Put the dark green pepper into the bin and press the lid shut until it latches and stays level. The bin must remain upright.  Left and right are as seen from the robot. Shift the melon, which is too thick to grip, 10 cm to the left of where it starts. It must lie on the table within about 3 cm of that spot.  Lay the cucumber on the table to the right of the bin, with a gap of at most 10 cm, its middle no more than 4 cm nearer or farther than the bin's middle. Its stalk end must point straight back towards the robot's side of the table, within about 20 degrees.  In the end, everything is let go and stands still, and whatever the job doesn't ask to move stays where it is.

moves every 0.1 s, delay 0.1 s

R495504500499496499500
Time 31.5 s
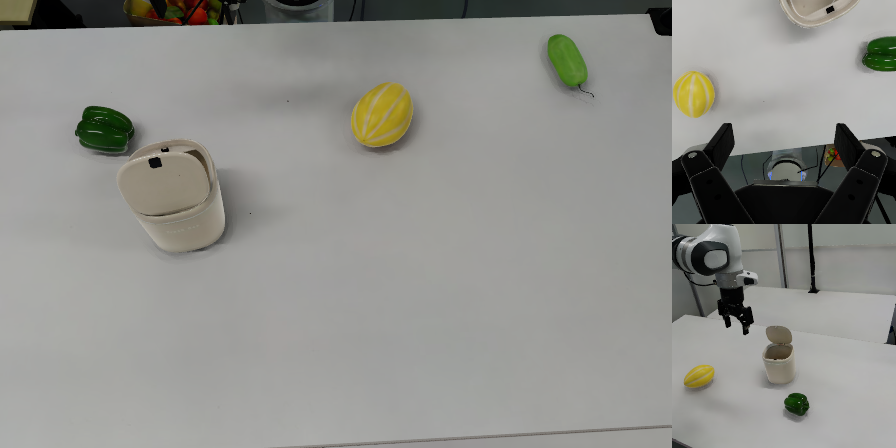C564 R461640392507599510401506516089e479582502

R489509501499492498500
R478517502497484497500
R468526502496478495500
R457536503494469493500
R451543504492463491500
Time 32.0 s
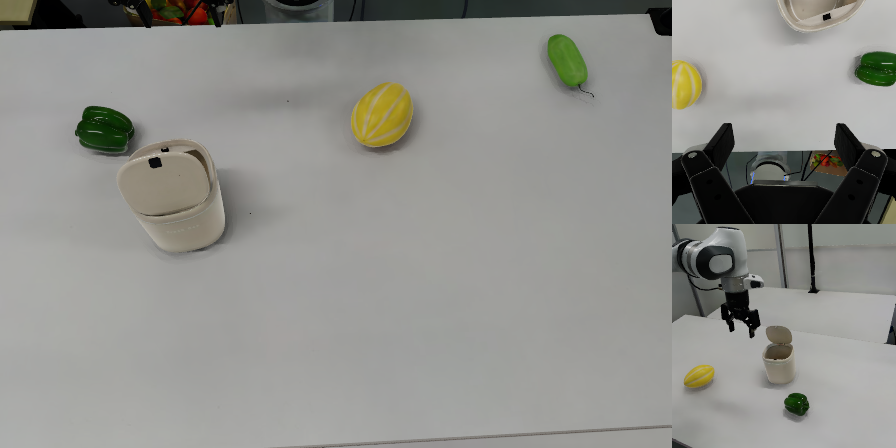C564 R454644392508599509400508500089e477583501

R443549505490456490500
R439553506488452490500
R437556506486450490500
R436556505485448491500
R437556504484448492500
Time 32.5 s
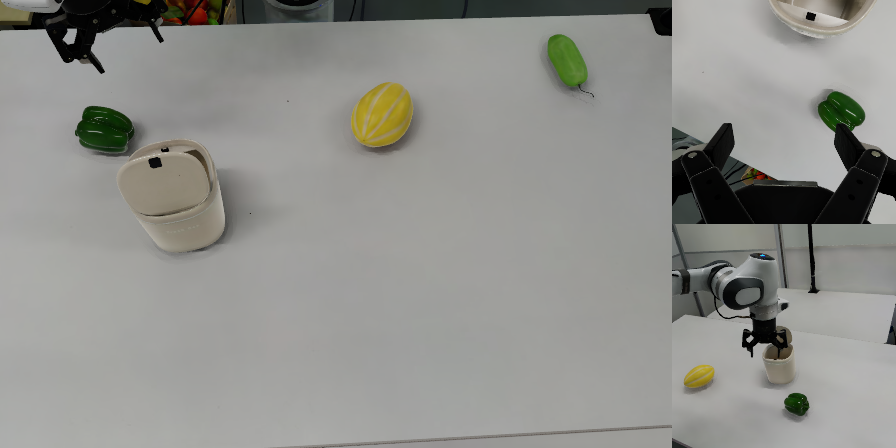C564 R430662394515599504418515445089e472584499

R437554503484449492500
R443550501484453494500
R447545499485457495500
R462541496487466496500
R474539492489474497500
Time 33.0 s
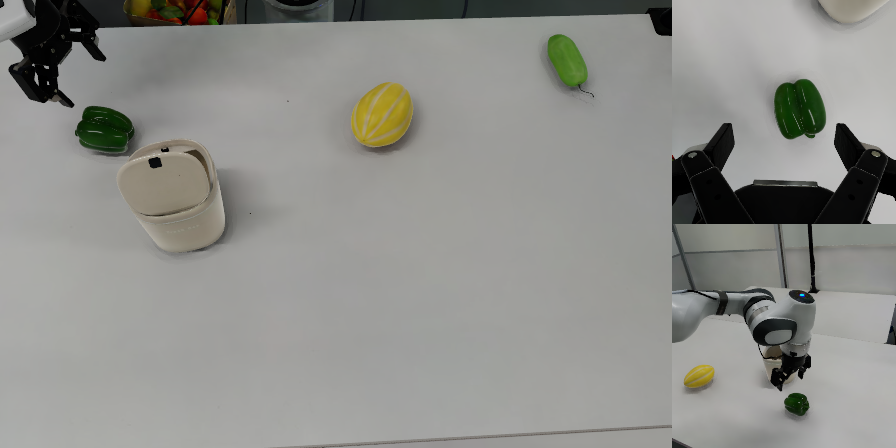C564 R408682398523597499465508407089e463589492

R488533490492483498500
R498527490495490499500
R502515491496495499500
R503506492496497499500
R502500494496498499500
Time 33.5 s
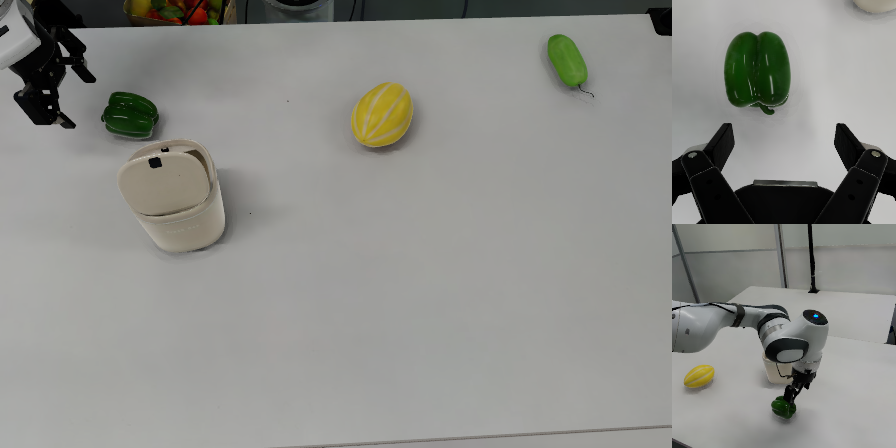C564 R403694397525597498482503402089e459594487

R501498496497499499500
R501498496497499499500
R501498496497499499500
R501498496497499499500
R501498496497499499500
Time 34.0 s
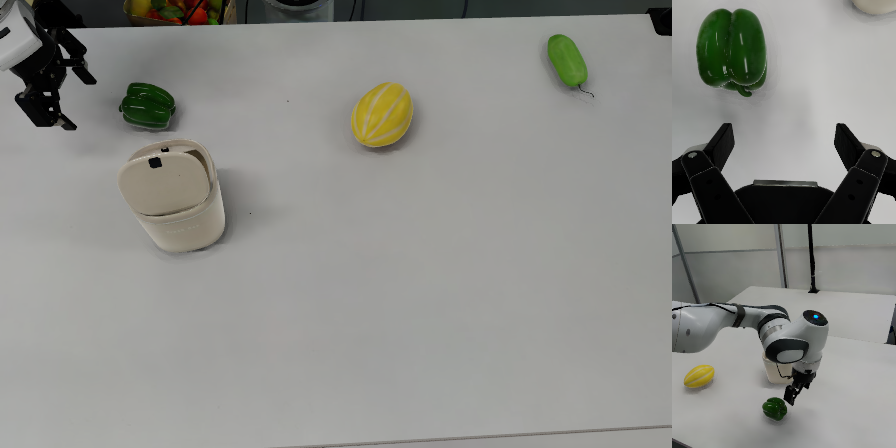C564 R403694397525597498482503402089e459594487

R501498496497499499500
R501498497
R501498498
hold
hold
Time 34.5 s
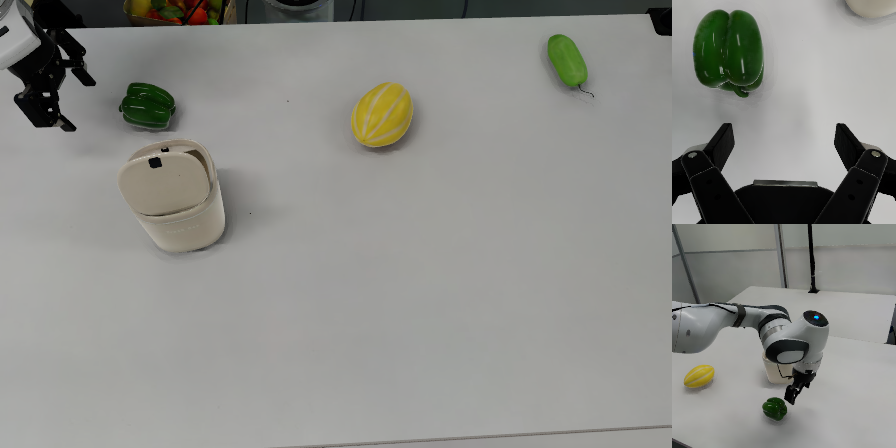C564 R403694396526596496483501401089e459594487

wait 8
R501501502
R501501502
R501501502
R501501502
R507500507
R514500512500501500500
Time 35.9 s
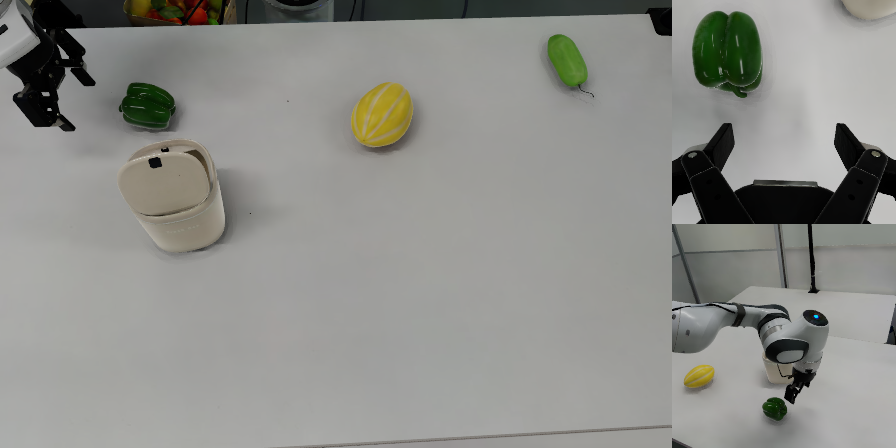C564 R403693396526596496483500401089e459593488

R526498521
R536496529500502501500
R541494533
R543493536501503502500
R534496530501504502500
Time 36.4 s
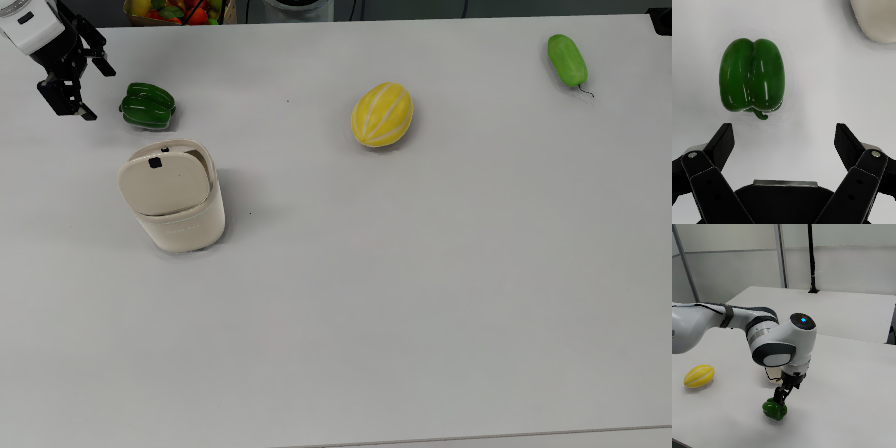C564 R412693402528596495483500401089e463588494

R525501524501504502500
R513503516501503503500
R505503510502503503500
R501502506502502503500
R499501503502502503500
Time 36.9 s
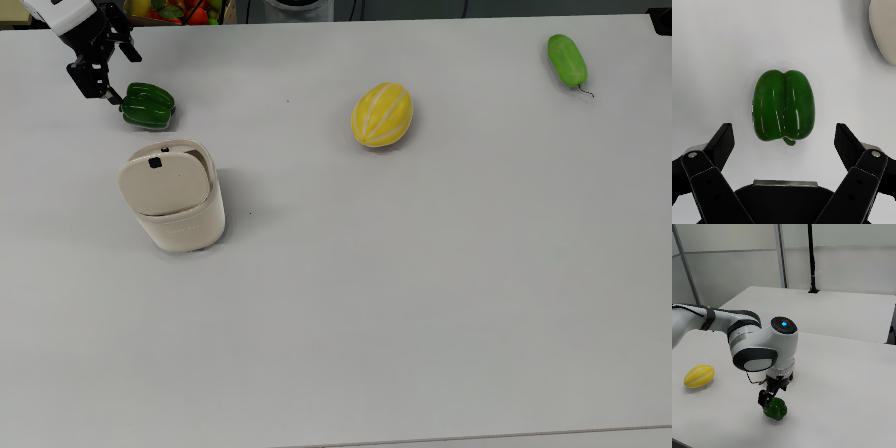C564 R421693408528596494482499402089e468584503

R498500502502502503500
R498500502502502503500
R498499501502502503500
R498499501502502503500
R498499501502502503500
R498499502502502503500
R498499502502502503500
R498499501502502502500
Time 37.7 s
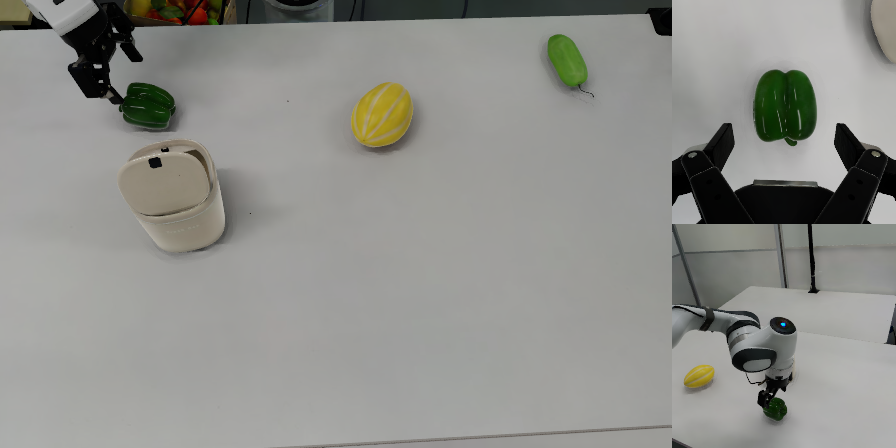C564 R421693409527596494482499402089e468583503

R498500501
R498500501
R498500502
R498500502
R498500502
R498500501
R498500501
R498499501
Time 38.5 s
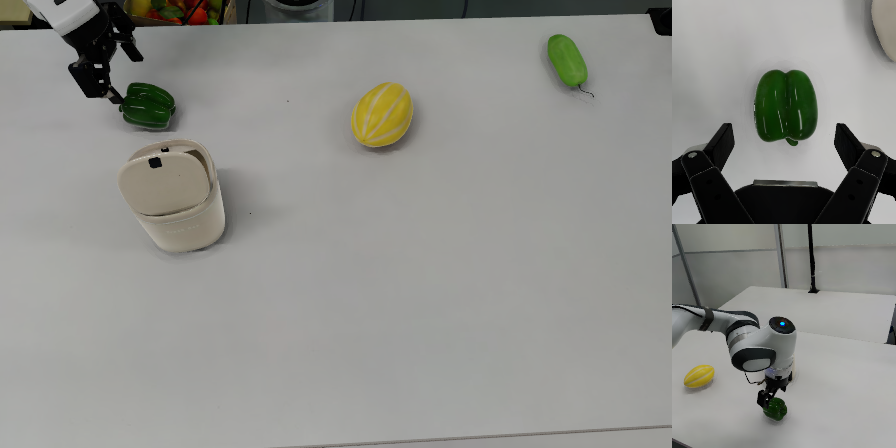C564 R421693409527596494481499402089e468583503

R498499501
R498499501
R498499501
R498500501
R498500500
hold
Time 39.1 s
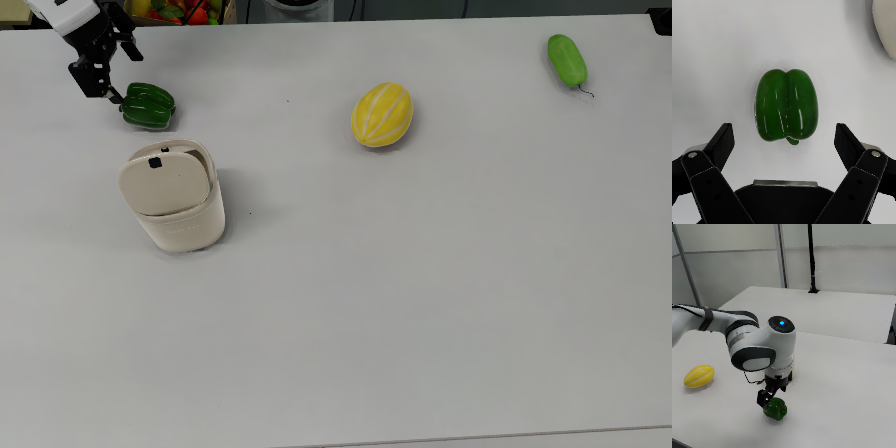C564 R421693409526596495480500402089e468583503

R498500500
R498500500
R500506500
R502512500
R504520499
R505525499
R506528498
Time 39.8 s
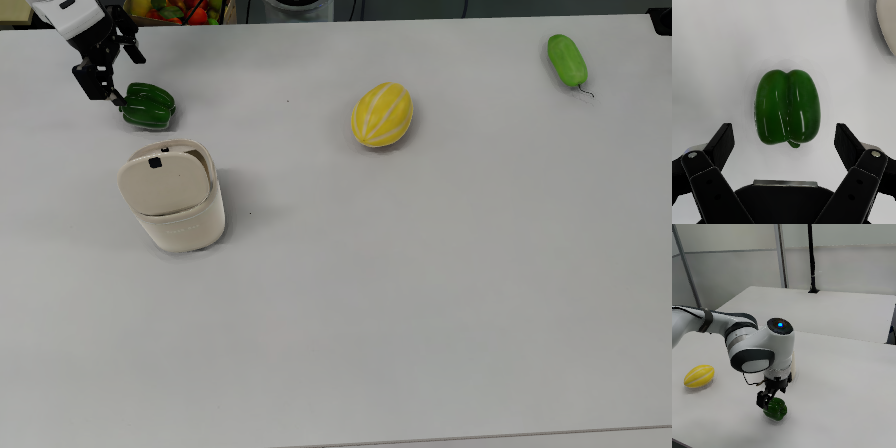C564 R421695409525597495480500402089e468583503

R506530496
R506528495
R506525494
R504518494
R503511494
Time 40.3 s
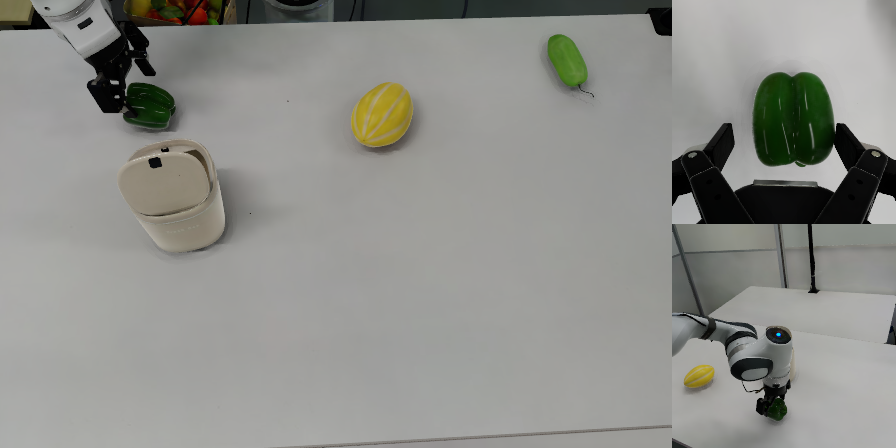C564 R423704410524597496480501402089e468584500

R502507494499500498460
R502505494498500498460
R502504494498500498460
R503504494498500498460
R503505494499499498460
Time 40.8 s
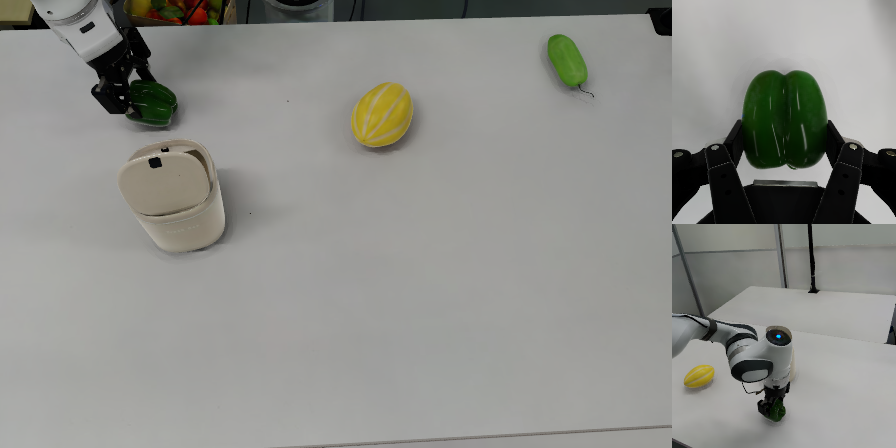C564 R423705410524597496480501402070e468585500

R503505495499499498460
R503505495499499498460
R503505495
R503505495
R503505495
R502505495
R501505496
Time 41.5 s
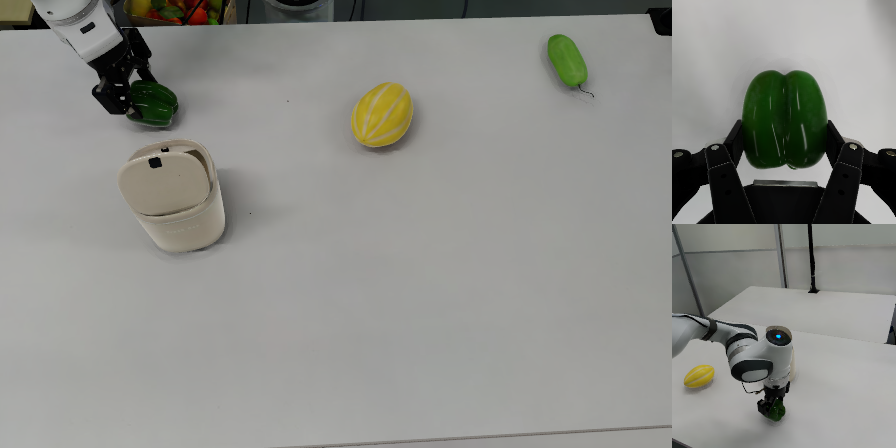C564 R424705409524597496480501402070e468585500

R500505497
R500505497
R500505497
R499505497
R499505498
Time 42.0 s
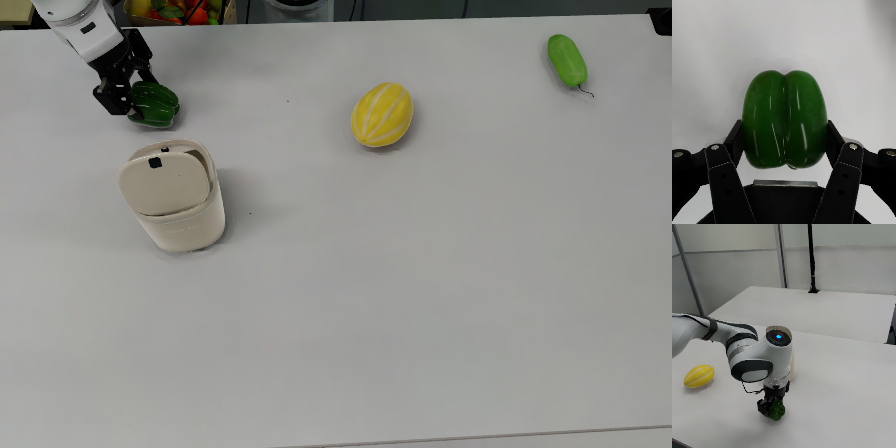C564 R424705409525597495480500402070e468585500

R499496498
R499486498
R500467495500503499490
R501448493500506500490
R508431485502518500490
R515420478503529501490
R523421468503543502490
R527426462504552502490
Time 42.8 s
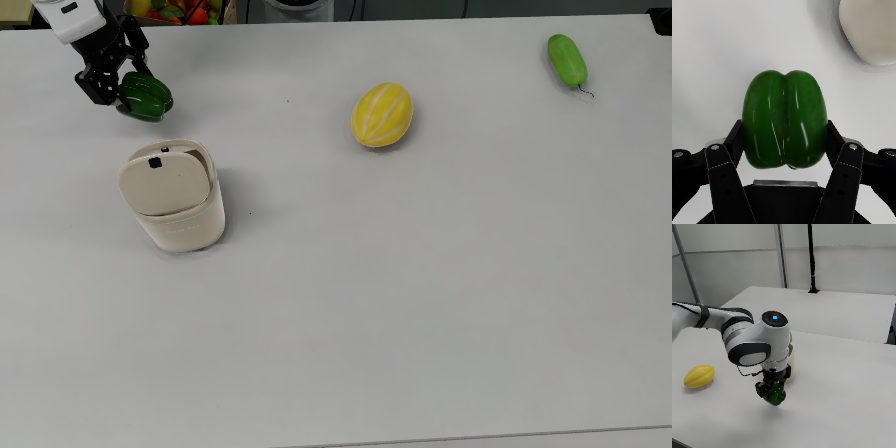C564 R426689401523597489462498407070e470583503

R529434457503557501490
R527439452502560500490
R523453444500552500490
R521466439499544500490
R515484439500531500490
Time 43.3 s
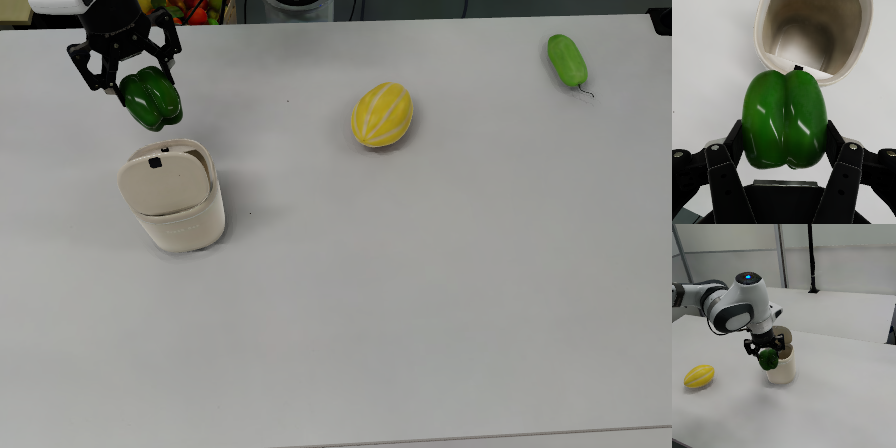C564 R439667382513597478413500450070e475581506

R510498439501521500490
R503506449501513501490
R498508458501508502490
R494504473501505503490
R492498485501504503490
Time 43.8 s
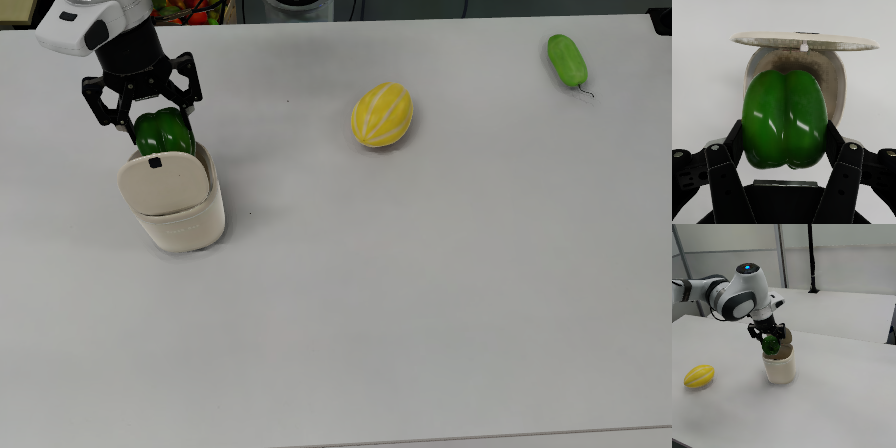C564 R446667364510596474405502469070e475585495

R491494493501503503490
R492492497501503502490
R492492499501503502490
R493494500502502502490
R493495501502502502490
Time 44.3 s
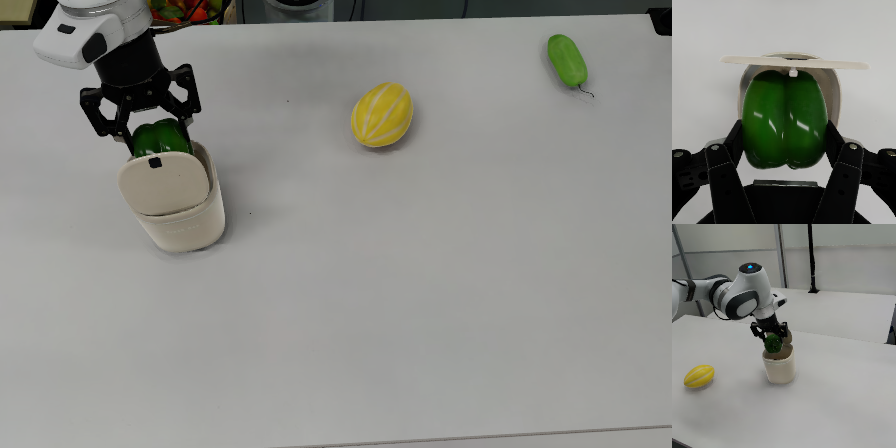C564 R445667361510596474405501470069e474587492

R493495501502502502490
R493495502502502502490
R493495502502502502490
R493495502502502502490
R493495502502502502490
R493495502502502502490
R494496502502502502490
R496498503
R498500503
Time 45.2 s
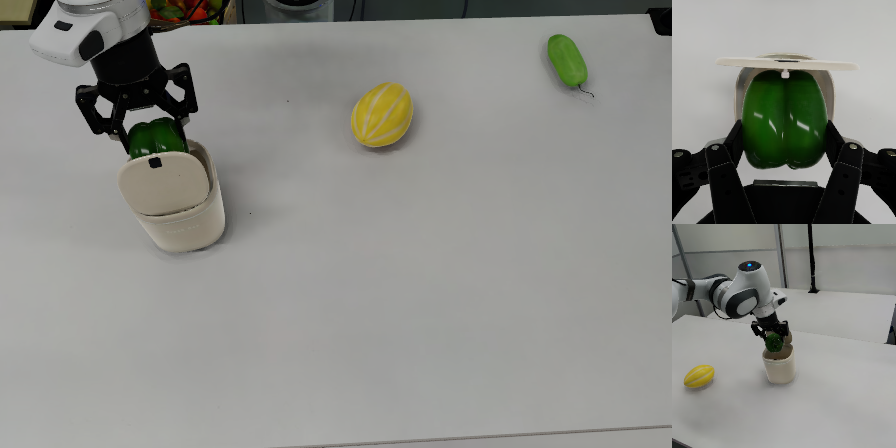C564 R444666361508596474404500471069e474587492

R499500503
R499500503
R499500503
R499500503
R499500503
R499500502
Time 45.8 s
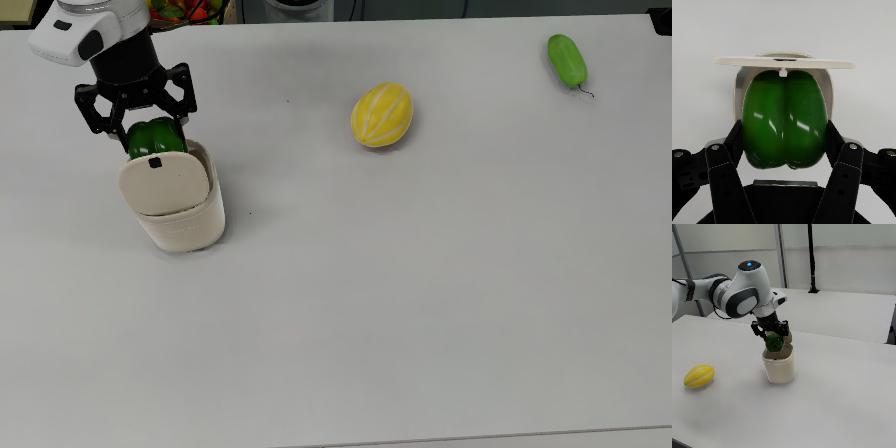C564 R444666361507596474404500472069e474587492

hold
hold
hold
hold
R501509497
R502517494
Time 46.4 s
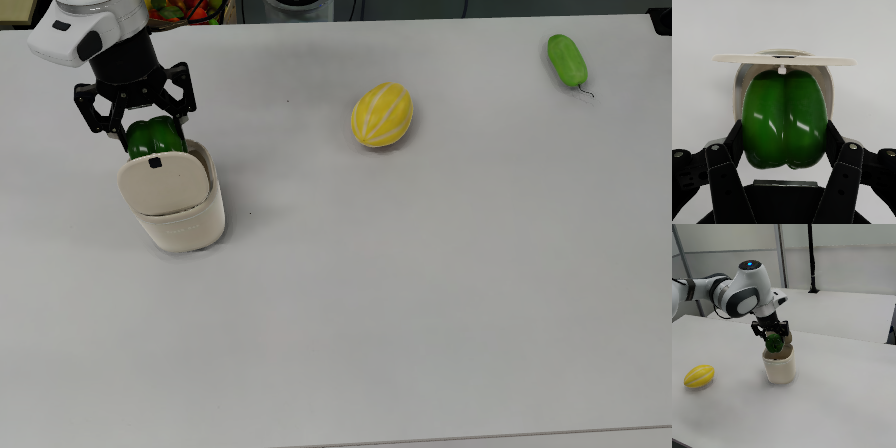C564 R444666361507597475404500472069e474587491

R503529489
R504537485
R505538483
R506536484498500500490
R506532487500500501490
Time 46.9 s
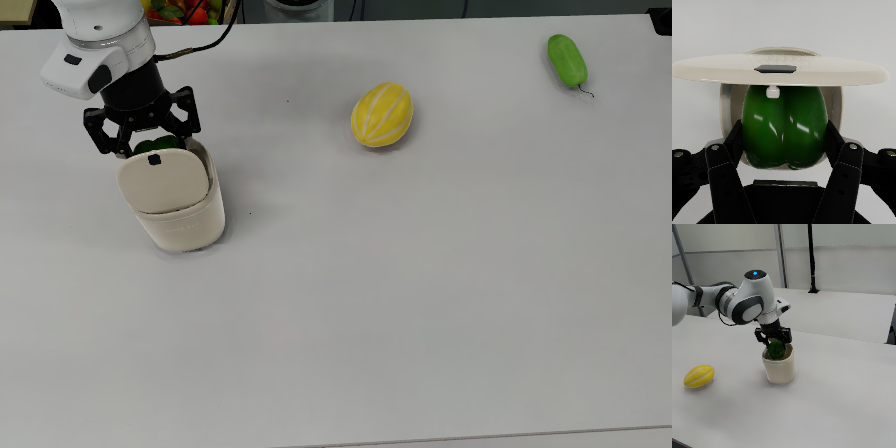C564 R444677359507597478404501472069e474590487

R505529489501500501490
R504525490502500502490
R503523490503500502490
R503519491
R502516493
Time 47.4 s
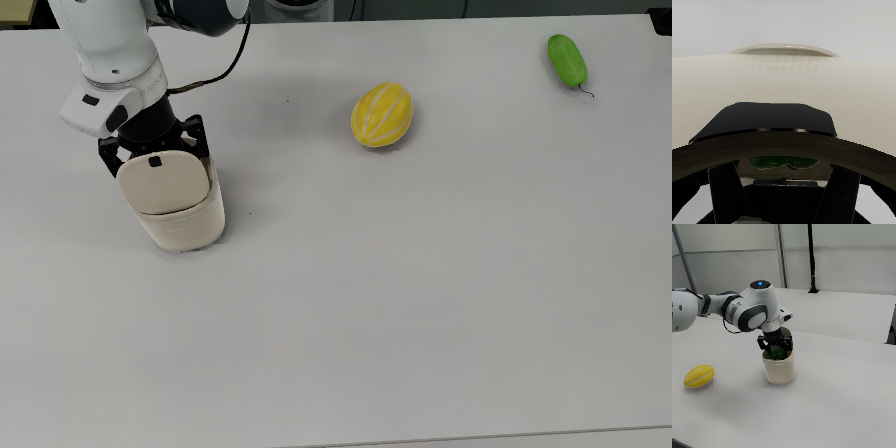C564 R445688358506598483404501472069e473594481

R502513496
R502510497
R502506497
R501503497
R501501496
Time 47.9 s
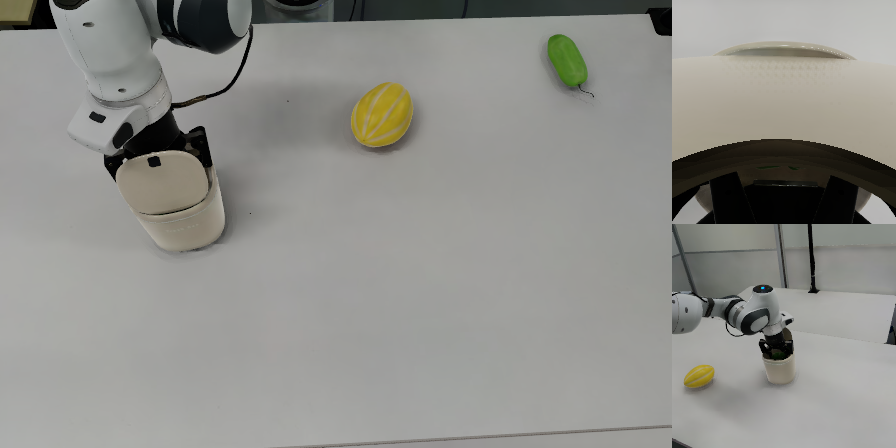C564 R445692357506599485404502472069e473596479

R501501496
R501501496
R501501496
R501501497
R501501497
R502502498
R502502499
R502502499
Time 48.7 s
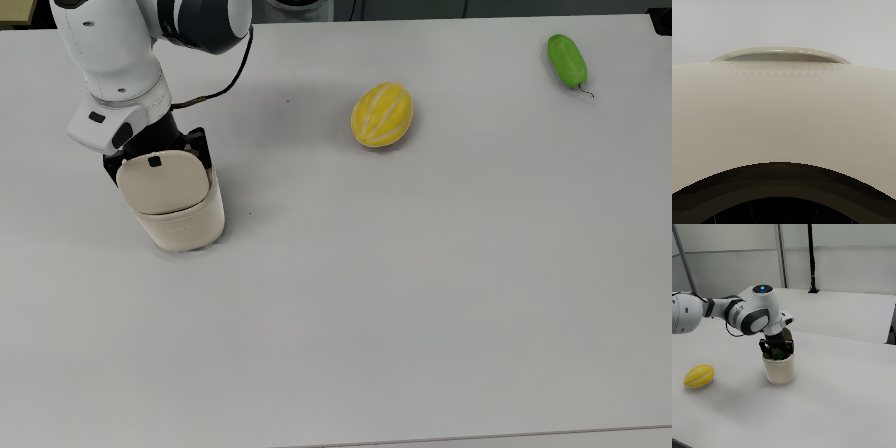C564 R445692357506599484404501472069e473596479

R502502500
R502502500
R502502500
R502502500
R502502500
R502502501
R502502501
R501501502
R501501503
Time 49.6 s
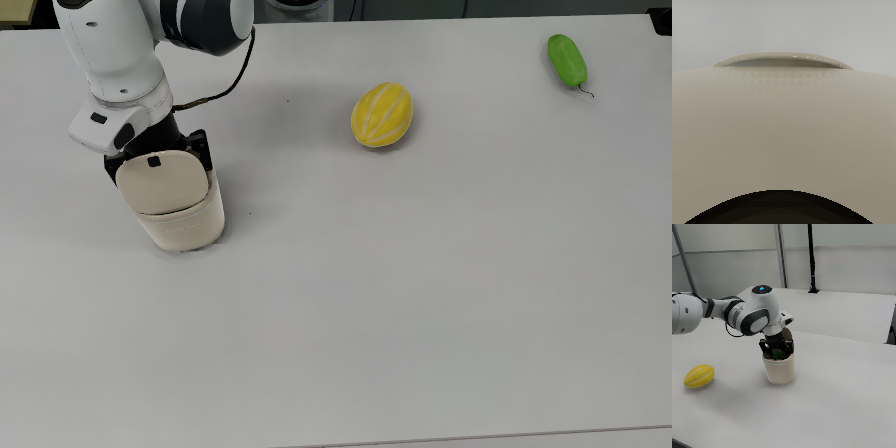C564 R445693356505598483404500472069e473596479

R501501503
R501501503
R501501503
R501501503
R501501503
R501501503501500500514
R501501503501500500508
R501501503501500500508
R501501503
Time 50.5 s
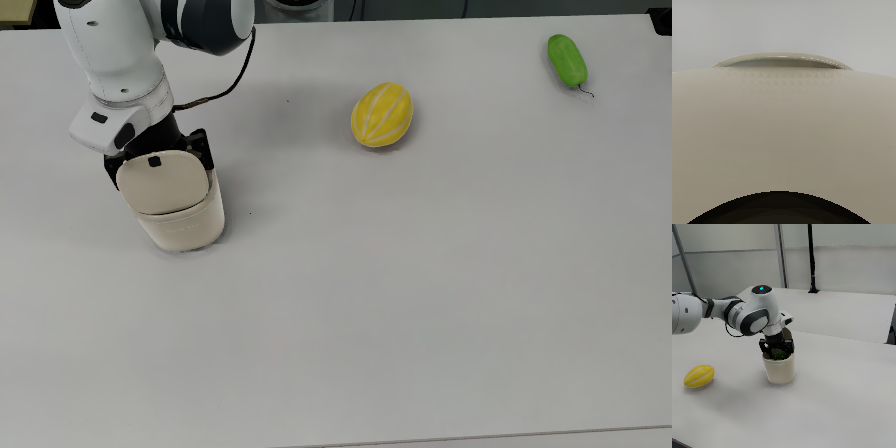C564 R445693356505598483404500472076e473596479

R500500502
R500500502
R500500502
R499500502
R500500502
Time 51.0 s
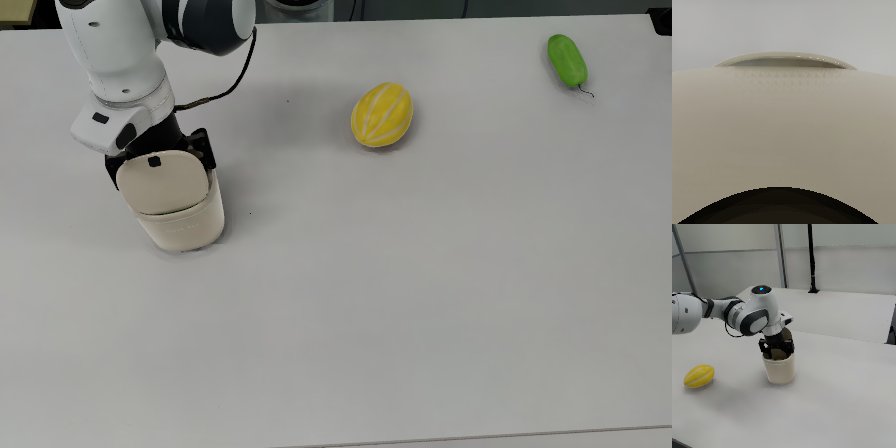C564 R445693356505598483404500471077e473596479

R500500502
R500500502
R500500502
R500491502
R500483502
R500464502
R500447503
R499427504498500499460
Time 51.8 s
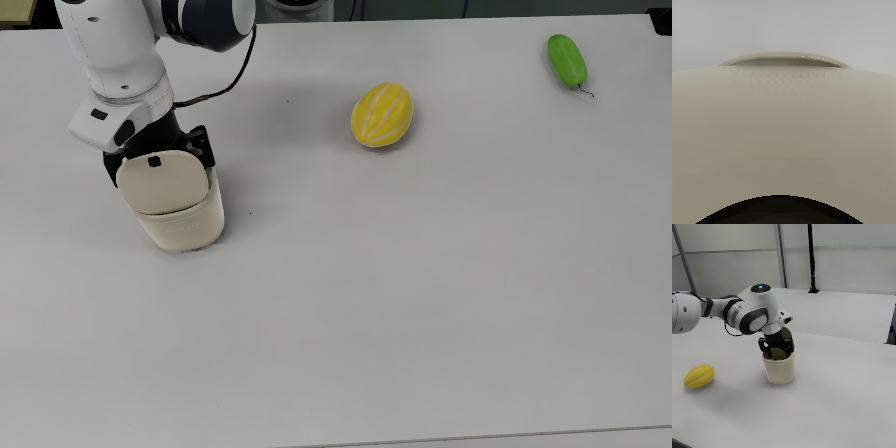C564 R445690356505598483404500472077e473595480

R498416506496500499460
R497411509494500499460
R496411512494500498460
R499423504494499498460
R502434495495499498464
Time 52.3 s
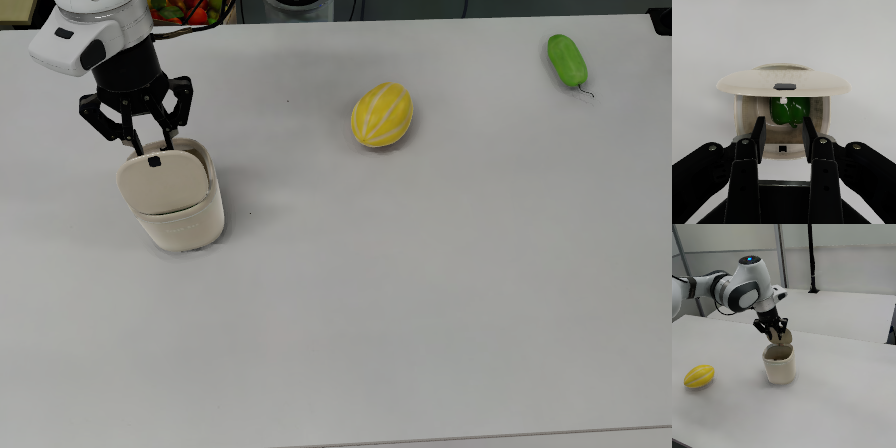C564 R444661358505597476404498473031e474589488

R508456474497499498476
R514472456499499497492
R517488445
R518499439
R512514451
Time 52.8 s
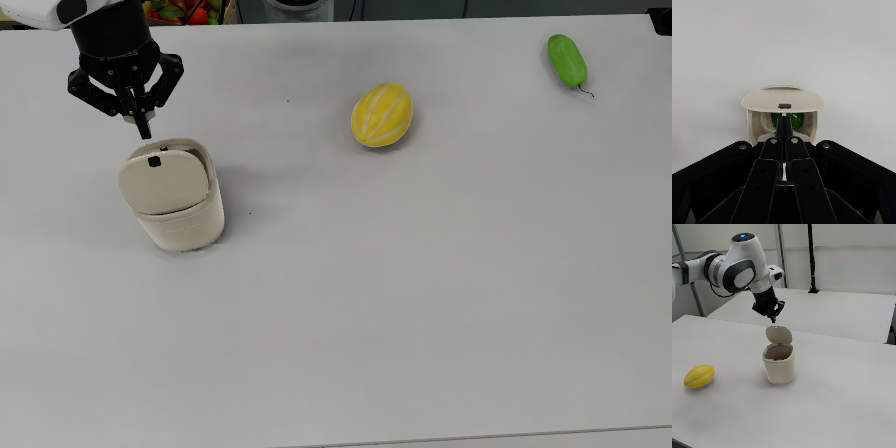C564 R447647351505596472404497473001e475590487

R507524466
R501527487
R498525501
R494518519498499498500
R490514535497499498500
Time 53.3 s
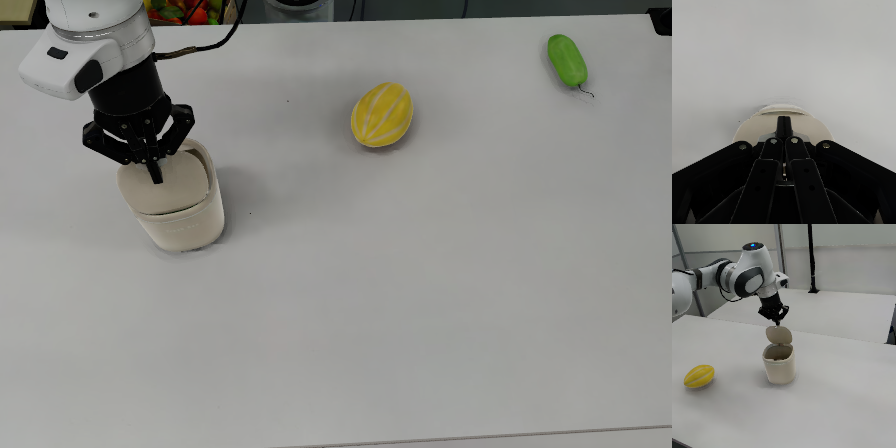C564 R449658343505596474404498473001e474596478

R489516546497498498500
R489519553498497498500
R492525549498497498500
R494530543498497498500
R497531532498497498500
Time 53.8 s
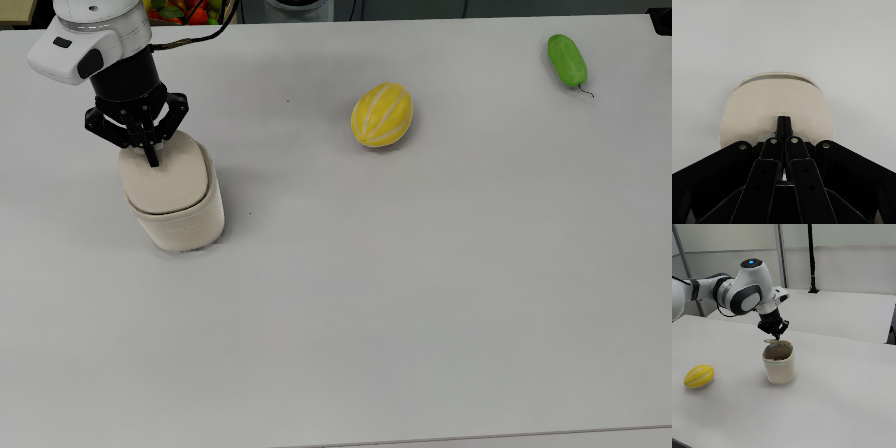C564 R444668356505596474403498474001e474590488

R499529523497497498500
R500521513497497498500
R500514508497497499500
R500509504498497499500
R500507503498498499500
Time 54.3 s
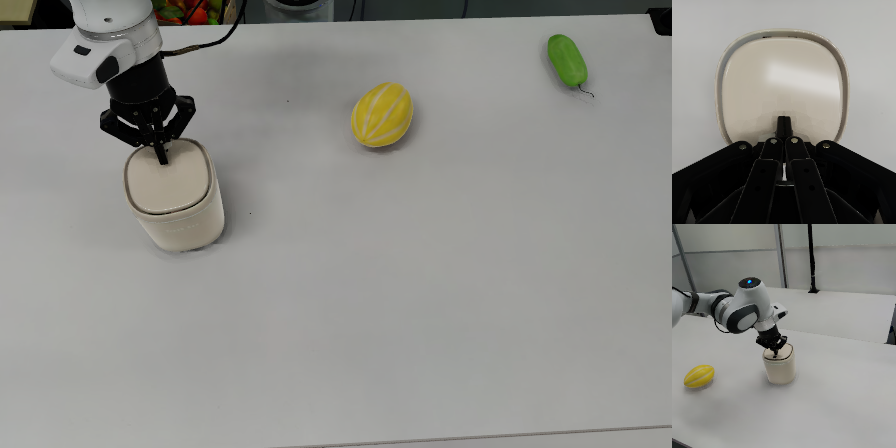C564 R443679363505596474403498474001e474587492

R500507501498498498500
R500508501498497498500
R500508501498497498500
R500508501499497499500
R500508501499497499500
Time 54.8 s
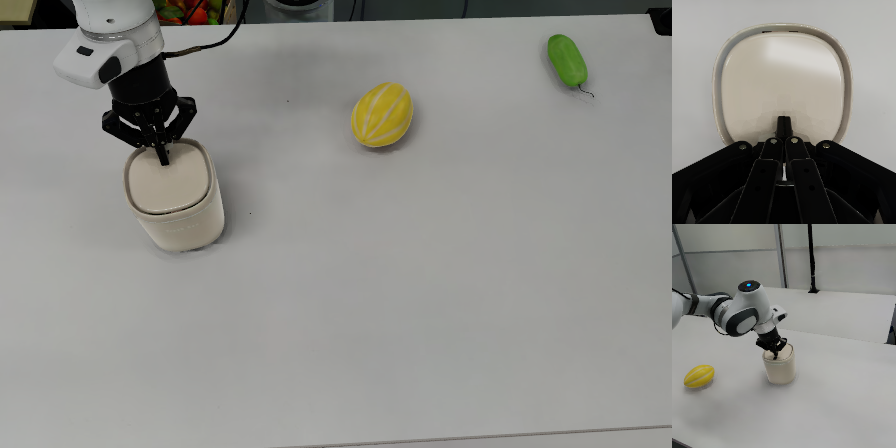C564 R443680364505596472403498474001e474587492

R500508500
R500508501500497499500
R500508501500497499500
R500508500500497499500
R500508501500497499500
R500498501500497499500
R500489501500497499500
R507481505501493501540
R514473509501490503540
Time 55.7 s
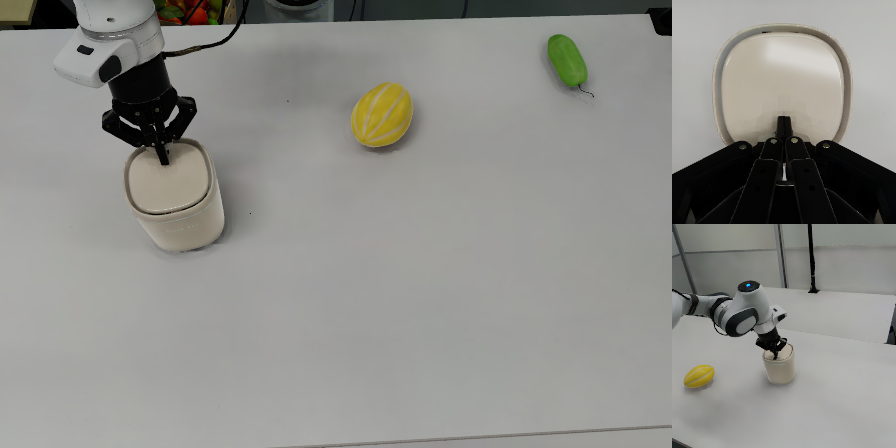C564 R443680364505596472403497474001e475586493

R528478518503482507540
R540486525505476510540
R555498535508468514538
R564505542509463517526
R570509547511458518513
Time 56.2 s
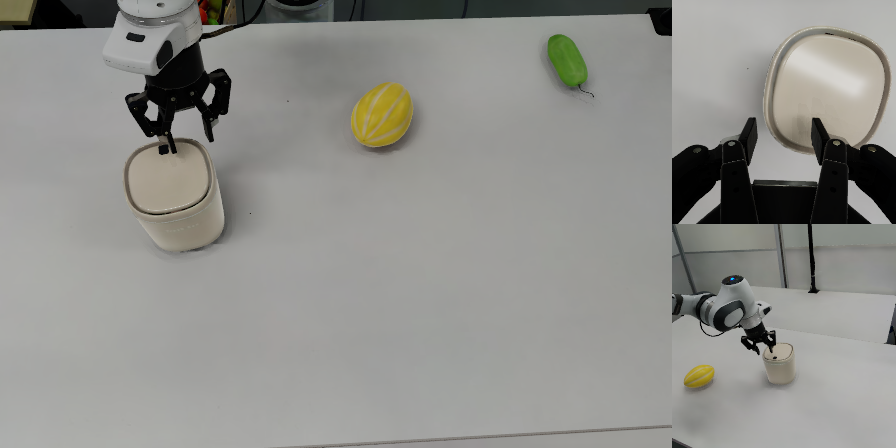C564 R455677370499598478413488452058e478584499

R573510551513456518500
R572510553515455517500
R570509552516455516500
R563507547516457514500
R557505542516460513500
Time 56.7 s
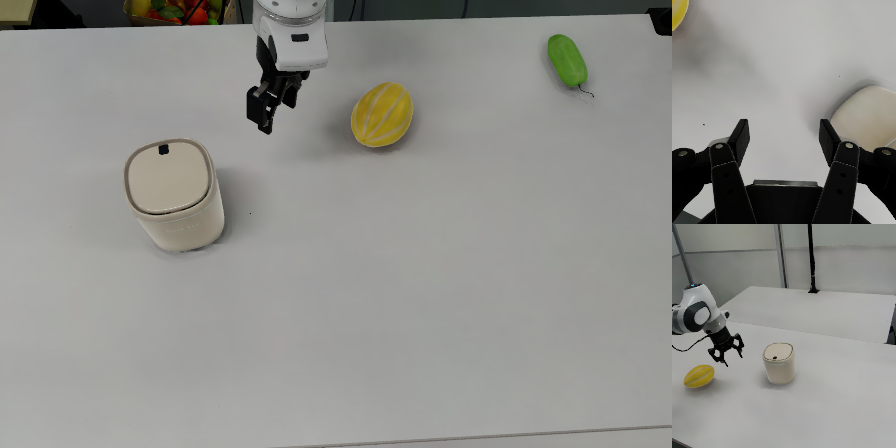C564 R485685388485599491454485412066e485581506

R546502533514467510500
R537500526513472508500
R523499517510480505500
R514500509507486503500
R505498502505491502500
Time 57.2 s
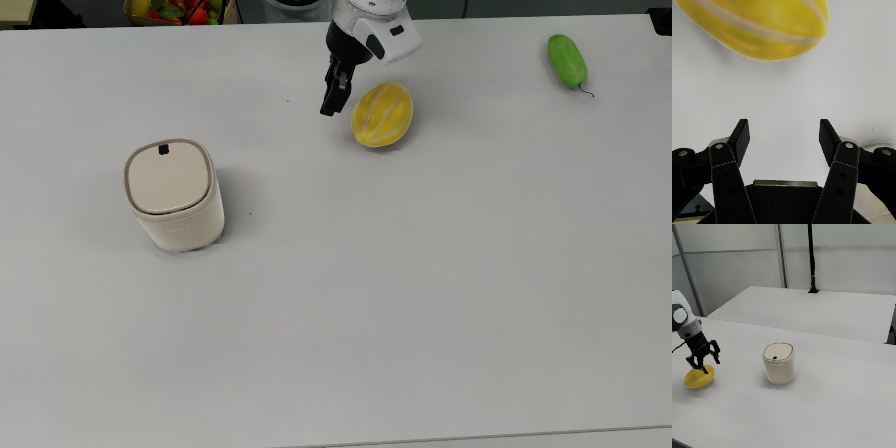C564 R503689401475597499490497401066e488580508

R501496499503494501500
R500495496502496500500
R500494496502497500500
R500493495
R500493495
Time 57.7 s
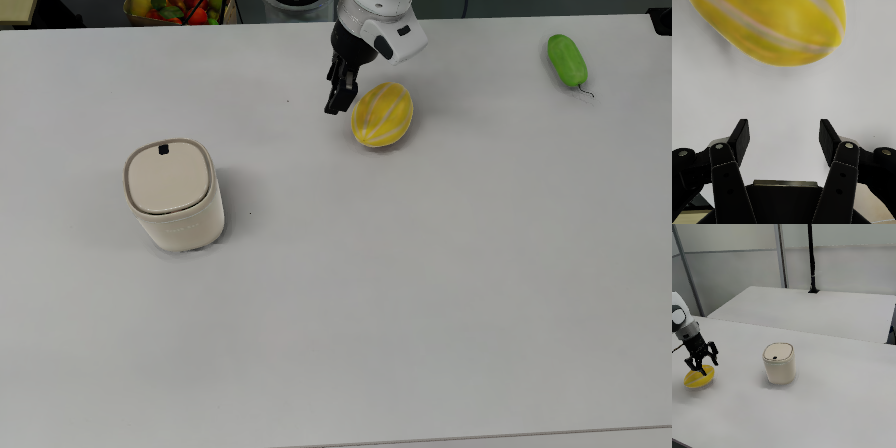C564 R504690402474597500494499400066e489580508

R500493495
R500493495
R500493495
R500493495
R501494495
R501496496
R501499497
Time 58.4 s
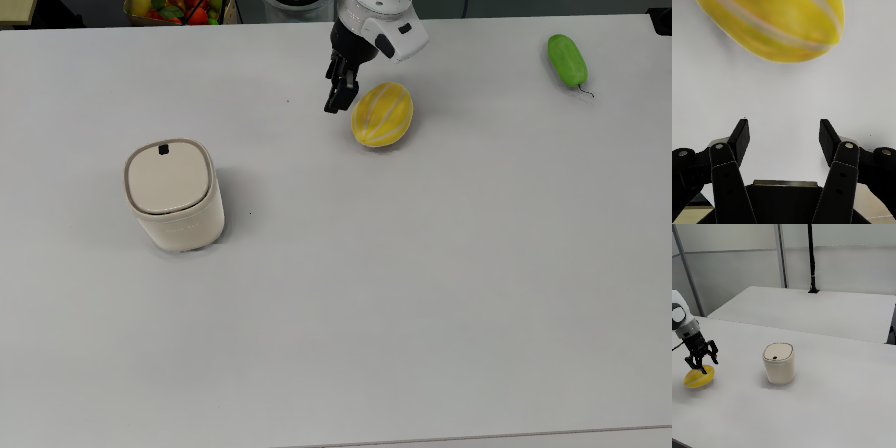C564 R504689401474596501497500400066e489580508

R501501498
R501502499
R501502500
R501502500
hold
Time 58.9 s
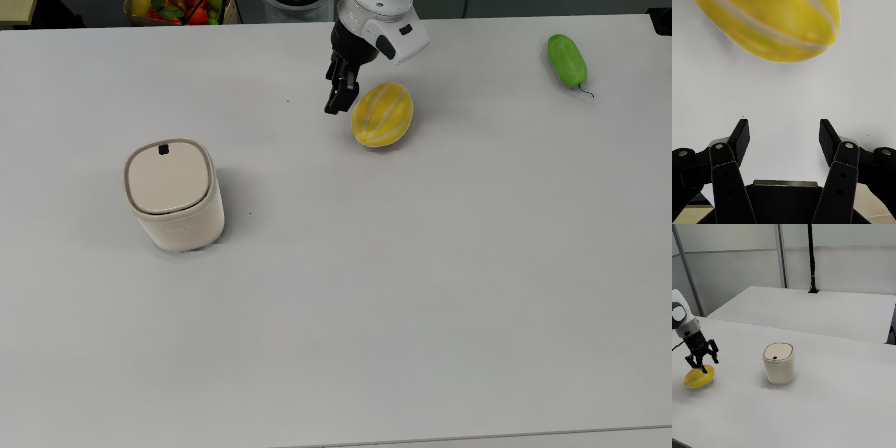C564 R504688401474596501497500400066e489581507

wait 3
R502509501
R502518501
R504535500
R505550500
R510553498
R514549498497501500500
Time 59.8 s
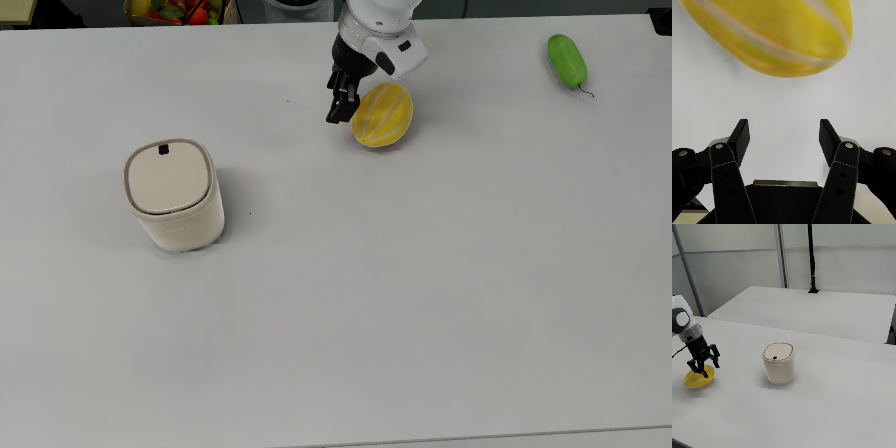C564 R505697401474597503497503400066e489582503

R521533497496501500500
R528518497496501500500
R532507497496501501500
R535501496496501501500
R535500495496502501500
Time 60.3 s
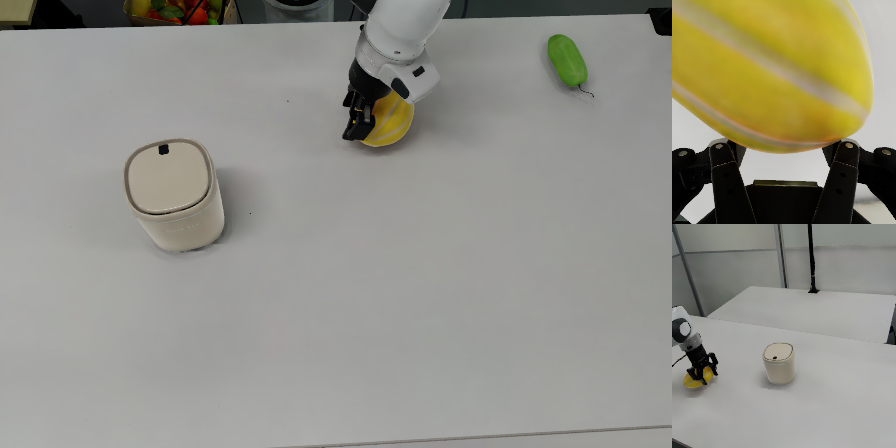C564 R513707401475597504498503400066e491585496

R534501495497502501500
R533501496498502502500
R533501497498502502500
R533501497498502502500
R533501497498502502500
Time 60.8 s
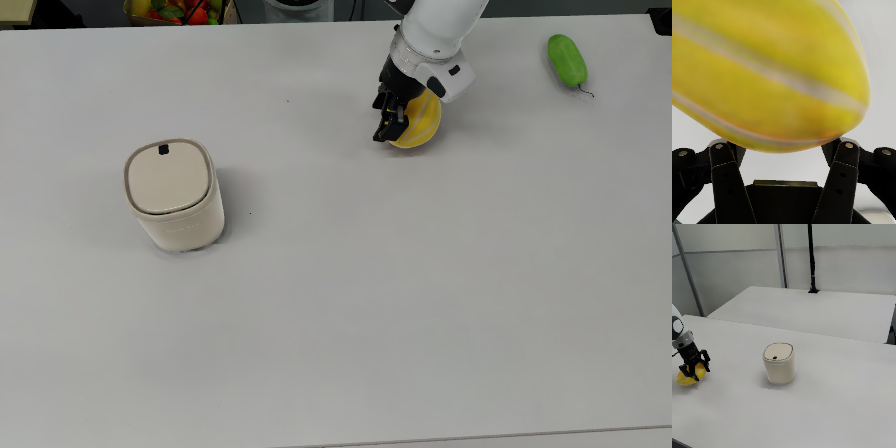C564 R526707400476597502498502400066e494586494

R529501497499502502500
R526501497499502503500
R517501497499502503500
R509501497498502502500
R503501497498502502500
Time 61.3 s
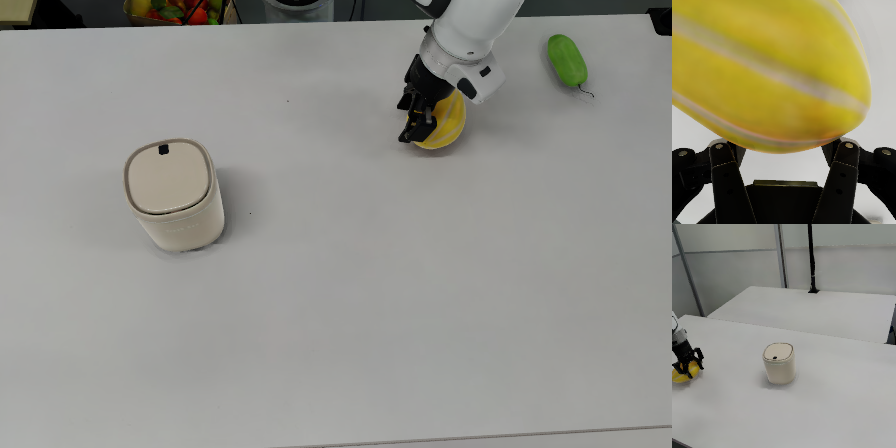C564 R536707400476597502498502400066e497588491

R500501498498502502500
R499501499498502502500
R499501499498502502500
R499501499498502502500
R497492499498502502500
R495484499498502502500
R492467501498501502500
R489452503
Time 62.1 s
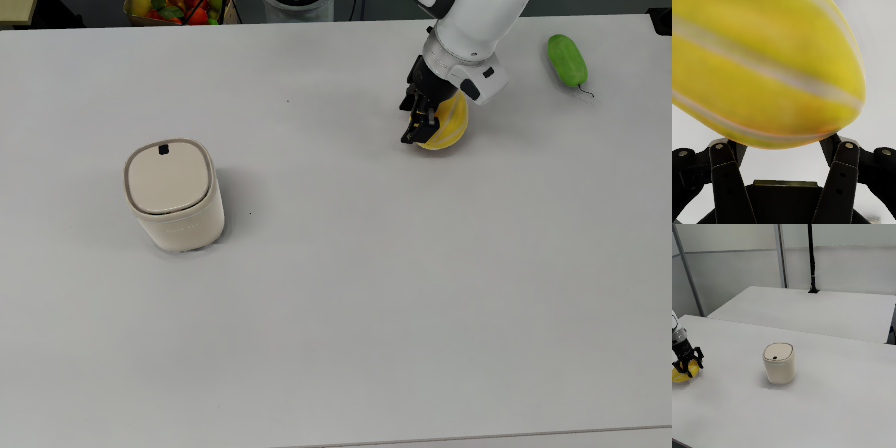C564 R536706399476597502497502400066e497588491

R495442509500494501513
R503437515502489499513
R522450524504480497513
R536463530506473495500
R553483537507465494500
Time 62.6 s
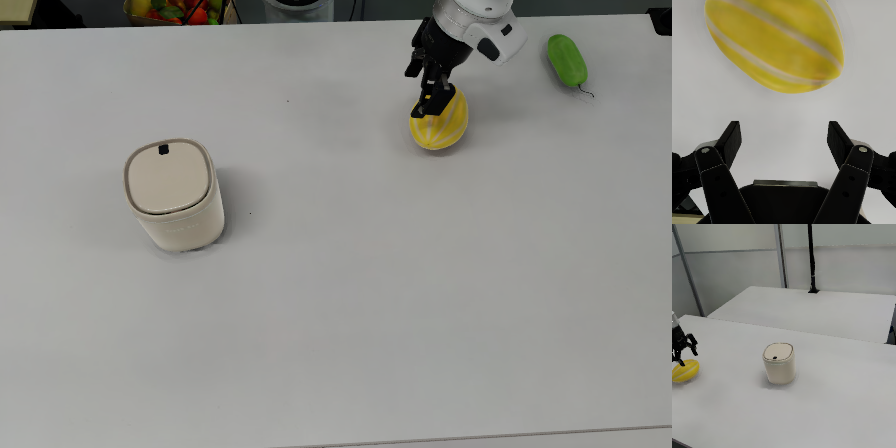C564 R539687401476597501510504401079e496584498

R564496540508460494500
R572504543508456494500
R575507544508454494500
R576509542507453493500
R577510539506453492500
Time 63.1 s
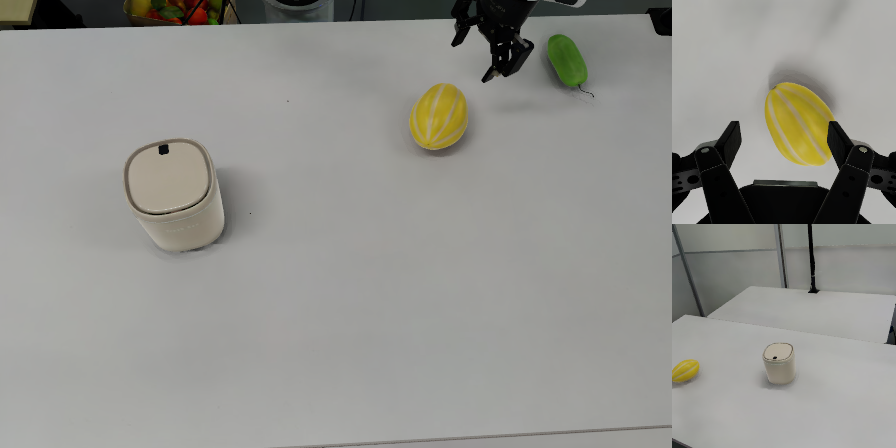C564 R564685417483599501560511421079e500583502

R580510535505453491500
R582510533504453491500
R583510532503453491500
R583511531503454491500
R575510527502458492500
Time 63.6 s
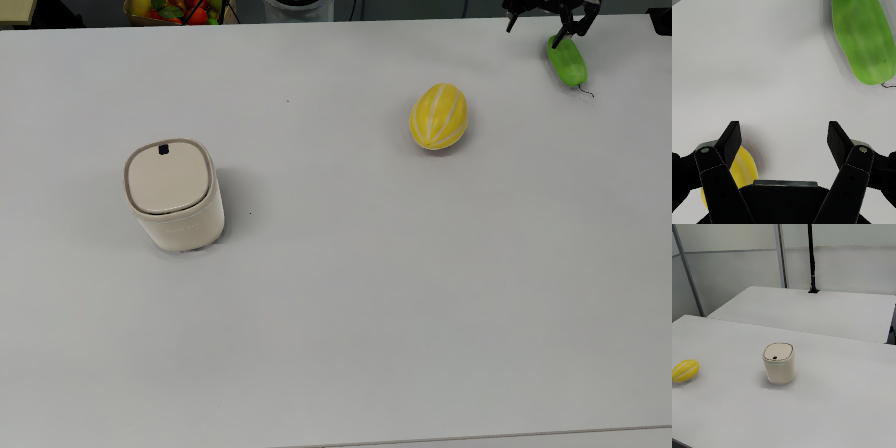C564 R593687433491600501595509471079e506586500

R568510522501462492500
R554517514499470494500
R543525508498477495500
R528529502498485496500
R518529499498491497500
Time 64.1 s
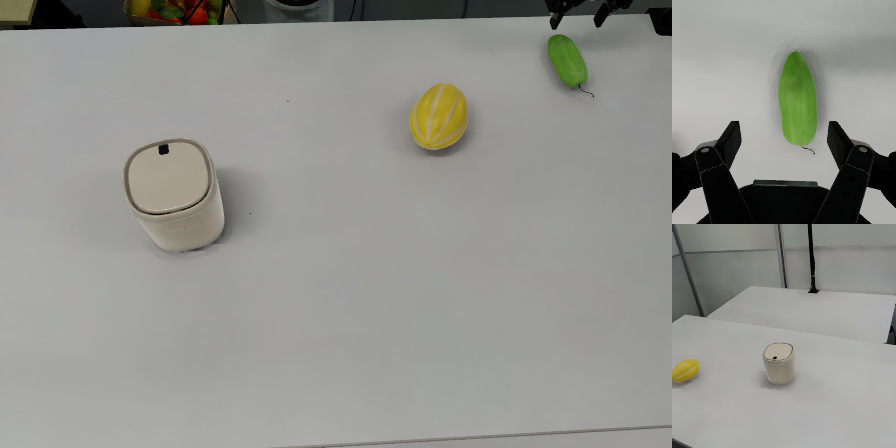C564 R613691442498600502599502512079e512590495

R511520497498495498500
R508512496498497498500
R507505497497498498500
R506502497497499498500
R506502497497499498500
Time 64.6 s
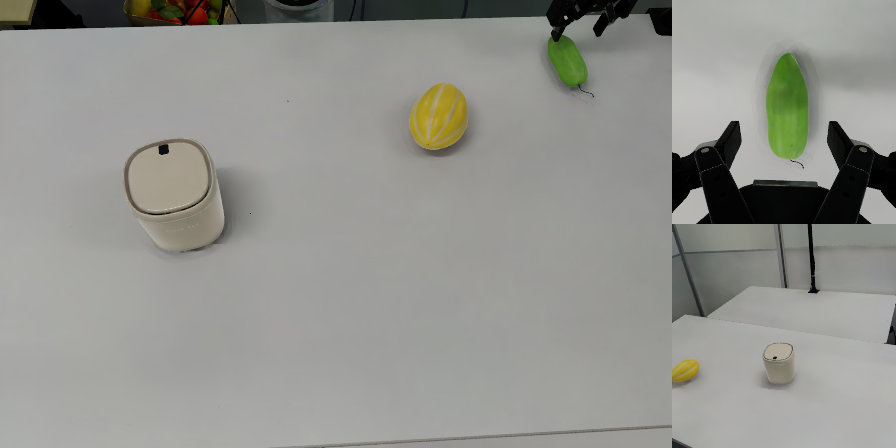C564 R616697442499600503599501517079e514593491

R505502497497499499500
R505502498497499499500
R505503498497499499500
R505503498497499499500
R504503498497499499500
R504503498497499499500
R504503498497499499500
R504503498497499499500
R504503498497499499500
R504503499
R502503499
R500503499
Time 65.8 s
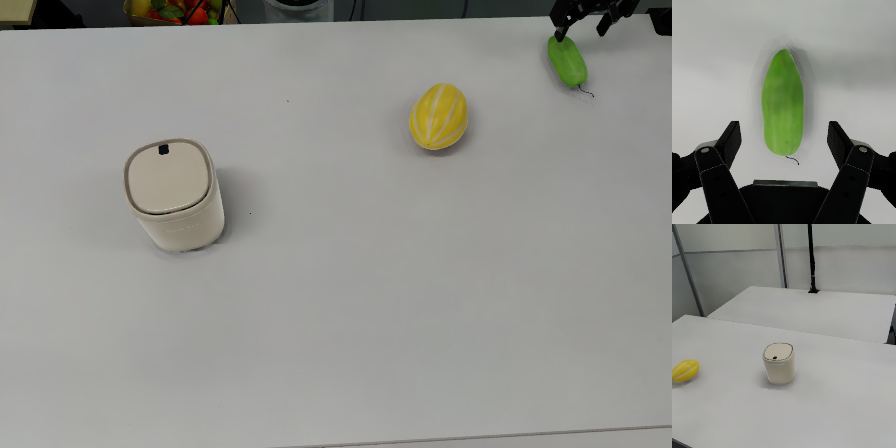C564 R617697442500600501598500519079e514593491

R498503499
R498502499
R498501500
hold
hold
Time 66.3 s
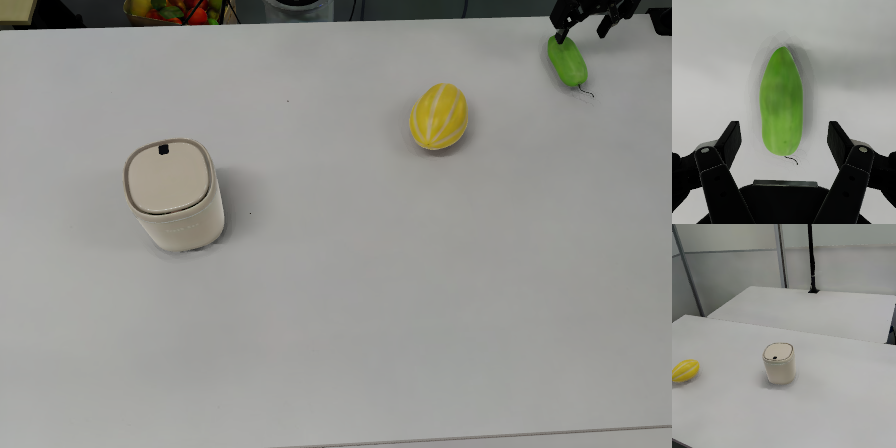C564 R617698442500600500598500519079e515593491

hold
hold
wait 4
R499506500
R499513500
R499520501
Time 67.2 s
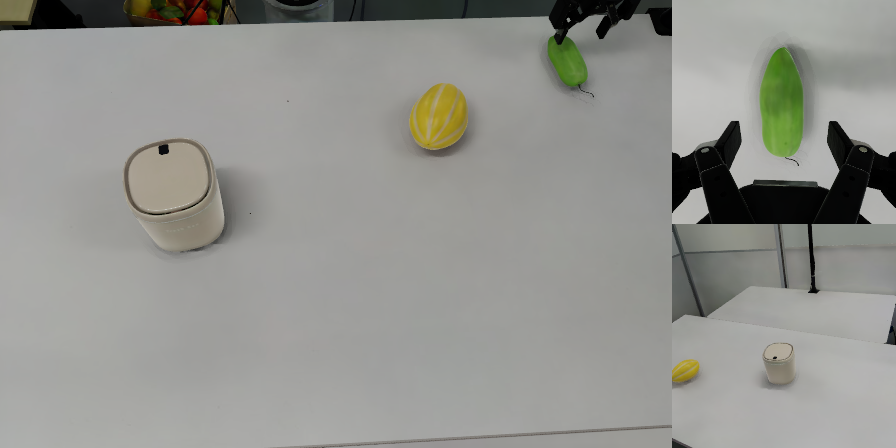C564 R617698442500600500598500518079e515593491

R500526501
R501529501
R502531500
R503528500
R503525500
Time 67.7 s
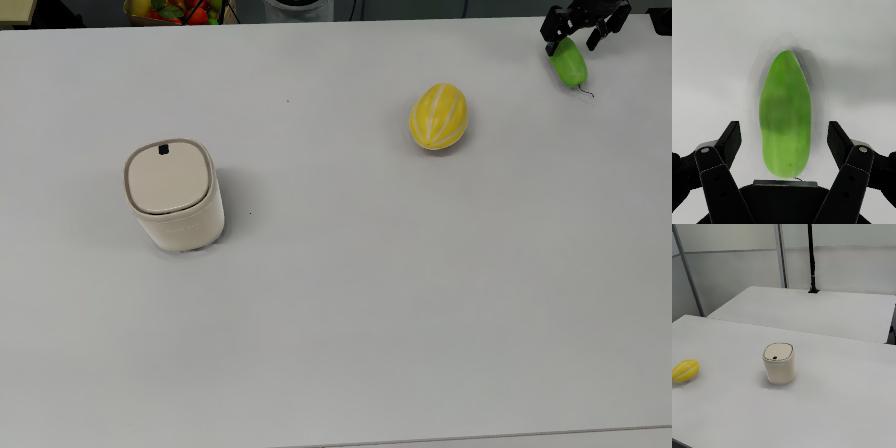C564 R616707442499600500598501518079e516595490

R503517500
R503510500
R503505500501500499460
R503502500500500499460
R502502500500500500460
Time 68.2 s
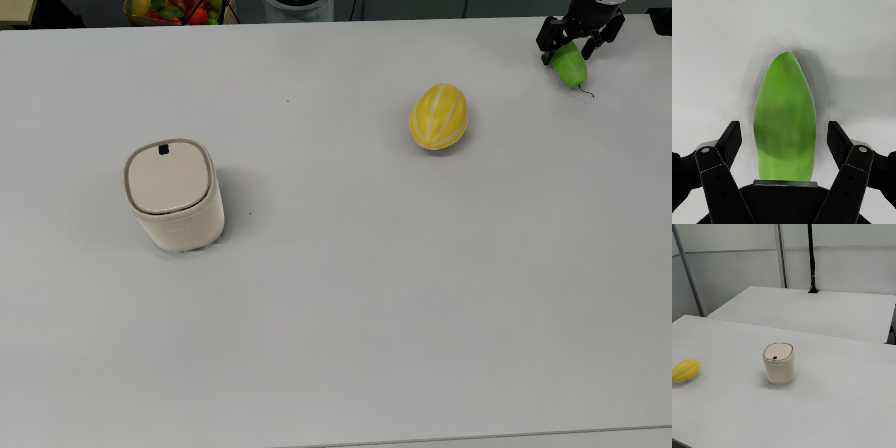C564 R617712442500600500598500518070e517596488

R502502500501500500460
R501502500501500500460
R501502500501500500460
R501502500501500500460
R501502500501500500460
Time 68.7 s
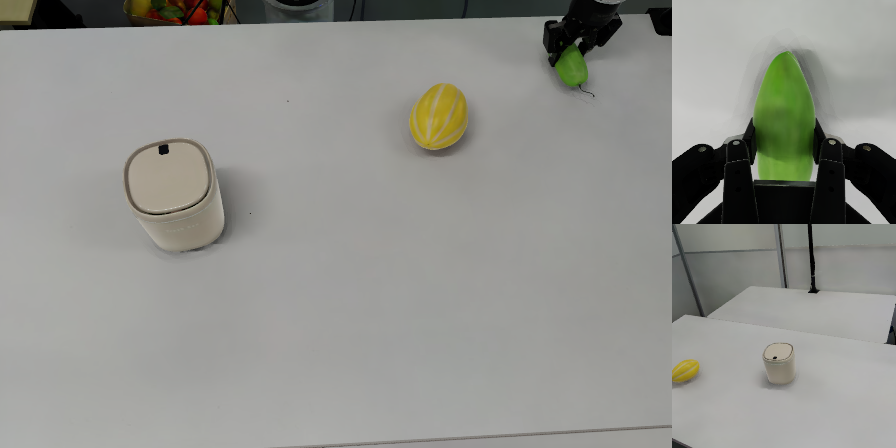C564 R617712442500600500598500518047e517596488

R501502500
R501502500
R501502500
R501502500
R501502500
R501502500
R501502500
R501493500
R501484500
R498466499501502500490
R494449499501503500490
R477438495501509501490
R462433492500514502490
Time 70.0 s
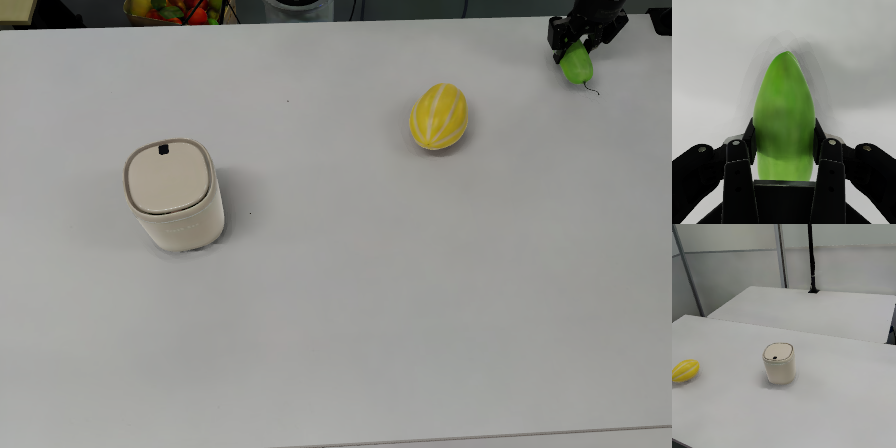C564 R617707440501600500599499515047e516595489

R439444485499523502490
R423457482499531502490
R410470480499536502490
R403477480499538502490
R402478480498539502490
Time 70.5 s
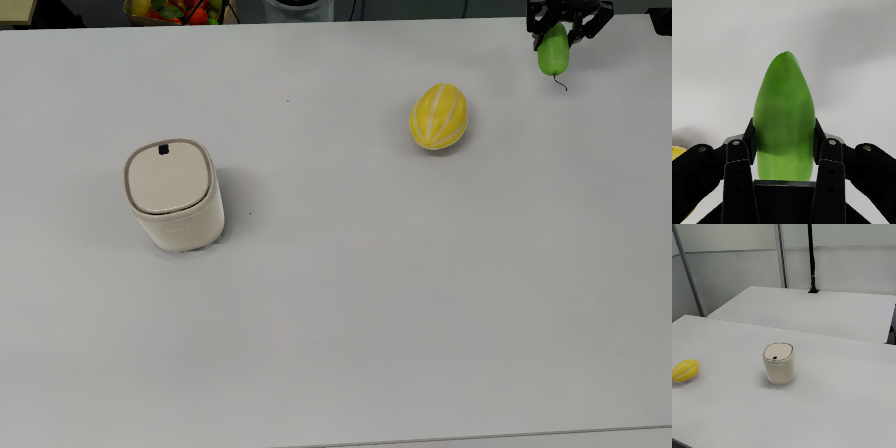C564 R597691430501600500598499482047e506587498

R404478481498540501490
R407478481497540500490
R409478482497540500490
R411479481496540500490
R413479481496540499490
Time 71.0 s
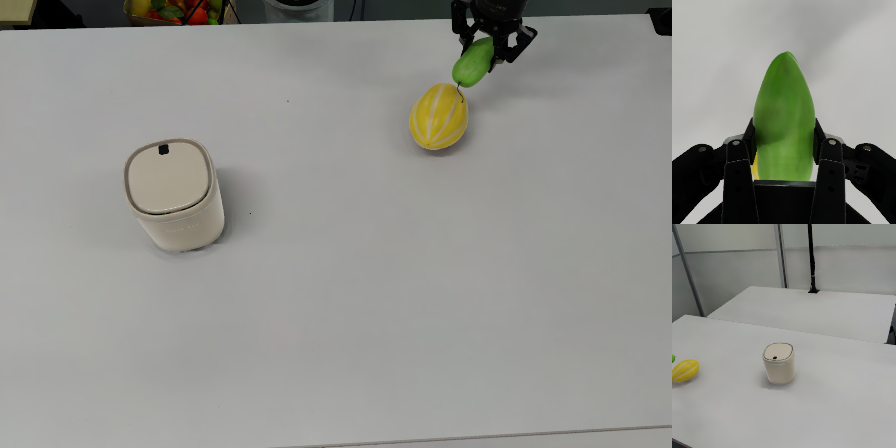C564 R563686417498600499577501437047e496581509

R415480481497540499490
R416480480497540498490
R417480480497540498490
R419480480497540498490
R420480480497540498490
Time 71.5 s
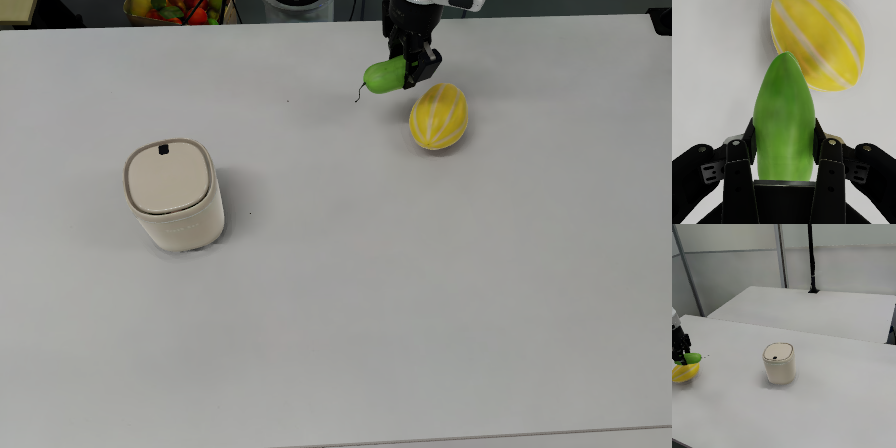C564 R529681405497600497536498407047e490579514

R421480479497539498490
R421479477497539498490
R422477474497539498490
R422477472498539498490
R422478470498539498490
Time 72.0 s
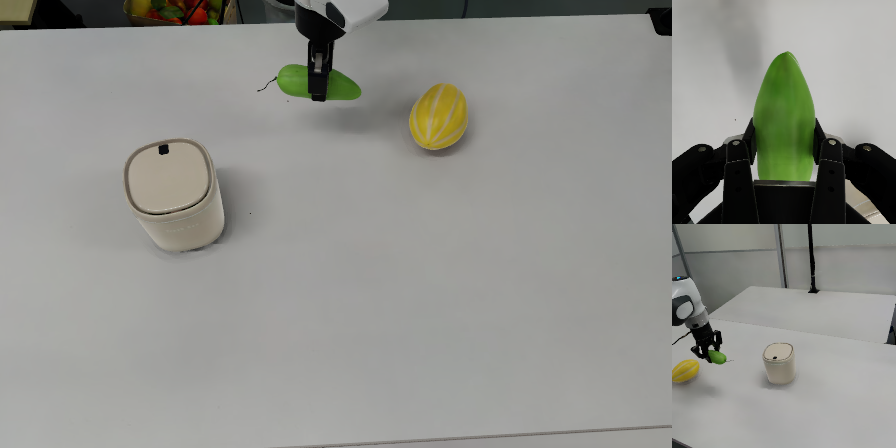C564 R496676395498600494486494401047e486579514

R422481469499539498490
R422482468500539498490
R422482467500539498490
R421482466500539498490
R421482465500539498490
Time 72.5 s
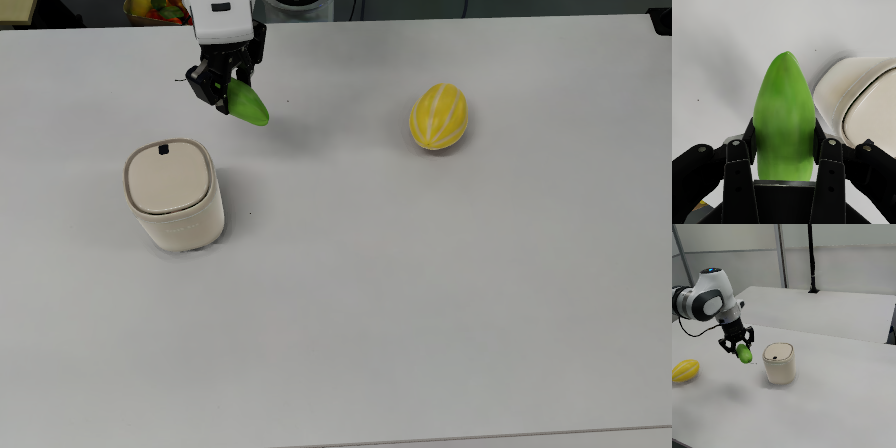C564 R465671383497600491439491421047e480581506

R421482465500539498490
R421481464500539497490
R421481463500539496490
R422484462500539496490
R424488461500538495490
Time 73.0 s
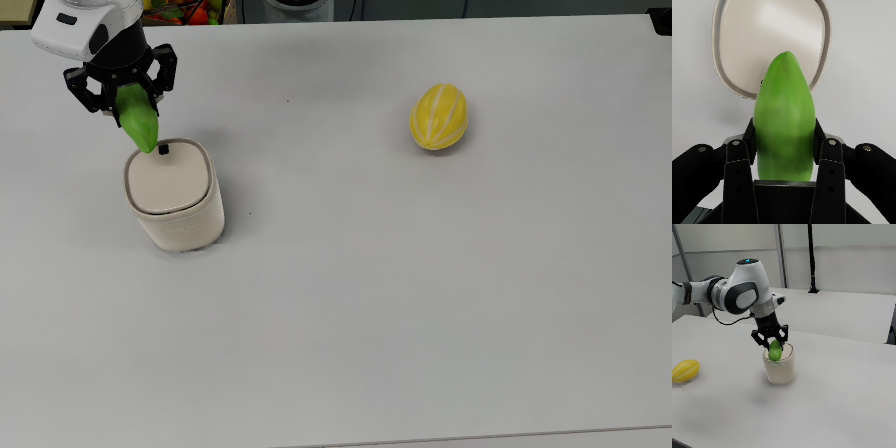C564 R432666372494599490408491462047e473587492

R434502464500534495490
R444515466501529495490
R461530473502522495490
R473540478503516496490
R486546485504510496490
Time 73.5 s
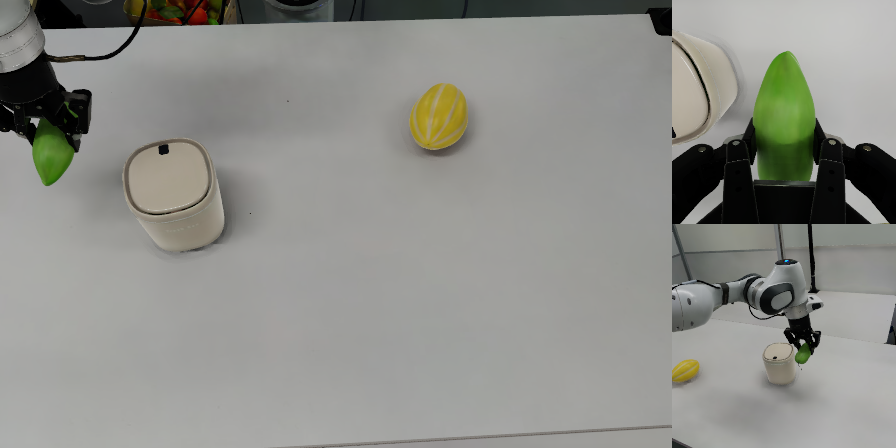C564 R407672362495600492400495500047e463600477

R495548490504506496490
R500548493503503496490
R502548494502502497490
R502547495501501498490
R502548496501501498490
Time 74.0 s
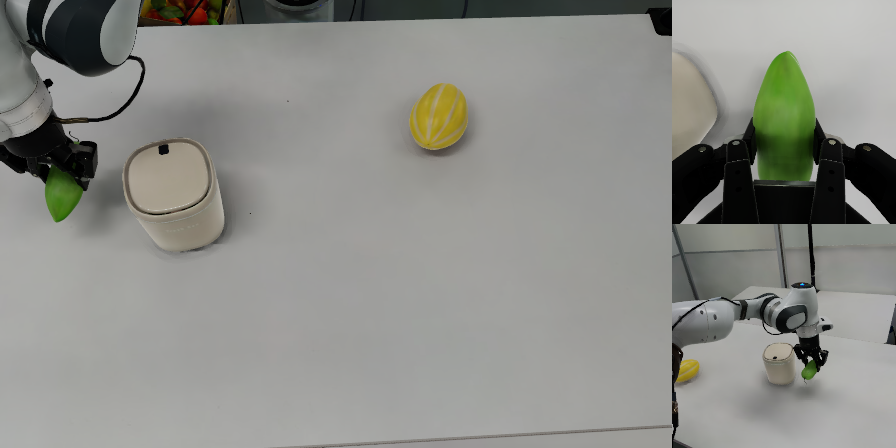C564 R404694360498600498400498506047e459611468

R503541497501501498490
R503533498
R503521498
R503512498
R504507499
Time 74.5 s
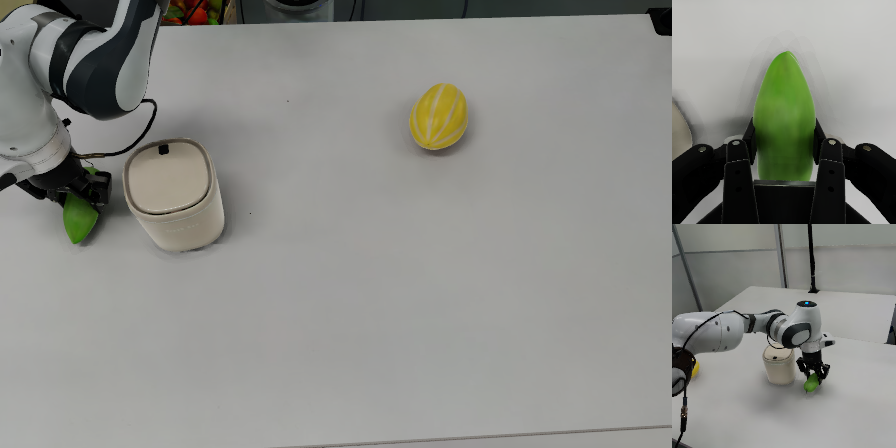C564 R404710360498600501400498507047e458617464

R504505499
R505502500
R505499500
R505499500
R505499500
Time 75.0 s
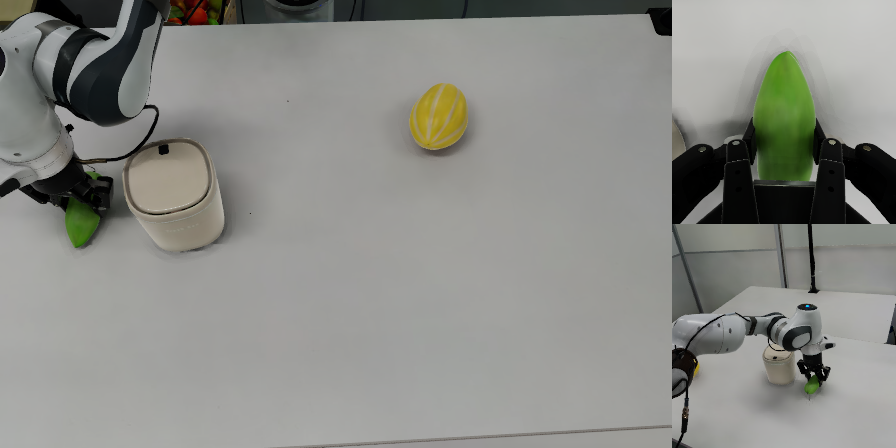C564 R404712359498600501400498507047e457618464

R505499500
R505498500
R505498500
R505498500
R505498500
R505498500
R505499501
R504499502
R504499502
R504499502
R504499502
R504499502
R504499502
R504499502
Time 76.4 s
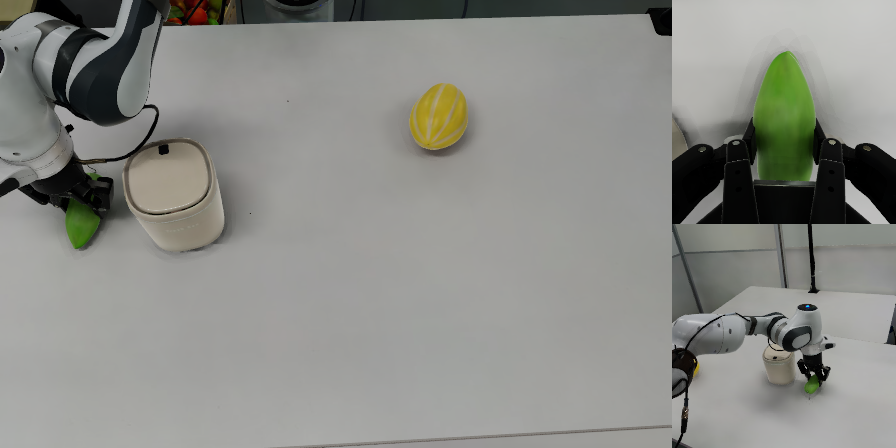C564 R404712359499600500400499508047e457618464

R503499503
R503499502
R502499502
R502499501
R501499501
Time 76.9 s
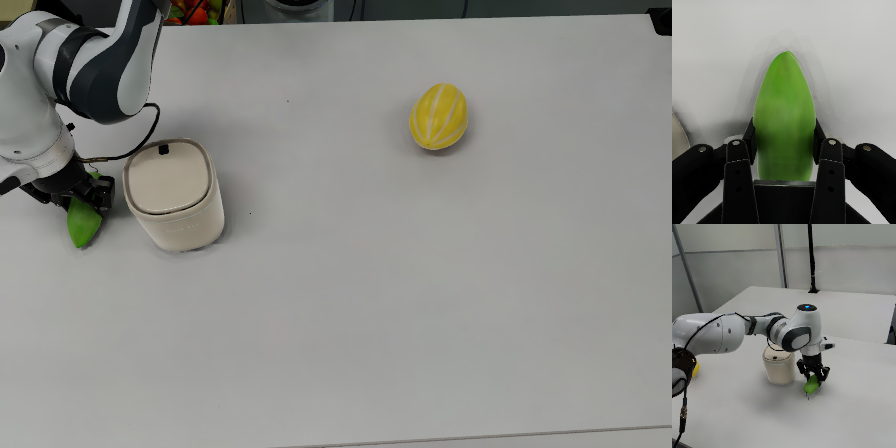C564 R405712359499600499400499508047e458618464

hold
hold
R501499500501499499520
R501499500501499499520
R500499500501499499520
R500498500501499499514
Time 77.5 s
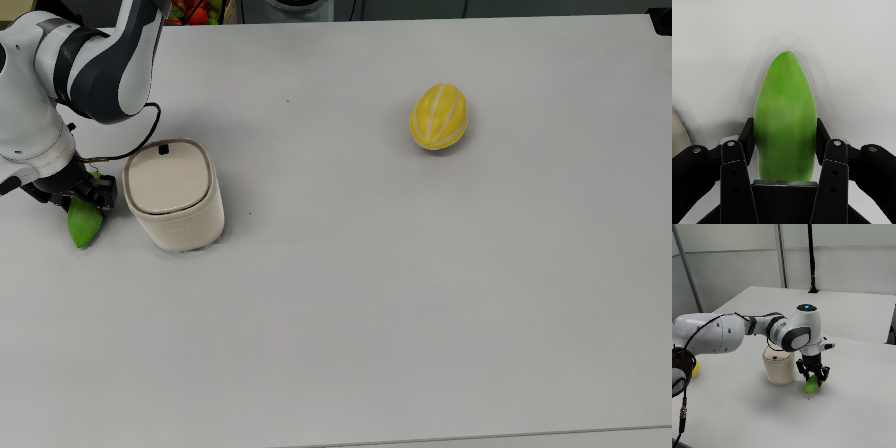C564 R405713359500600499400500508059e458617464

R499498500
R498498500
R498498500
R498498500
R498498500
R498498500
R498498500
R498498500
R498489499
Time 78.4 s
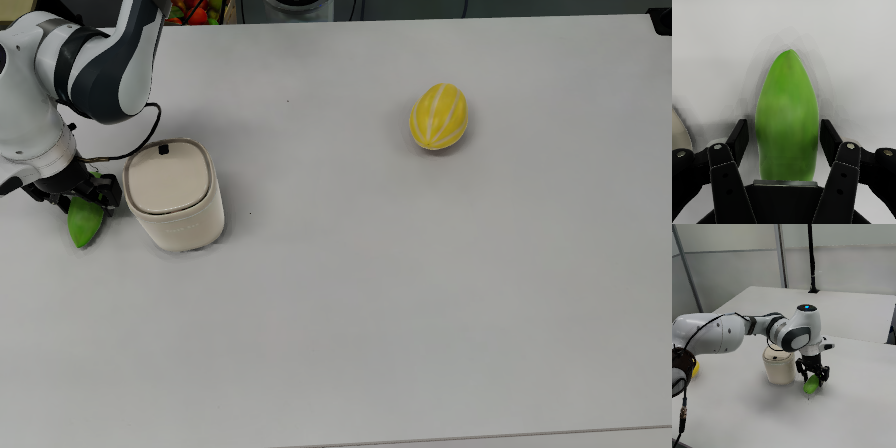C564 R405713360500600500400500508067e458617464

R499481498
R499466498
R500453499
R499437510
R498427520
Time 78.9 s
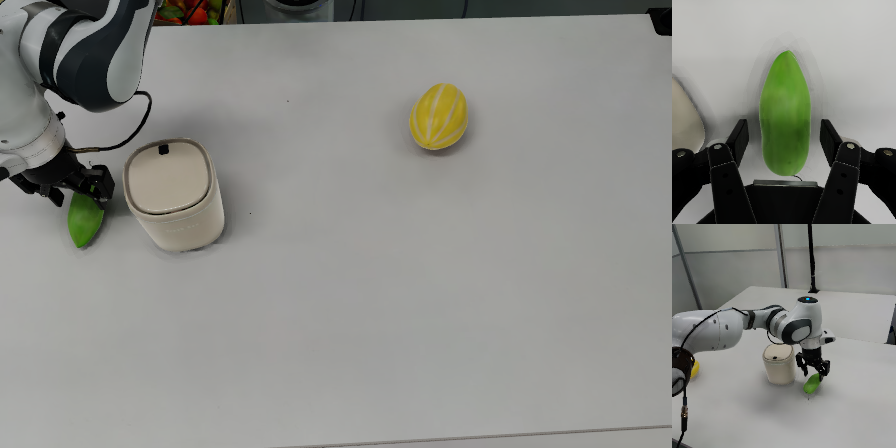C564 R405703359501600500400501507067e458616466

R497426535
R495429548
R496443552
R497454553
R499469545
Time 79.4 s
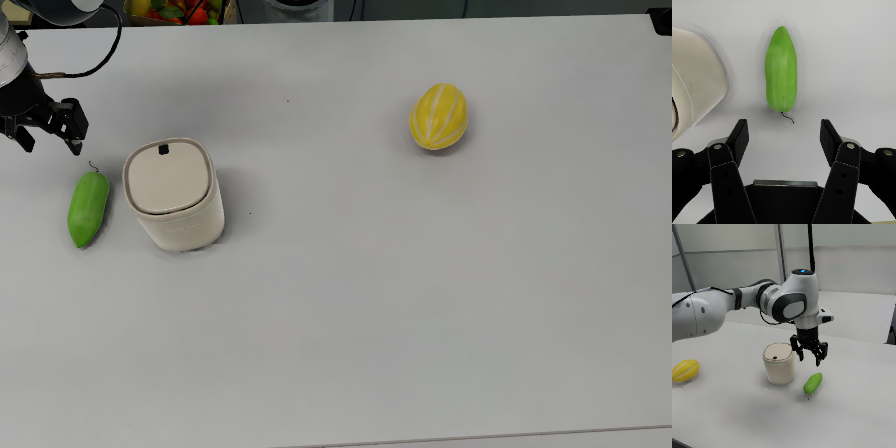C564 R403676369502600499400502507067e459604475

R499480537502500502500
R499492526502500503500
R499499518502499503500
R498503512502499503500
R497504509501499503500
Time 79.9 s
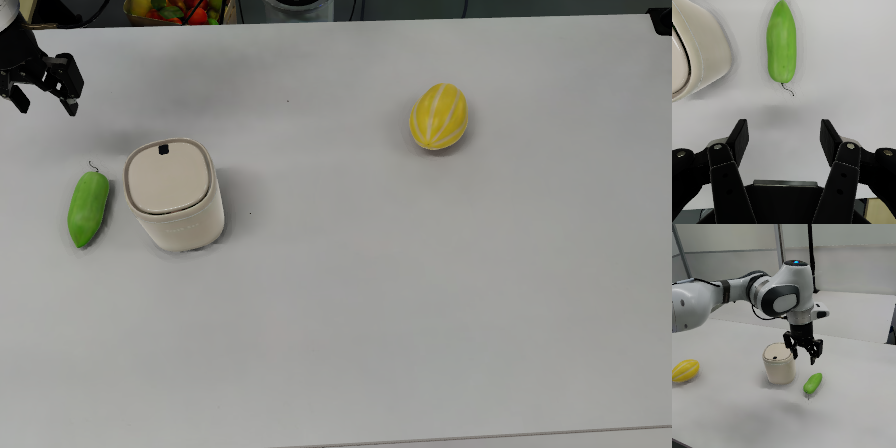C564 R404669377503600499400503508067e462596482

R496503507501500503500
R496501506501500503500
R496500506501500504500
R496500506501500504500
R496500506501500504500
R496500506500500503500
R496500505500500503500
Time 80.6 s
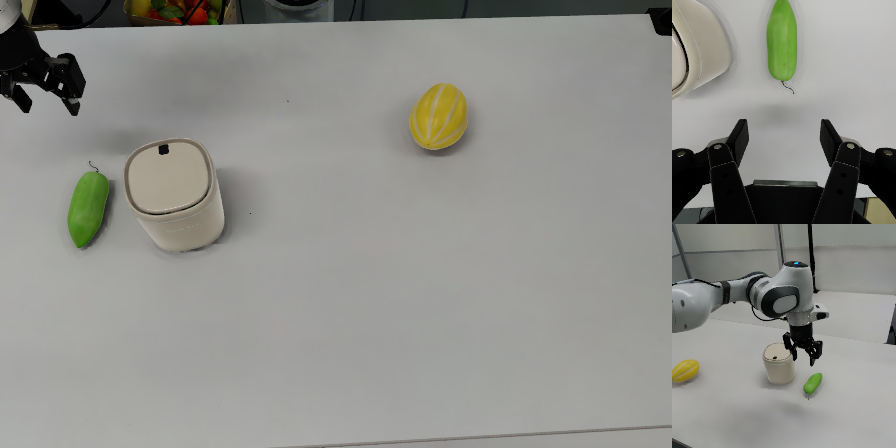C564 R404669378503600500400503507067e462596482

R497500504
R496500503500500503500
R496501503500500503500
R496501503500500503500
R497501502
R497500502
R497500502
R496500502
R496500502
R496501502
R496501502
R496501502
R496501502
R496500502
R497500501
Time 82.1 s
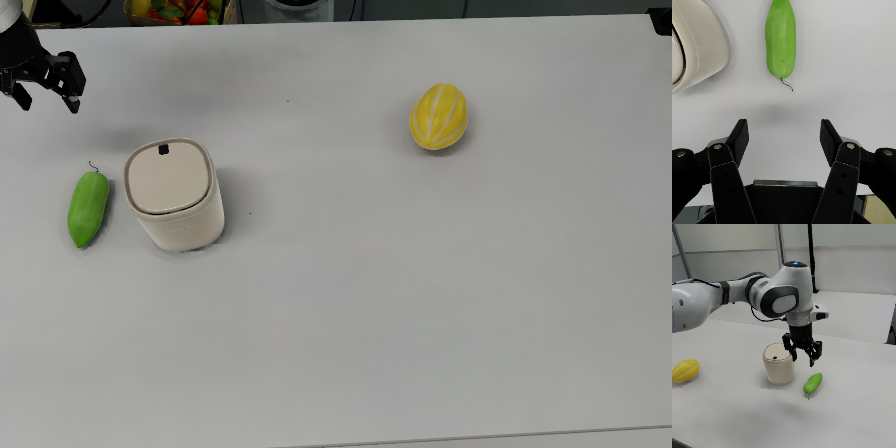C564 R404669379502600501400502507067e462596483

hold
hold
R498500499
hold
hold
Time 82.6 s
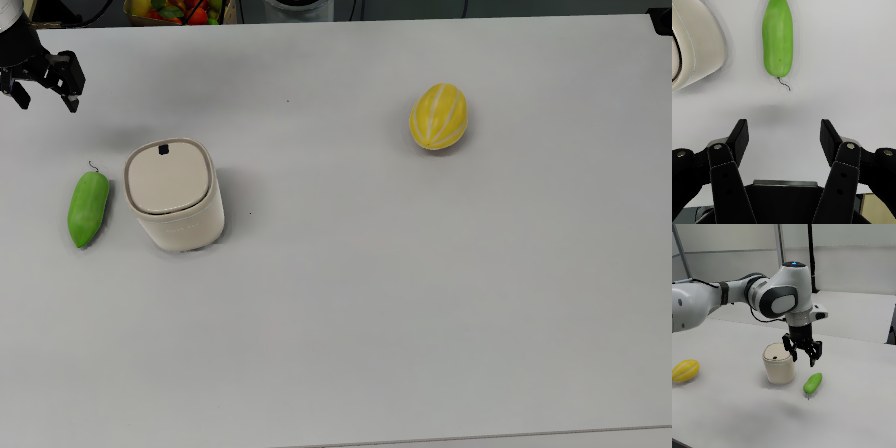C564 R403669379501600500400501507067e462595483

hold
hold
hold
hold
hold
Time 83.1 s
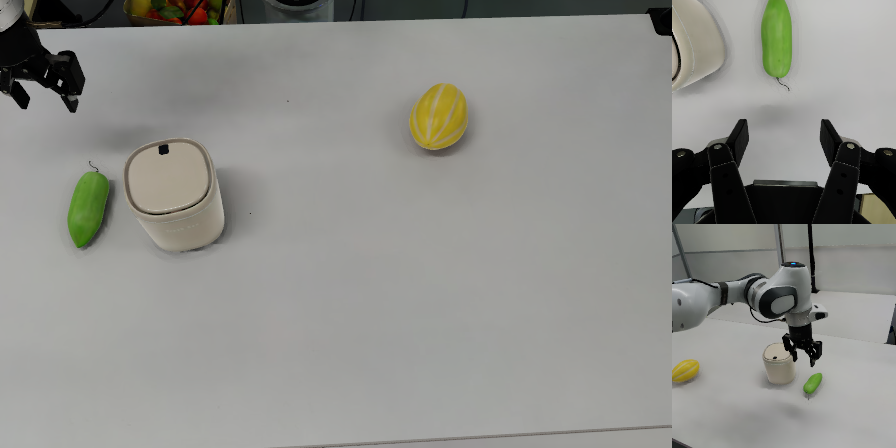C564 R403669379500600500400500507067e463595483

hold
hold
hold
hold
hold
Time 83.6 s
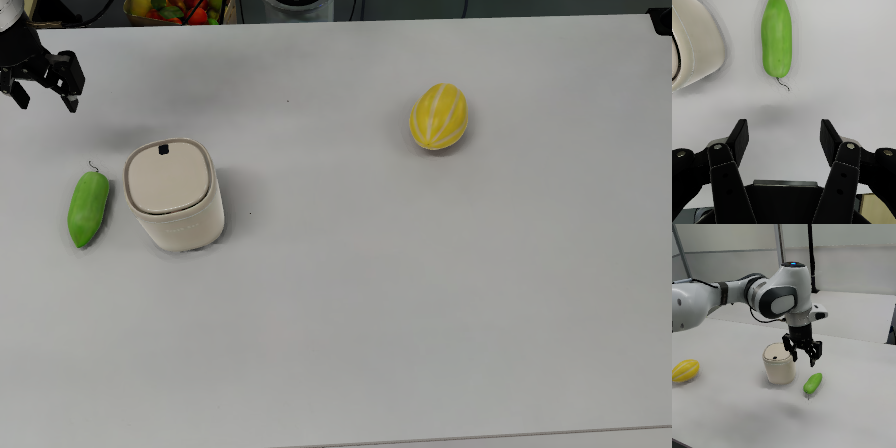C564 R403669379500600500400500507067e463595483

hold
hold
hold
hold
hold
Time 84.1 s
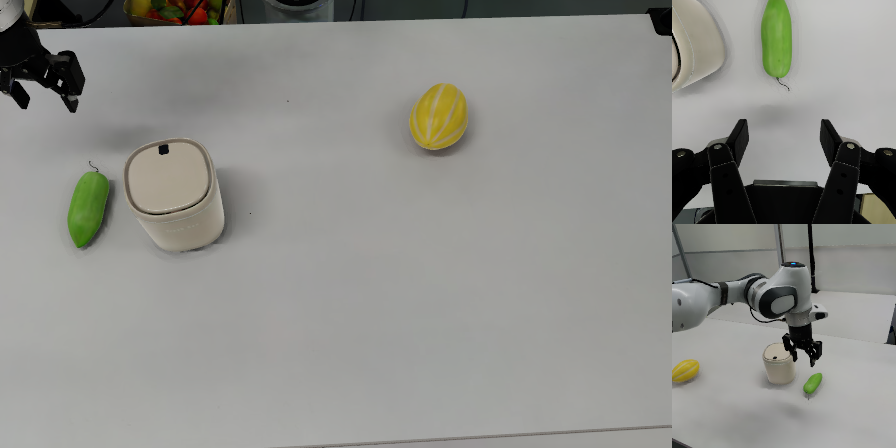C564 R403669379500600500400500507067e463595483

done
